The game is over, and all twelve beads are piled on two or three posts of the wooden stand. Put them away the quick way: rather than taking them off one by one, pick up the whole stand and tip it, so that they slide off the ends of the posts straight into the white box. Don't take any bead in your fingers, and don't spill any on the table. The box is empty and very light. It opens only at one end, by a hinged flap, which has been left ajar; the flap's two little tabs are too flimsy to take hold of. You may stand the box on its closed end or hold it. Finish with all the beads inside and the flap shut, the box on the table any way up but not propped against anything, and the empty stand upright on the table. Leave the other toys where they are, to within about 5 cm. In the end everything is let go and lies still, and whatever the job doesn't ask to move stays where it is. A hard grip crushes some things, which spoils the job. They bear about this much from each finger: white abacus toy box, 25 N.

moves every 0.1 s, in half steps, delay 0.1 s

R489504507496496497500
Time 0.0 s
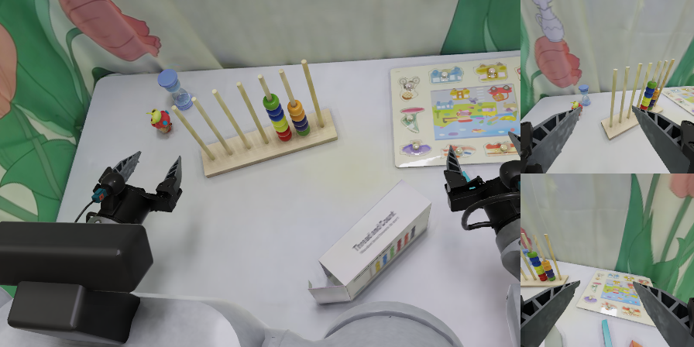C561 R541669336490527596599498512079e537632200 L415673348525531592597498474079e368639218

R480508515489490491500
R465510528484484486500
R454512536480480482500
R448510540479476480500
R449508542479474478500
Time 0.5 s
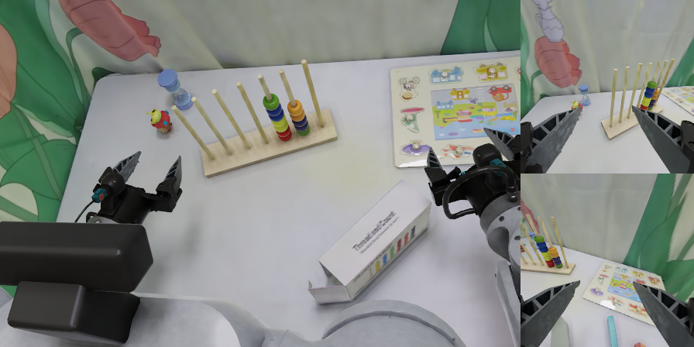C561 R533674340482543588597491524079e545631207 L415673348525531592597498474079e368639218

R452508538479476476500
R456504536481476478500
R459502531483474478500
R463502529483474476500
R463502525481472478500
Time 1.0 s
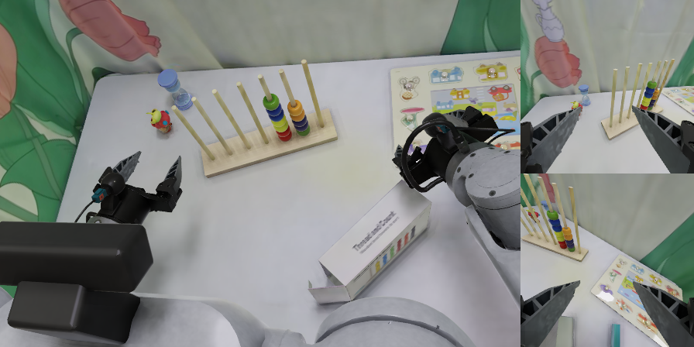C561 R522678348474564573586481547079e559628226 L415673348525531592597498474079e368639218

R465500524481472478500
R472496521483474478500
R472492519485474478500
R474492515485472478500
R474490515485472480500
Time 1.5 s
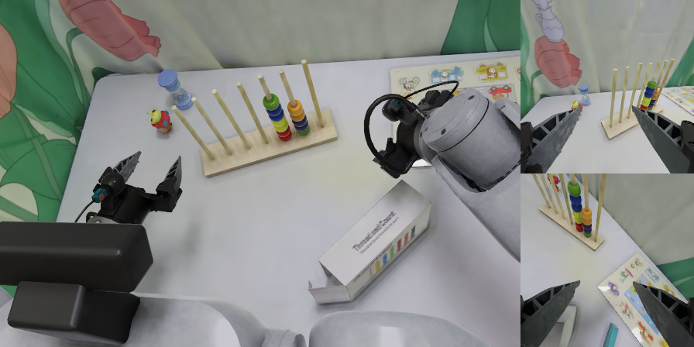C561 R513681350473581552568477570079e565625246 L415673348525531592597498474079e368639218

R477490511487474479500
R477490507488472481500
R478490501488472481500
R482490498489472479500
R481490494489470479500
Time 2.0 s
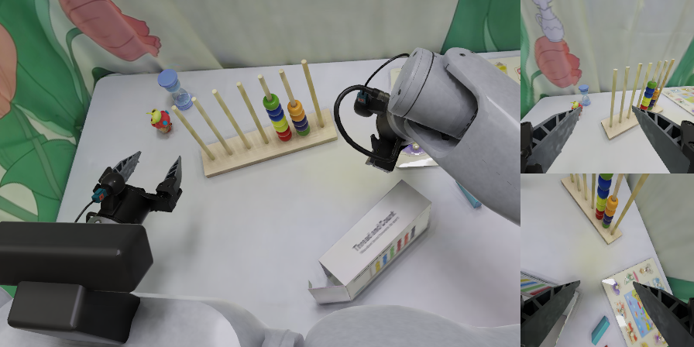C561 R508681349479592534543477587079e565622262 L415673348525531592597498474079e368639218

R483490490490470481500
R486490486490470481500
R488492481490470481500
R489490477492468481500
R491492473492468481500
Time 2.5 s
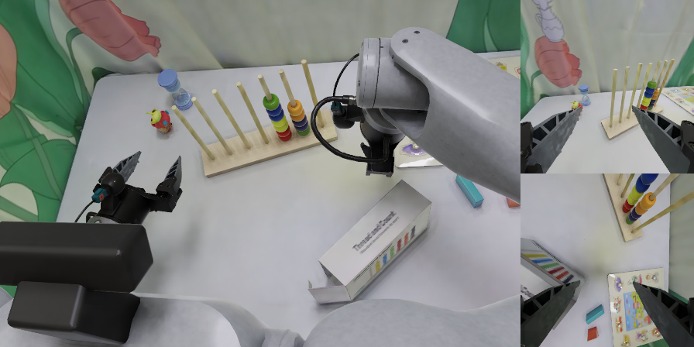C561 R506680344490597520514482597079e564617273 L415673348525531592597498474079e368639218

R492492469492466483500
R494492466494466483500e502464520
R497494462496466482500e504460518
R503492461496466482500
R505494457496466482500
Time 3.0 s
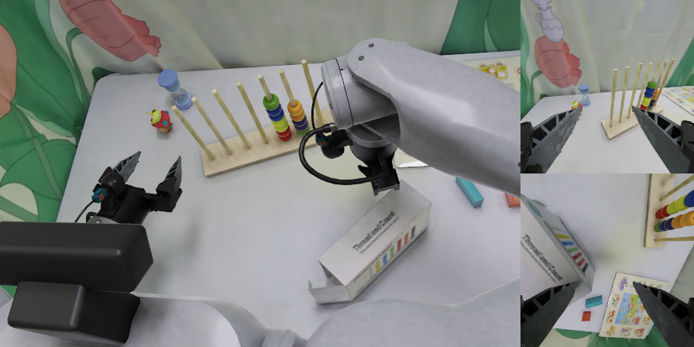C561 R505679335501599512482488598079e564611278 L415673348525531592597498474079e368639218

R503498455496466482500
R504500451496466484500
R504502453496468486500e506466499
R504502467497480492500e506462503
R504496485503482494500
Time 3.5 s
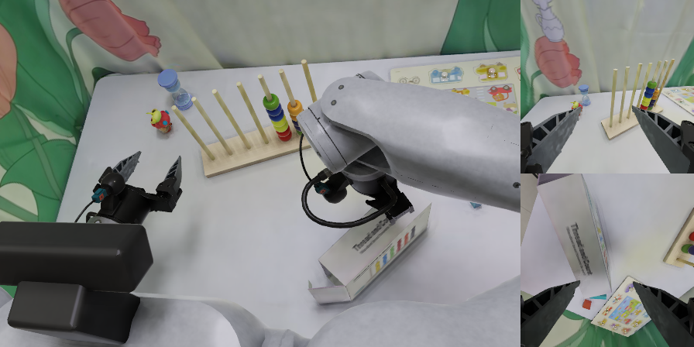C561 R505680323511599509454497588079e564606278 L415673348525531592597498474079e368639218

R504498485503482494500
R501502478499484494500
R502502480499486494500e502478504
R502500482500490496500e501472506
R501496492502490498500
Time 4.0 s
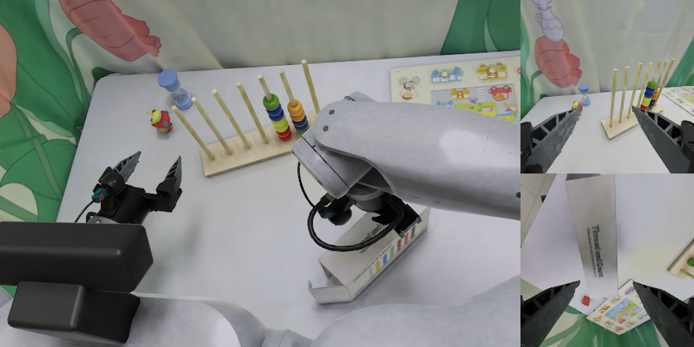C561 R506681318514598511442499581079e565602278 L415673348525531592597498474079e368639218

R501498492502490498500
R501502490502490496500
R499502490502492496500e499480506
R499500492e499480506
R497496504
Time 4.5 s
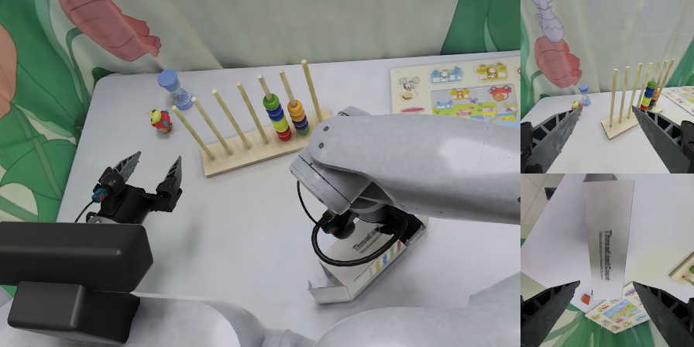C561 R507681315517598512436501577079e565599279 L415673348525531592597498474079e368639218

R497498504
R496498502
R496498502
R496500502
hold
hold
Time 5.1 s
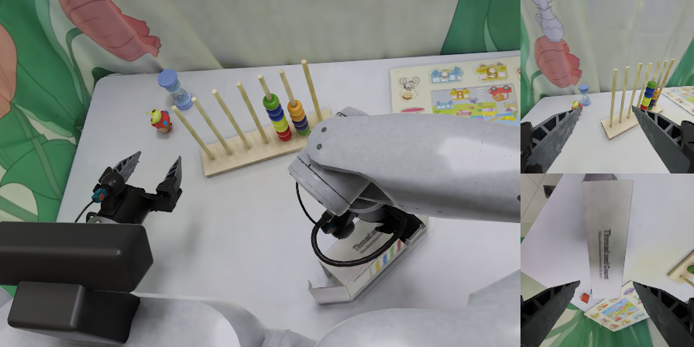C561 R506681316517598513436500576079e565598279 L415673348525531592597498474079e368639218

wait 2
R502510502
R504520503
R509540505
R509552505
R510558503e493506511
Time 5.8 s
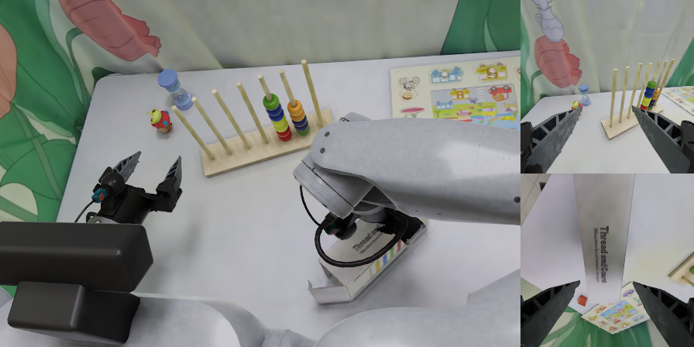C561 R507686317516598514435499576079e565599280 L415673348525531592597498474079e368639218

R510556503e494506513
R511540505
R508530503
R504518502498500500494
R502508500498500500494
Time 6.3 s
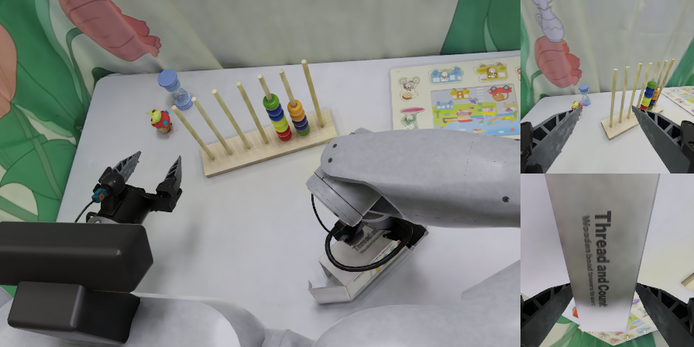C561 R509696318516598514435500576077e563601282 L415673348525531592597498474079e368639218

R500502500500500500487
R500500500500500500487
R502500500500500500487
R502500500500500500487
R500500500500500500487
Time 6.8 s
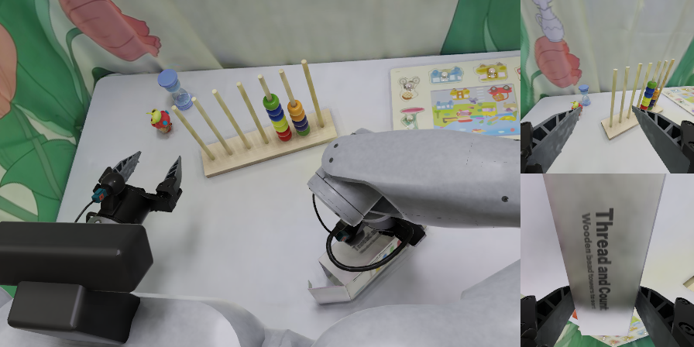C561 R509697318516598513435500576059e563602282 L415673348525531592597498474079e368639218

R500500500500500500494
R500500500500500500494
R500494502500500500494 L510500499498508498494
R500488502500500500504 L522500497496514497494
R503472510496500500500 L532496494493524495487
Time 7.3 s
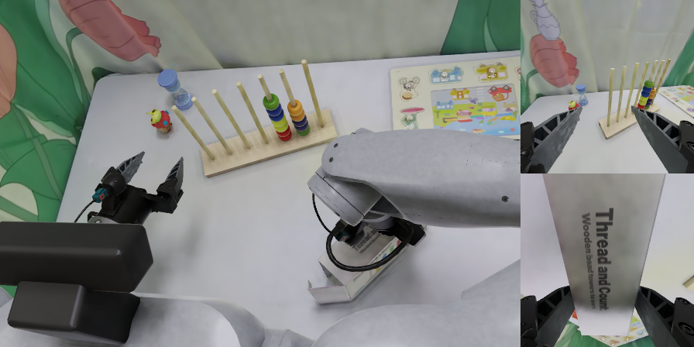C561 R509696318516598514435500576059e563601282 L416673348529532590596497471076e367639219

R506462517494502501500 L541494491491532491487
R507454537494502503500 L543490487491534493487
R507450543490502503500 L542490483493534493487
R503452556488502503500e486468530 L544490479493536493487
R497458561486502504500e477468541 L543490475491536493487
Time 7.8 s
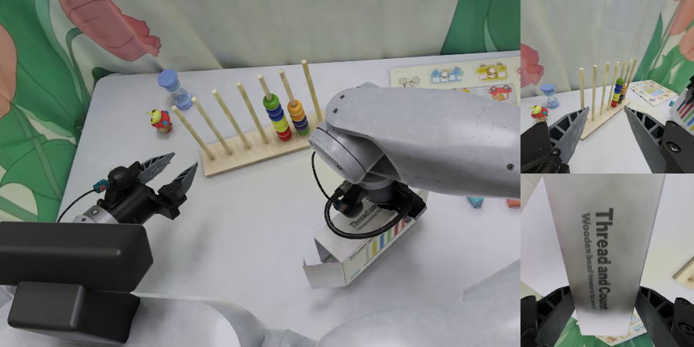C561 R509687324512599505435504576059e563598283 L428672343556535575582486445052e359637225

R492466569484502504500 L545486472491534493487
R486476568482502504500 L545486470491534493487
R478484569481500506500 L548488468491536491487
R477490561481500506500 L548490468491534493487
R484496538488502503500e459482543 L532494482496520497487
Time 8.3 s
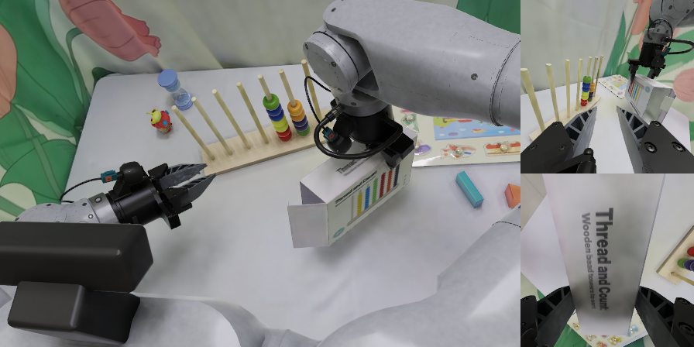C561 R505681340505599489436511576059e555594295 L441669335579535549559474424028e352636235

R489496526490500501500e466476532 L529494486498516496487
R494492531492498501500 L532494482495518495489
R492492531494500501500 L530494484496516497491
R494494519494500501500 L525496489496514497495
R495496511494500501500e474478519 L517496492498510496500
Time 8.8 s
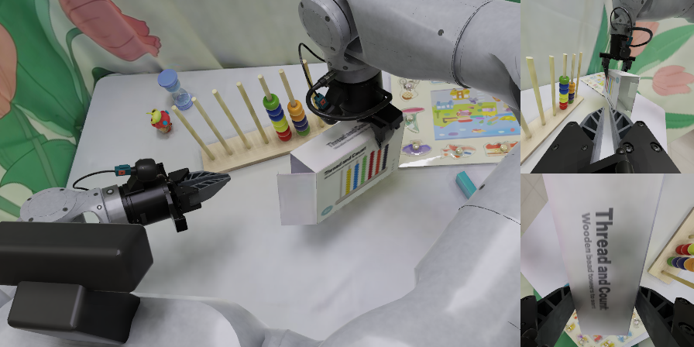C561 R502680348502598482436515575059e547592303 L449667330587534535545469417006e350637243

R497496508e476472517 L513498494498506498500
R500494516500500498500 L515500492498508498500
R497494512498500500500 L515498494498508498500
R497496510 L514498496498506498500
R499496506496500498500e477480513 L513498494498508498500
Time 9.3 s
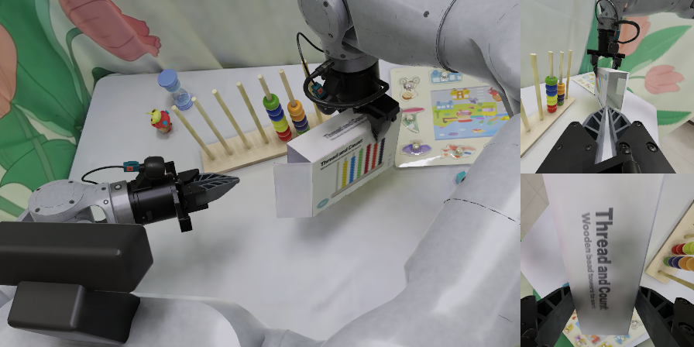C561 R501679350500598479436516575059e543589306 L452667328590533528539466414003e350639247

R498496502e477474513 L509500495
R503496508
R501496506
hold
hold
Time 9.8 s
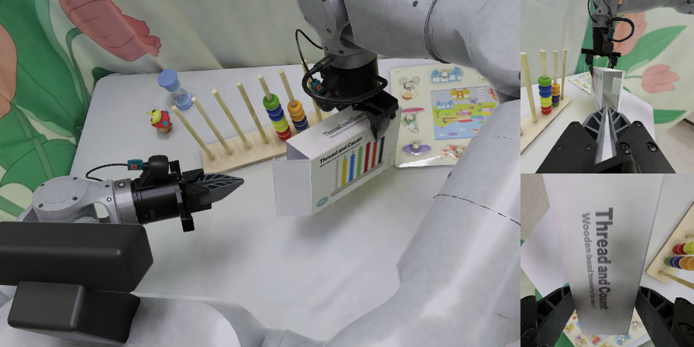C561 R501679351501597477436518575059e540586307 L454667328591533525536465414003e351640249

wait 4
L513506505
L525512507
L544520511
L556524513502500500500
L539512507
L532506498
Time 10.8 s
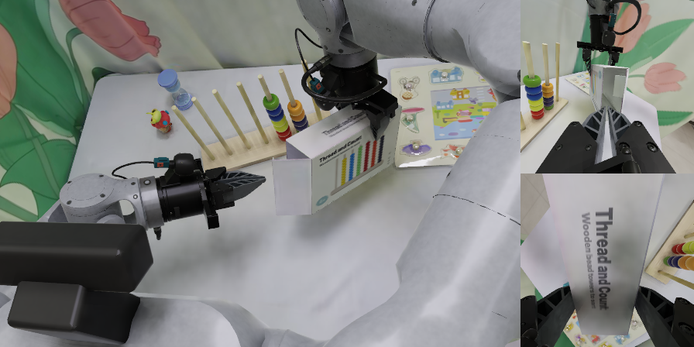C561 R501679351501597477436518575059e540586307 L462671329591533525536466413003e355645252

L534508494
L532500480
L519492476
L511492476
L508496479
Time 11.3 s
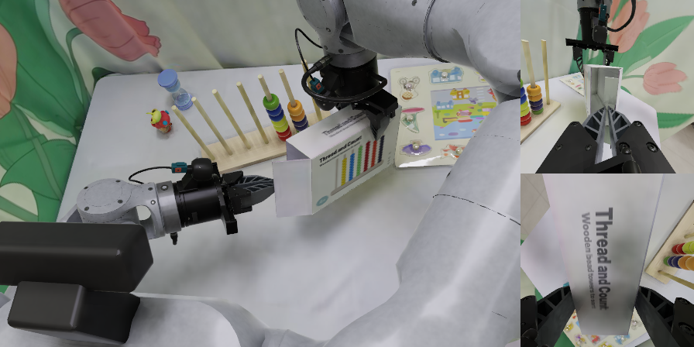C561 R501679351501597477436518575059e540586307 L469671326591533525536466413003e358648252

L508496481
L508496483
L506496485
L505498489
L505498489
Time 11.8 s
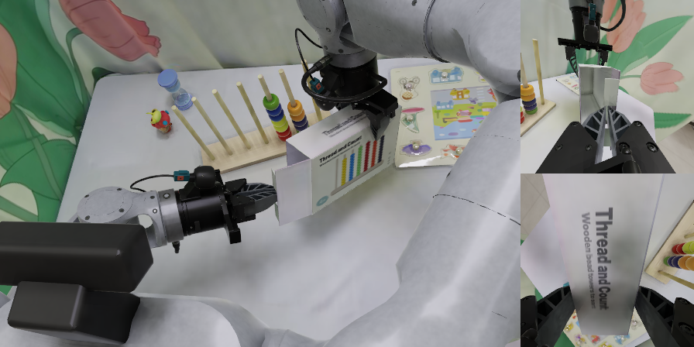C561 R501679351501597477436518575059e540586307 L470670323591533525536466413003e358648250

L506496487
L505496487
L503498492
hold
hold
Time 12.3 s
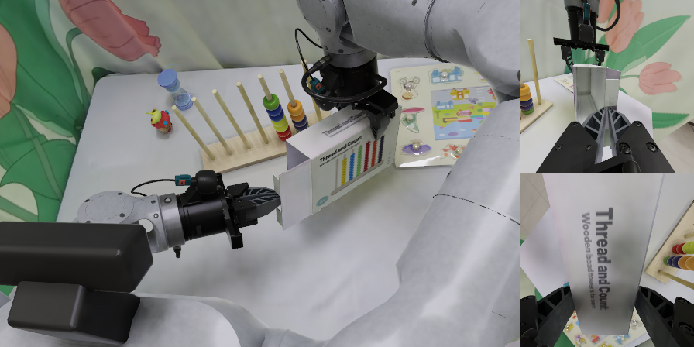C561 R501679351501597477436518575059e540586307 L471669321591533525536466413003e358647249

hold
L493496489
L486490482
R500500498 L464490486498498504500
R502500496500502500500e494482501 L449492492495494507500
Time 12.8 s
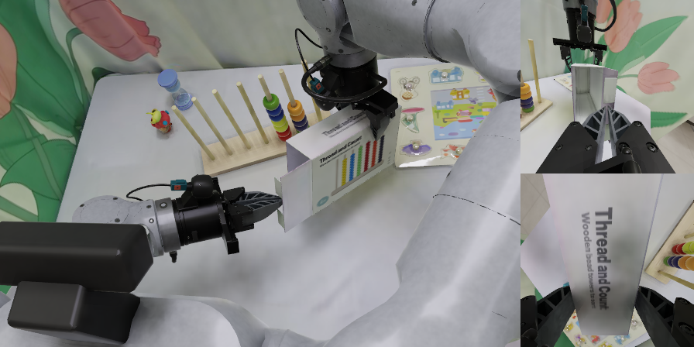C561 R501679351501597477436518575059e540586307 L469668318591533525537466414003e356645247

R509502489500512500500e505478493 L446514519494486513500
R518502484502518500500 L452532540490482517500
R520504481502518500500 L463530545490484515500
R522504479502524500500 L464526551492480513540
R521506477504530502500 L461528557494476515540
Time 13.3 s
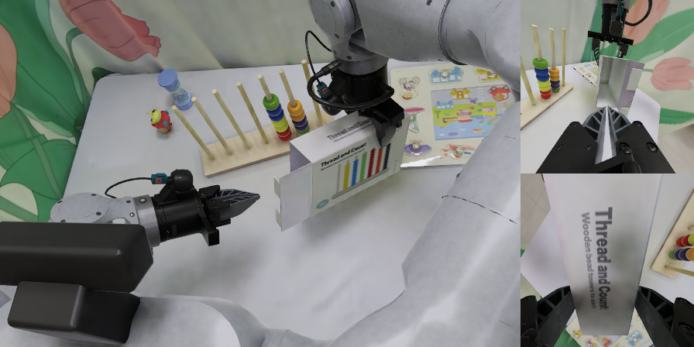C561 R504680348499597478446518582059e543583304 L457674324582546533551464422010e354643244

R520504481502526502500 L467522546494480513540
R520506481502530500500e527492475 L468518548496476515526
R518506482504536500500e529494472 L463520557496470519513
R514504486502522500500 L480508535497482508500e509510511
R511504491502522502500 L484504532501480508500e507508507
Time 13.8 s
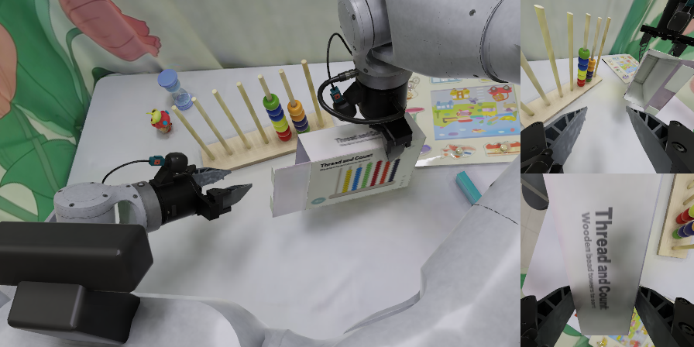C561 R508681343494598481470516594059e550582298 L448680336566559546571469437061e361648244

R509508491504534502500 L471518540502470516500
R511510489504540500500 L479512541506466513500
R509508491502540500500 L482510538508466513500
R505508493502540502500 L488512534511466511500e534520496
R503510494504538502500 L492514533515468510500e528516499
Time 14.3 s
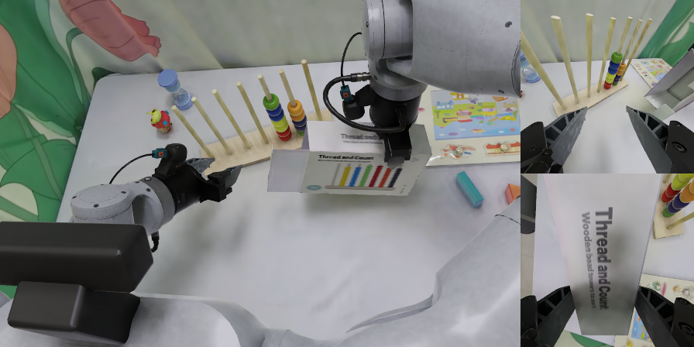C561 R510683341489598487501514599059e555584293 L441684347542564565590482460061e369653242

R503512492504538500500 L495524527517470510500
R505512491504538500500 L499526528519470508500
R503508494502522502500e518520480 L503522512509484505500
R503506494500516502500 L505520509508490503500
R503506494500520500500 L498516520515486504500
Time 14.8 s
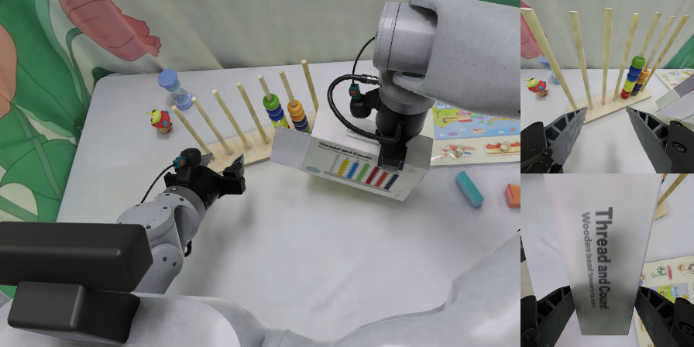C561 R511685340486599493529511595059e560587287 L439689353520556580598494480061e377657241

R505506493502518500500 L502522514510486503500
R503504494502514502500 L501516512508490503500
R503504496502510502500 L501510510506494503500
R503504496500508500500 L501510508506494501500
R502504496500508500500e500492498 L499510510506492501500
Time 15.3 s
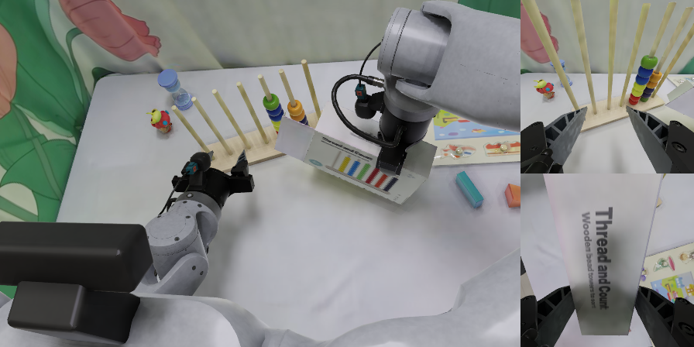C561 R512686339485599496541510591059e562590284 L439693356511549587599498489061e381659241

R502502498502508500500e500488498 L501512510506492501500
R504500500502506498500 L501510512506492501500
L501508506
hold
hold
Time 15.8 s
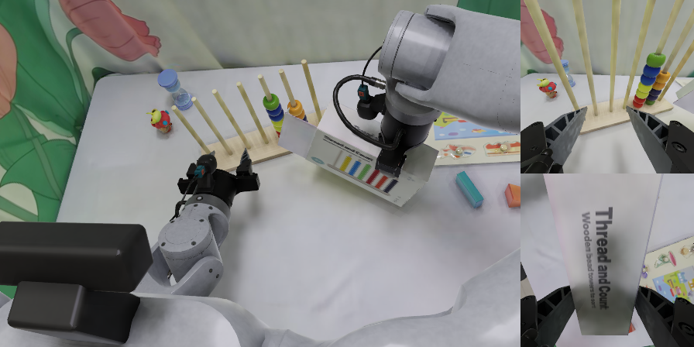C561 R512686339486599497546510588059e562588284 L439695358505546589600500494061e384660242

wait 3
L499502508502494500500
L498506516502488500500
L499514526500482500500
L498518534500478500500
L499520542500486500500
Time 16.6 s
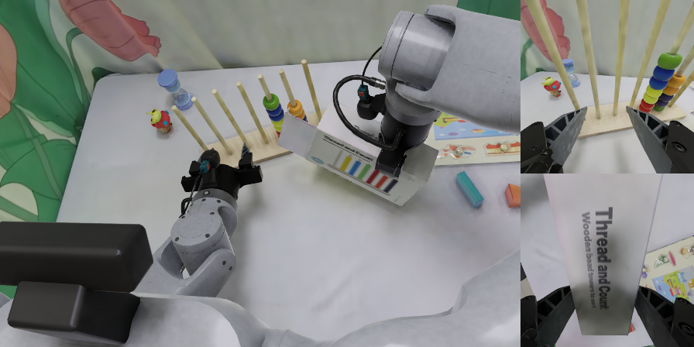C561 R512686339486599497546509588059e563588284 L438697362496545589600500505061e390662244

L498522549500494500500
L491518545
L494514535
L496508519500498500460
L497502506500498498460
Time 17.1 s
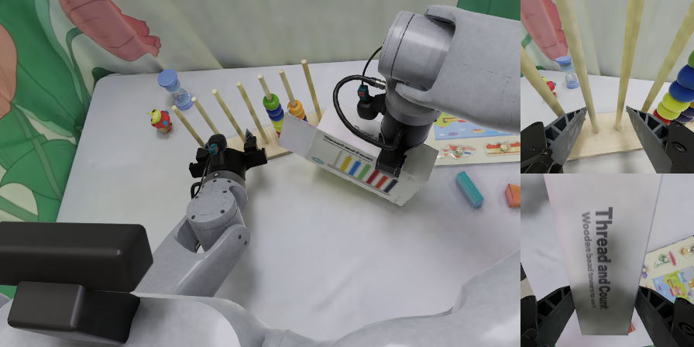C561 R512686339486599497546509588059e563589284 L438701371491545589600501510054e396664251

L498500500500500498460
L498502500500500500460
L498502500500500500460
L498488502
L499474506502502502490
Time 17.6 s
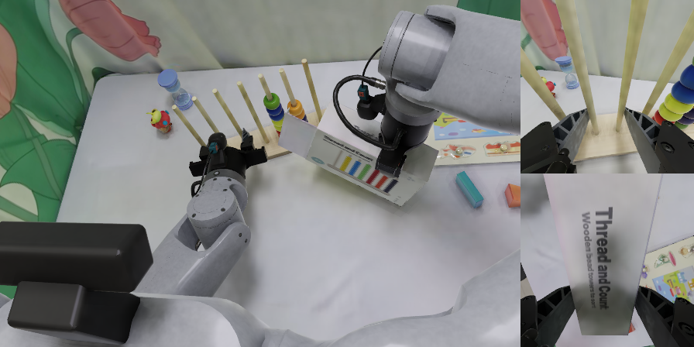C561 R512686339486599497546509588059e563589284 L438701372491545589600500510048e395664252

L500450520511510511490
L500434534516518518490
L503426544519522522490
L500426546521524524490
L497428543521524526490
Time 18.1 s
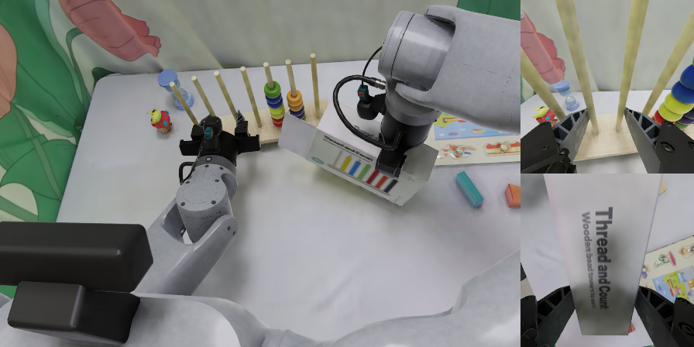C561 R512686339486599497546509588059e563589284 L438690378498535593599513497048e389663257

L491430541519522528490
L491430539520520530490
L486430538520520532490
L486434534516520532490
L486436532516518532490
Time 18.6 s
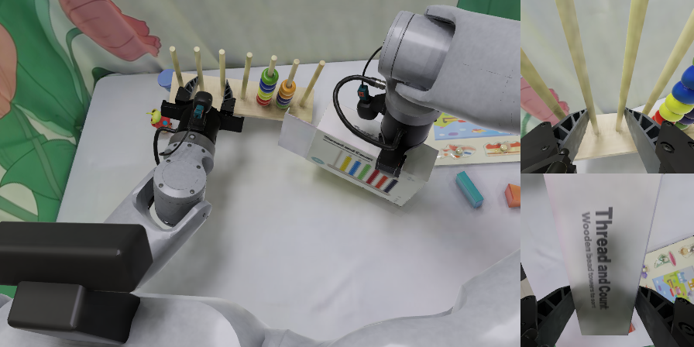C561 R512686339486599497546509588059e563589284 L436675387509522597590539482048e376659267

L486438530516516532490
L485442528514514535490
L487444526513514537490
L490444521513514537490
L492448519512512535490e470468532
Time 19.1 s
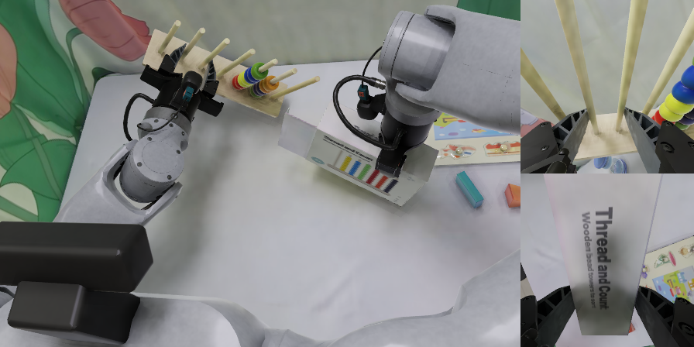C561 R512686339486599497546509588059e563589284 L432662394517517597570567476048e365651277

L496452517512510535490e474468531
L498456514513508537490
L501456512511508539490
L507460509511508537490
L511460509511508537490
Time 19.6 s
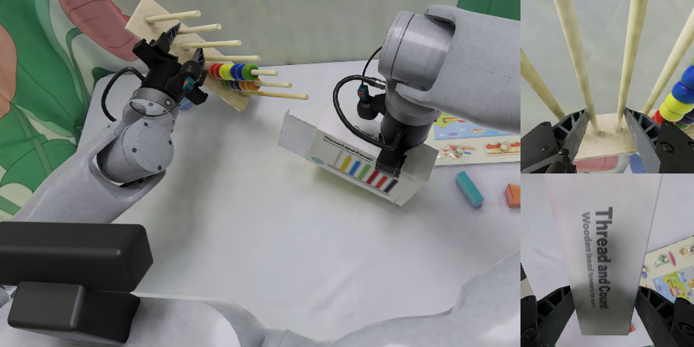C561 R512686339486599497546509588059e563589284 L432654397520516597542588477048e358642285

L515466506511506537490
L517464504511504537490
L524470501509504539490
L528472501511504537490
L520476502509504521490e510494519
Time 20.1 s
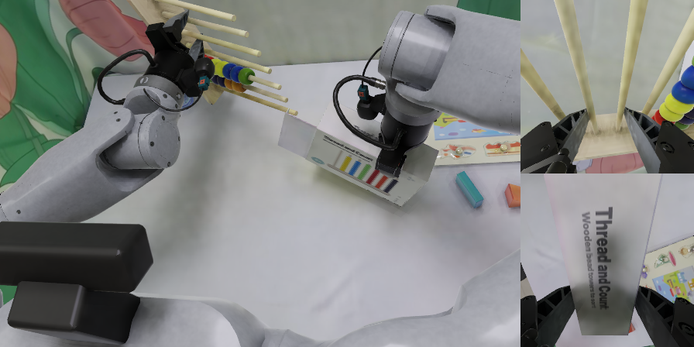C561 R512686339486599497546509588059e563589284 L436648397519517597508598481048e357634295

L518482500506502515490e511502511
L516486498504500516490
L520486498506502515490
L518482500506502515490
L512488501505500511490
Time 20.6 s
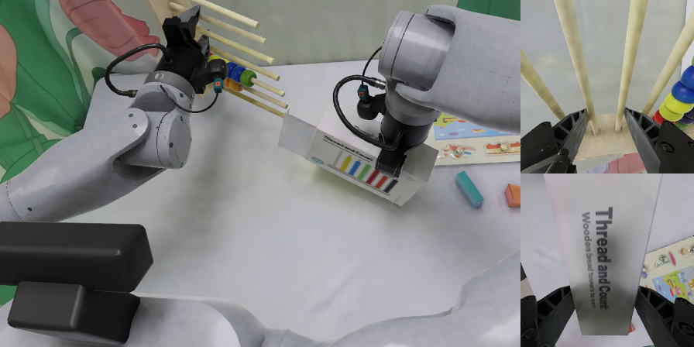C561 R512686339486599497546509588059e563589284 L440647397518518597492598484048e359632300

L512484501505500509490e512512503
L512490499503500512490e514516500
L512490499503500510490
L508492501505500505490
L502490502
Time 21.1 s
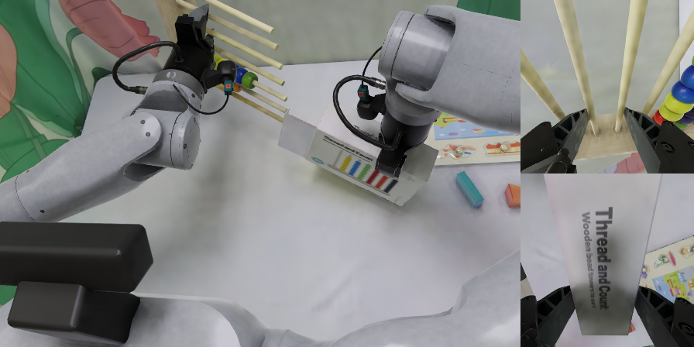C561 R512686339486599497546509588059e563589284 L443646396517518597482597485048e362632302

L500492502
L498492502
L498492502
L498492502
L498494502
L498494502
L500496500
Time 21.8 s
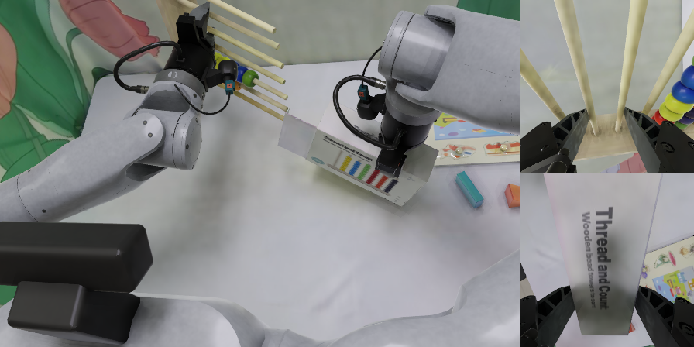C561 R512686339486599497546509588059e563589284 L443645396516516597482597487048e362632302

hold
hold
hold
R498502502498498496500 L500496498500502502490
R495504507495498491500 L500492496502502504490
R476504517495498491500 L499484490505502507490
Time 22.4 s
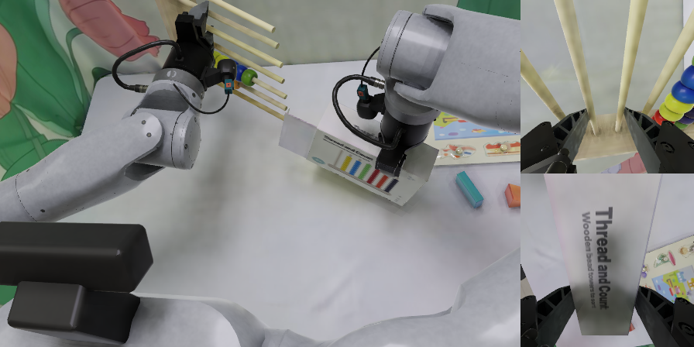C561 R512686339488599497546509588059e562588285 L443644396517515597481597488048e362632302

R456504521497496494500 L500480486507502511490e499510490
R443502531504496502500e465492545 L500476486510502513490e500516486
R435500532507500507500e468494538 L500482484507500509490
R440496535507500507500 L502486486505502507490
R440496535507500507500 L501488490503502506490
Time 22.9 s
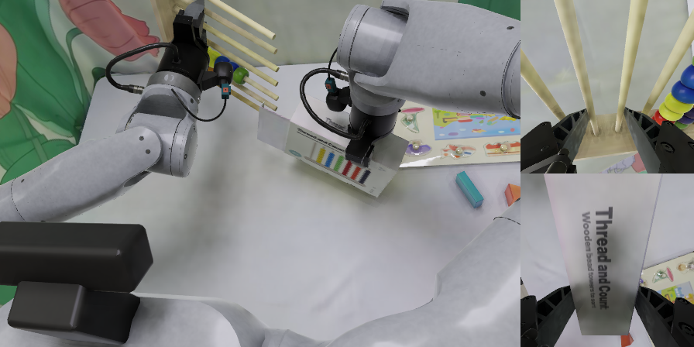C561 R500686346487599497546508588059e555587295 L443638393517510598472596495048e361633301

R446494535504500503500 L500494496e504522483
R452488532e460484537 L502498498e509534477
R463488529e462474533 L500506496
R477488525 L500506498
R480496517504498503500 L500494496505500505490e504520483
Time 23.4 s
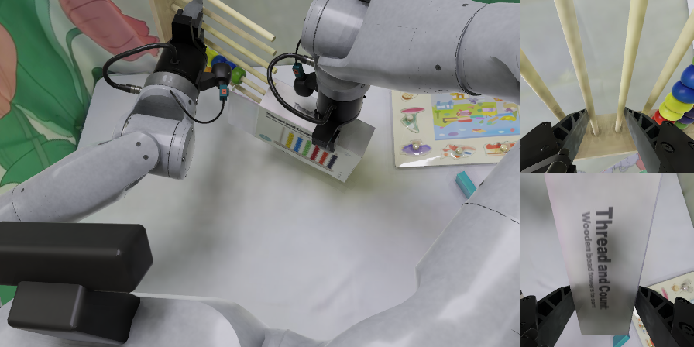C561 R489684353484599499546508588059e548587302 L443637392517509598470595496048e361635298

R477502507507500507500 L497488492507502509490e504522479
R468508502510502513500e503498496 L494482485507502511490
R458510499512502519500e507500493 L492472481510502517490
R460510501514502516500 L493468479514504518490
R456510501512502519500 L493468479514504518490e486502482
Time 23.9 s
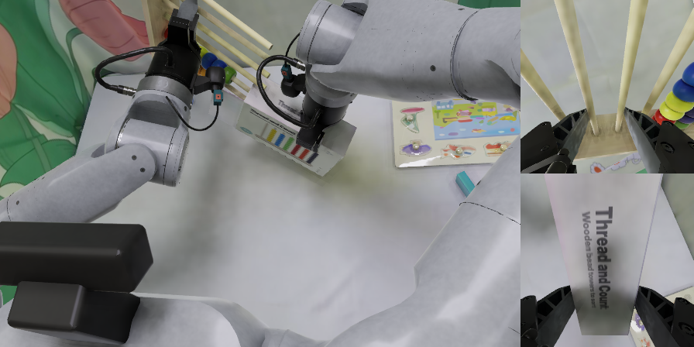C561 R481685355474596509547505588059e547587302 L442631389518503598460591505048e360636296

R452512500513504521500 L493472477513504521490e489506477
R456512499512504519500 L491478479512502517490
R471508495507502511500 L494488487507500511490
R476506499505500507500 L497494488505500509490
R474504503507500509500 L499492488505502509490
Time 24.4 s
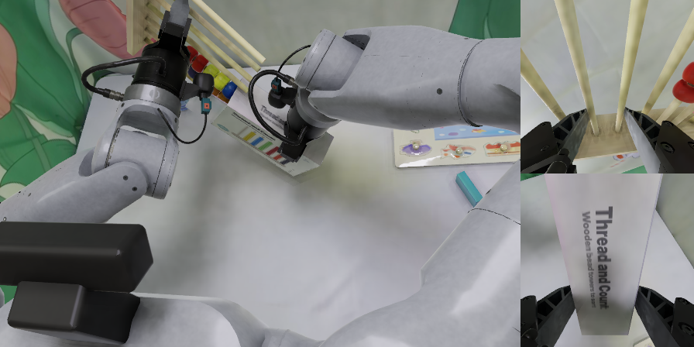C561 R471687356461590519548502588059e550593300 L440624385520495598447584515048e356635293

R474504501505502509500 L497490488505502509490
R480504498505502507500 L497492490505502507490e495504489
R484502502505500505500 L499494492503502506490e499506488
R486502502503500506500 L497498494502500504490
R484500504505500505500 L497496494503500506490
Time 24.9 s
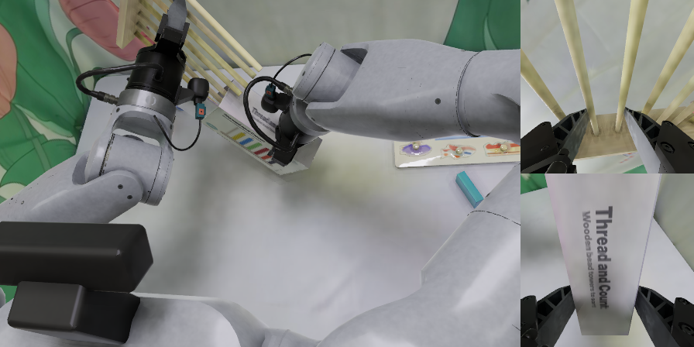C561 R465688356455586523549502587059e550596300 L440621383522491597442579520048e355635291

R484502504505500505500 L497498494503500506490
R486502502 L499500494
R492500501 L500504496
R494498503 L500506498
R496498502 L500506498
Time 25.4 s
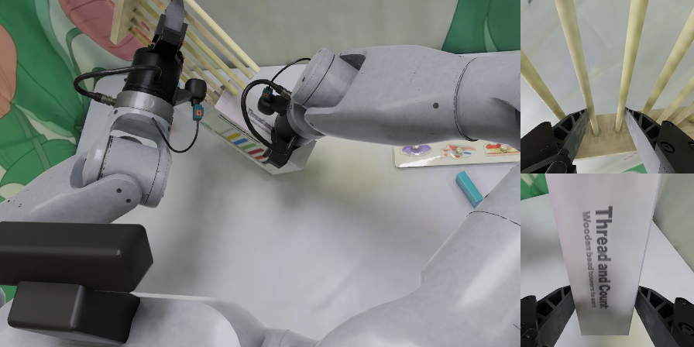C561 R463688356453585525549501587059e550597300 L440620382522490597440577522048e354634291

R496498502 L500506498
L500506498
L500504500
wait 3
L489490511
L478478521
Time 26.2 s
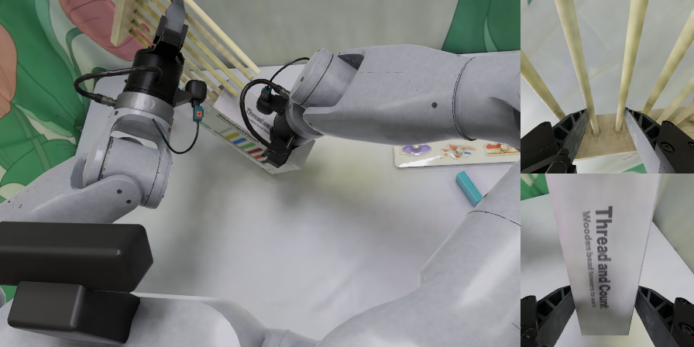C561 R463688357453585525549501587059e549597300 L440621382523491597440577521048e354634290

R502500498502502502500 L464458537
R503502494 L457450544502500498490
R505502489 L468462532
R517506474507506507500 L476480521500498486490
R531508454512510515500 L484498520495498472490
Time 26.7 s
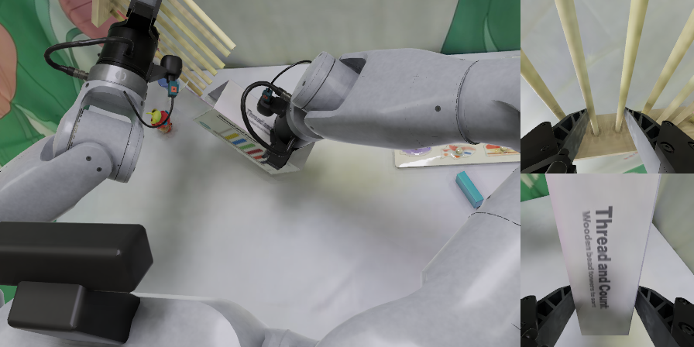C561 R463688356452583528550499586059e551598298 L433614389523491597442579521048e350629290

R544518434510514519500 L484508520492496465490
R547518438515518522500 L488514516489498463490
R544520446515518522500 L492520513489498463490
R543522453515518522500 L489520511489498463490e526544481
R538522467515518522500e526530434 L493524507487498461490e529550476
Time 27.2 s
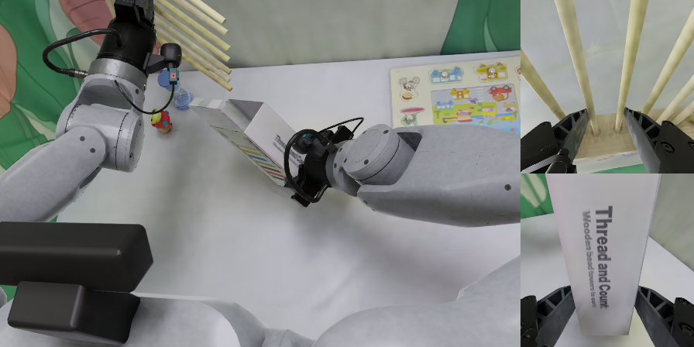C561 R471690345442567547561496579059e563603281 L430618393519493598469594513048e353635289

R535526472515518522500 L491524505487496461490
R532526480515518522500 L495526505489496463490
R532530482515516520500 L494526503489496463490
R531532486515516520500 L496532500487496461490
R528536484515516520500 L496530498487496461490e550552464
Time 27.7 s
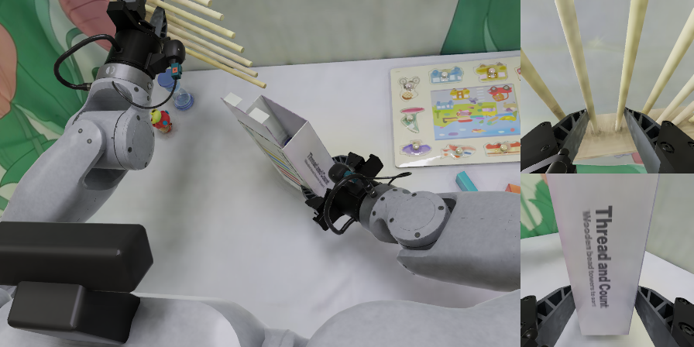C561 R479693342439543566573498569059e566611272 L429624394515498599503600502048e361645283

R524538481515516520500 L498534496485496463490e555554459
R521540477515514520500 L498538496485496461490
R515542478510510517500 L501540494485494461490
R510542481507508511500 L501542492485494461490
R503532488505504505500e486538488 L503544490485496461490
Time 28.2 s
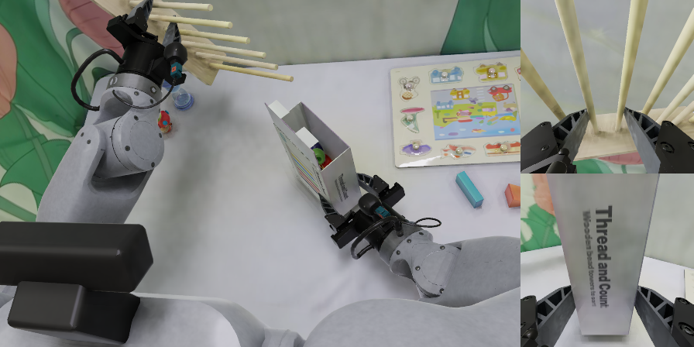C561 R485701339443523579581502558059e563621272 L429634393512506599535593490048e373656274

R497526490e492526483 L503546490485494463490
R495514493 L505550489484494464490e561528456
R495508493 L506554487484494464490e563524454
R493504493 L506558487482494464490
R493502493 L506562487482494464490
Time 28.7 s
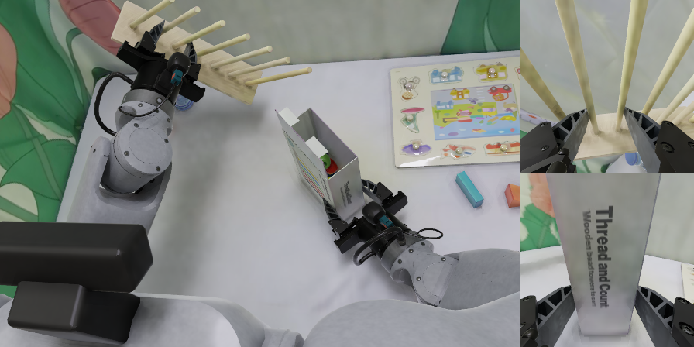C561 R486704339445520581583503556059e561626270 L430646390511516598563575481048e386663263

R493502493 L508562485484494464490
R493502493e502506484 L508568485482494464490
R495502495e502506482 L510572485482494464490
R503502496 L508572487482494466490
L507548491487496479490
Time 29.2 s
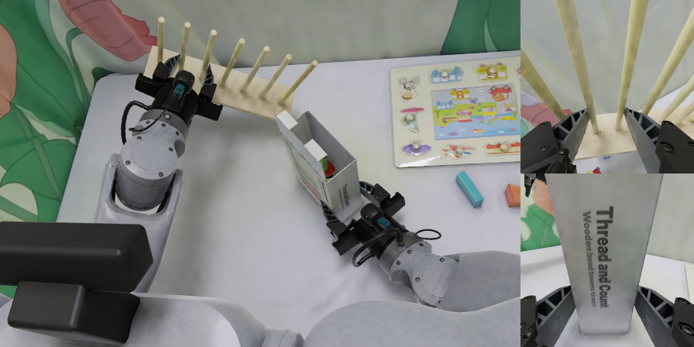C561 R485705338443521580582503557059e561627268 L433663386513528595584548474048e398665254

L505546493490496481490
L511558491487496473490
L509556491487496477490
L507554493487496479490
L509562493487494475490
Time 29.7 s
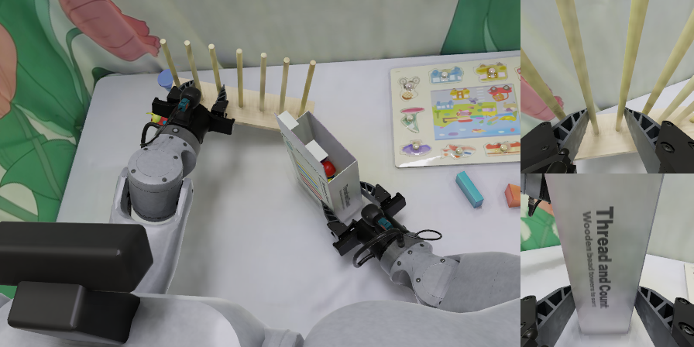C561 R485705338443521580582503557059e561627268 L435677384516536592592528473048e405664250

Re502506484 L509562493487496477490
Re502506484 L509558493487496479490
L507552495488496481490
L510548497490498485490
L508536499494498487490
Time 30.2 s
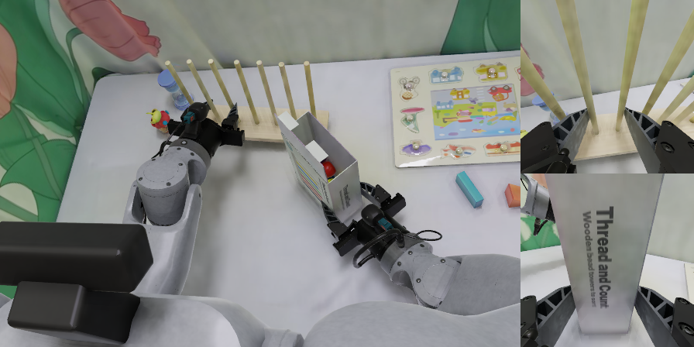C561 R485705337443521580582503557059e561627266 L437692382520543588596509474048e411664248

L506520501497498490490
L504514502497500494490
L504512502499500494490
L502512502
Re502504486 L504512502500498496490
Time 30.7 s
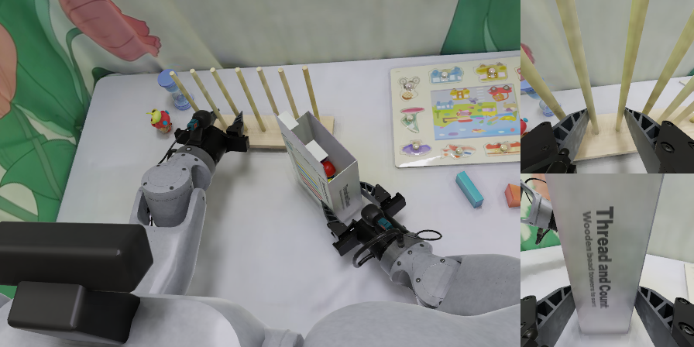C561 R485705338443521580582503557059e561628266 L438698381521544587597503475048e412664248

Re502504486 L504512502498498496490
L504506503e491502505
L500504504e489502505
L502508502
L506504501
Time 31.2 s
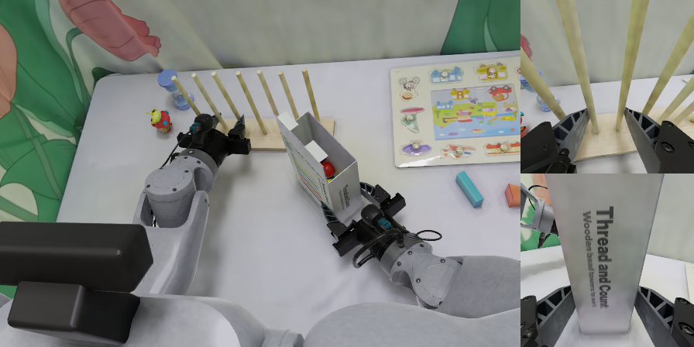C561 R485705337443521580582503558059e561628264 L438701381521545587597501476048e411664249

L504502502
hold
hold
hold
L502502500500502498515
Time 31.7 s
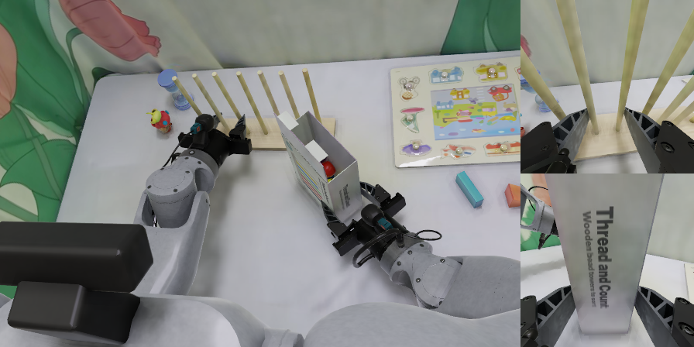C561 R485705338443521580582503557059e561628264 L438701382521545587597501476048e411664249

L502500500500502498515
L500500502500500498513
hold
hold
hold
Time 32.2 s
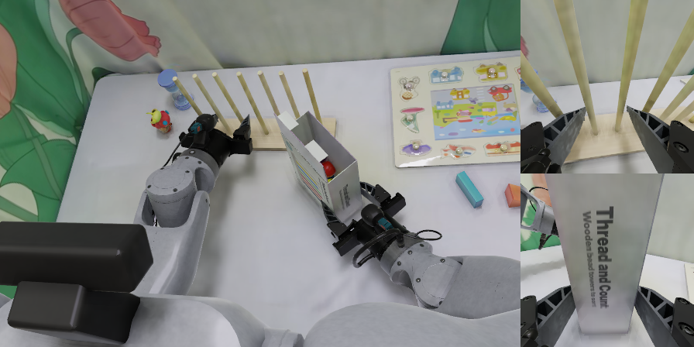C561 R485705338443521580582503557059e561628264 L439702382522545587597500475063e411664249

hold
L496492484
L494484470
R500502500 L506472453500508500500
L522462445500518502500
L519470457500514502500
L526470463500518502460
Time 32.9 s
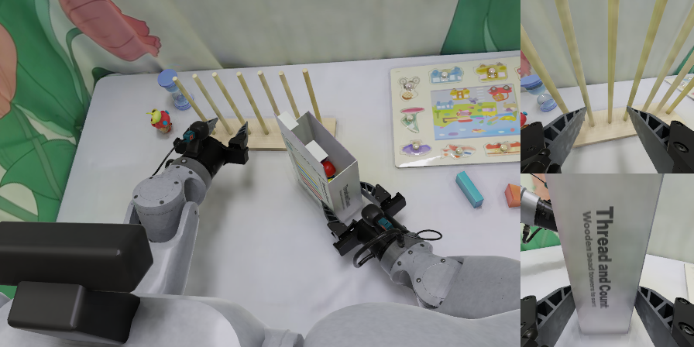C561 R485705338443521580582503557059e561628264 L440695374528544585595500469063e408663242

L540462461498526500460
L542456461500526500460
L543456458500526500477
Re499506488 L545458454500528502490
R500502500e500506486 L541454457500528502500
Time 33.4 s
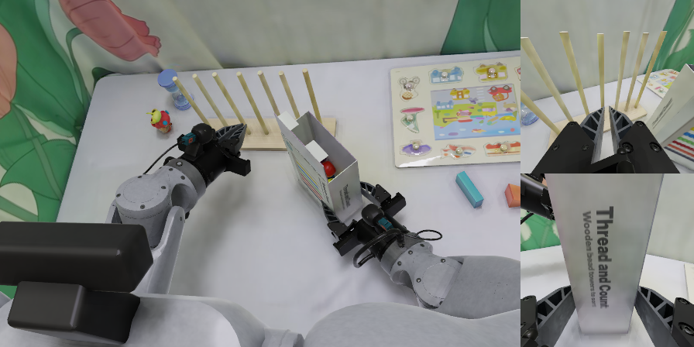C561 R485705338443521580582503557059e561628264 L450685364545545577586499450005e400662239

L525474473500516500500
L525474473502516500500
L535466459500522500500
L538456451500526500500
L524472469500516500500
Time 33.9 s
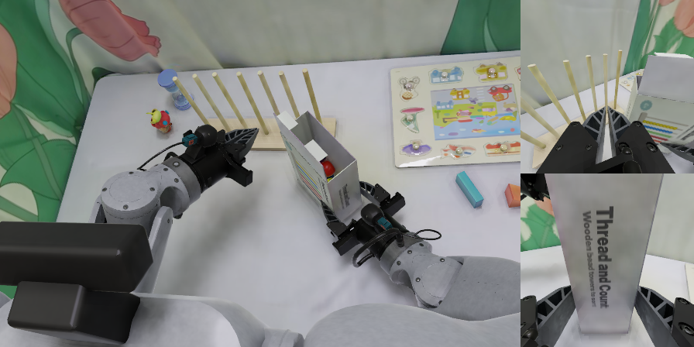C561 R485705338443520580582503557059e561629263 L458676355559545567575499434003e393662240

L523472471500516502500
L533464458500524500500
L538454451502528500500
L522472469500516502500
L525472471502516500500
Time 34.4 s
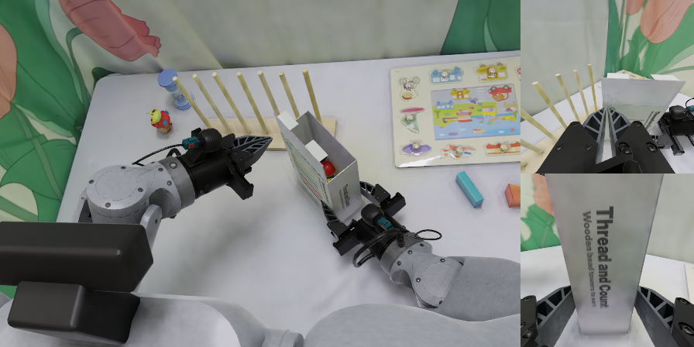C561 R485705338443520580582503557059e561629262 L465668345570545555562499422003e387661243

L535466457500524500500
Re501504488 L537464455500524500500
Re501506488 L544474483502516500500
L555488505500510500500
L555504522
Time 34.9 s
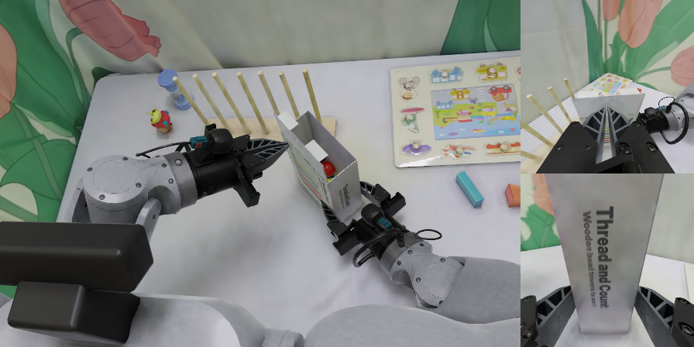C561 R485705338443521580582503558059e561630261 L474661338578545543549499413003e385662250

L548512526
L530512518
L524514513
L520520512
L517522510
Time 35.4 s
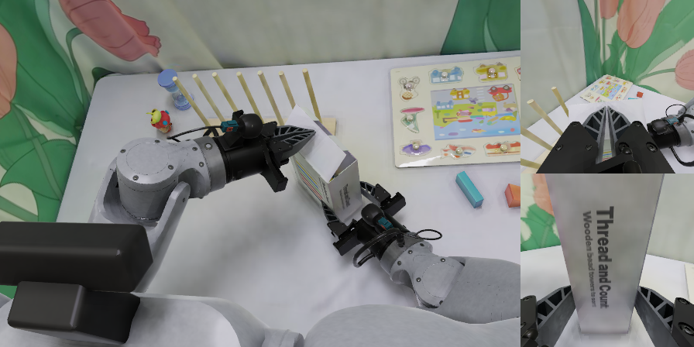C561 R485705338443521580582503558059e561629261 L483664343579545542548499412003e391664257

L511514505
L506514501
L506516501
L504518502
L504518500
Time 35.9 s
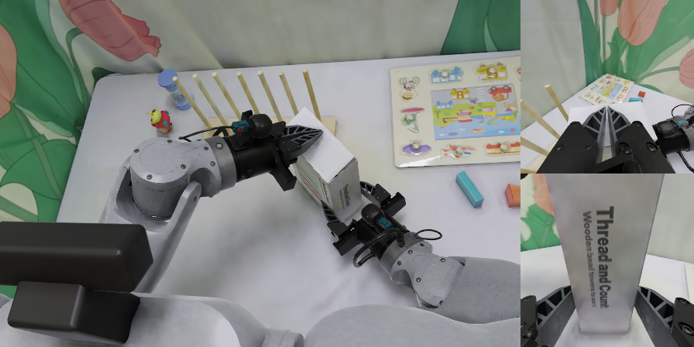C561 R485705338443521580582503558059e561630261 L485667345579544542548499412003e392664258

Re499506488 L504512498
Re498506486 L504512498
L502514498
L502514496
L500508496e507500491
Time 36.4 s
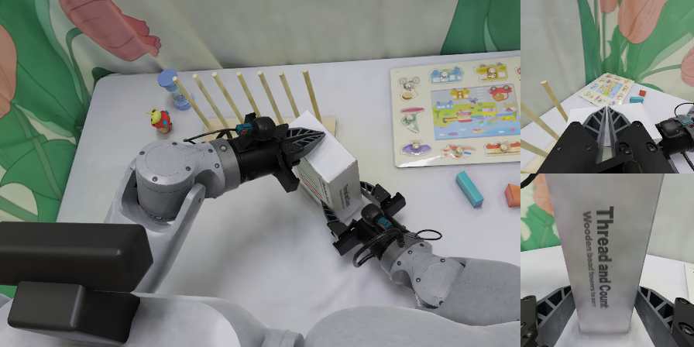C561 R485705338443520580582503557059e561630260 L486670345579544543548499412003e393664257

L500506496
L500506496
L500506498
L500506498
L500506498
L500506498
R500502500500500500520 L500498498
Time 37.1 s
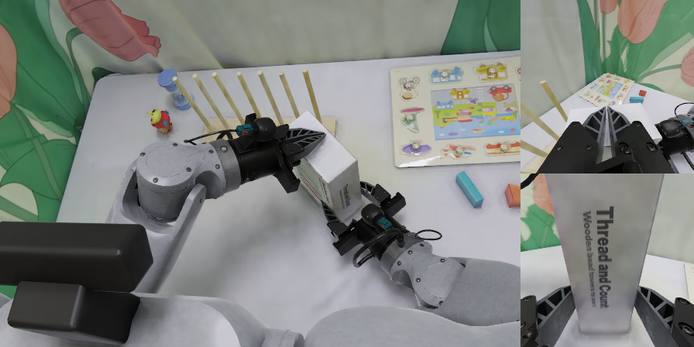C561 R485705338443520580582503557059e561630260 L486670345579544543548500412003e394664256

R500502500500500500520 L500492498
R498496502500500502512 L494480499500500502540
R497492504 L488466499502500500540
R500494500 L468458500504500500540
R505494493 L447460498502500500525
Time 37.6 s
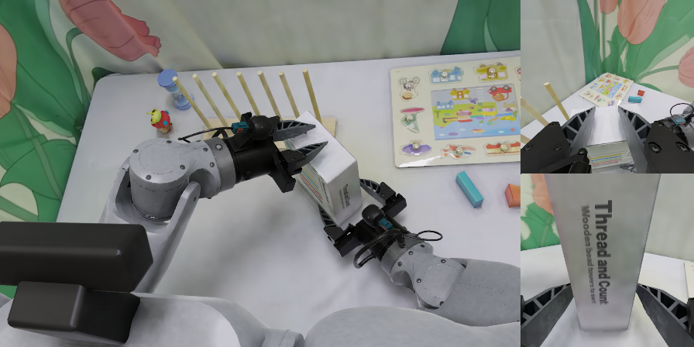C561 R485706337443521580582503557077e562630259 L484666344579545542548499412041e392664257

R519490474 L433468498502500500513
R529486458 L429476497
R526494467 L454486500
R527492473 L464490500
R527484471 L465488496
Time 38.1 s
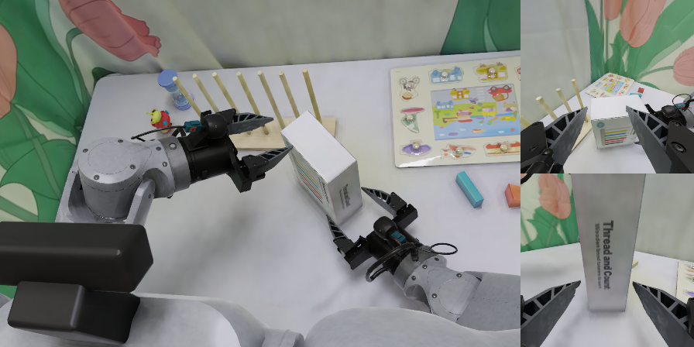C561 R489703331442521579581504558077e564626255 L470661343579545542547499412060e384662255

R530486468e514476468 L464490498
R525488475e511480471 L472492499
R518492480 L480494500
R510492483 L484492500
R508490487 L486492500
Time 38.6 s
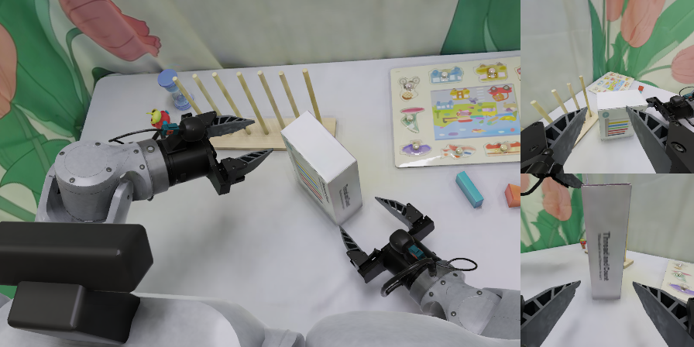C561 R495700324443521580582503557077e567621250 L463659342579545542548499412060e380661252

R509492489 L488492499
R511494489 L490494499
R509494489 L490494499
R509492489 L488494499
R507494491 L492494501
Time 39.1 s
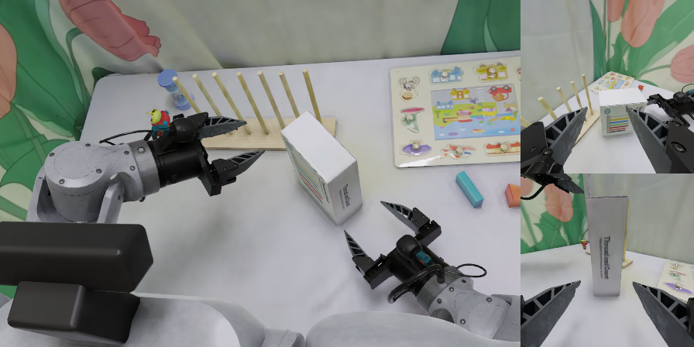C561 R497698322443521580582503558077e568619249 L460659342579545542548499412060e379660251

R503498496 L496494500e508502497
L500494500e510504497
L500494502
L500496502
L500496502
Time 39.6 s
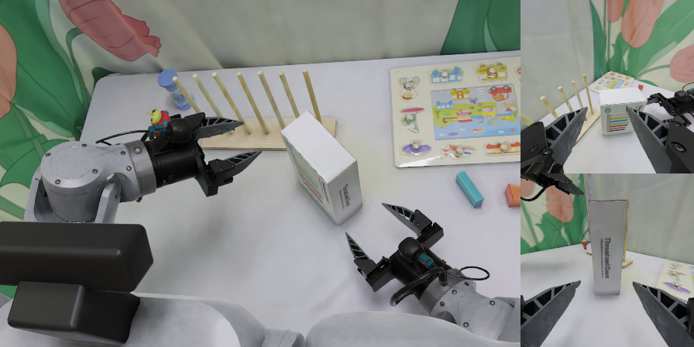C561 R497698321443521579582503558077e568618248 L459659342579545542547499412060e379660251

hold
hold
hold
hold
hold
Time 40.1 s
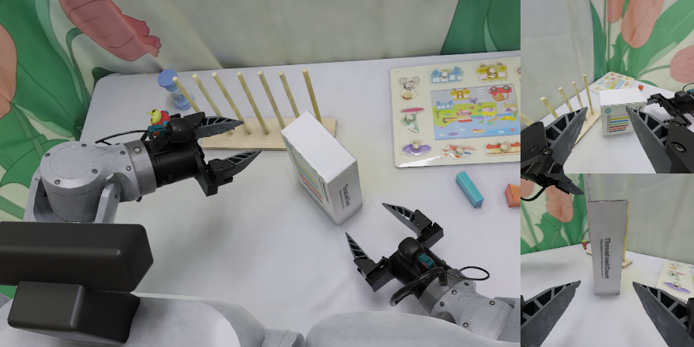C561 R497698321443521580582503558077e568618248 L459658342579545542547499412060e379660251

hold
hold
hold
hold
hold
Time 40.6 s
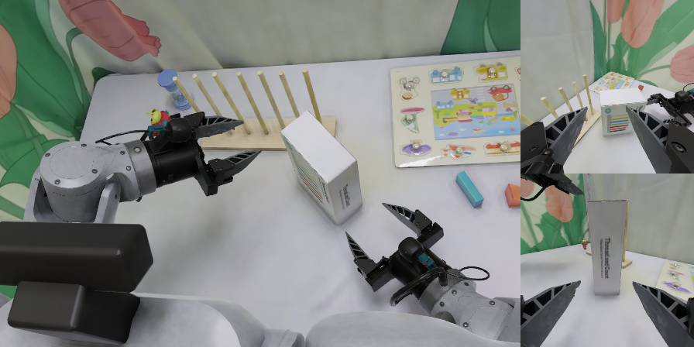C561 R497698321443521580582503557077e568618248 L459658342579545542547499412060e379660251

done
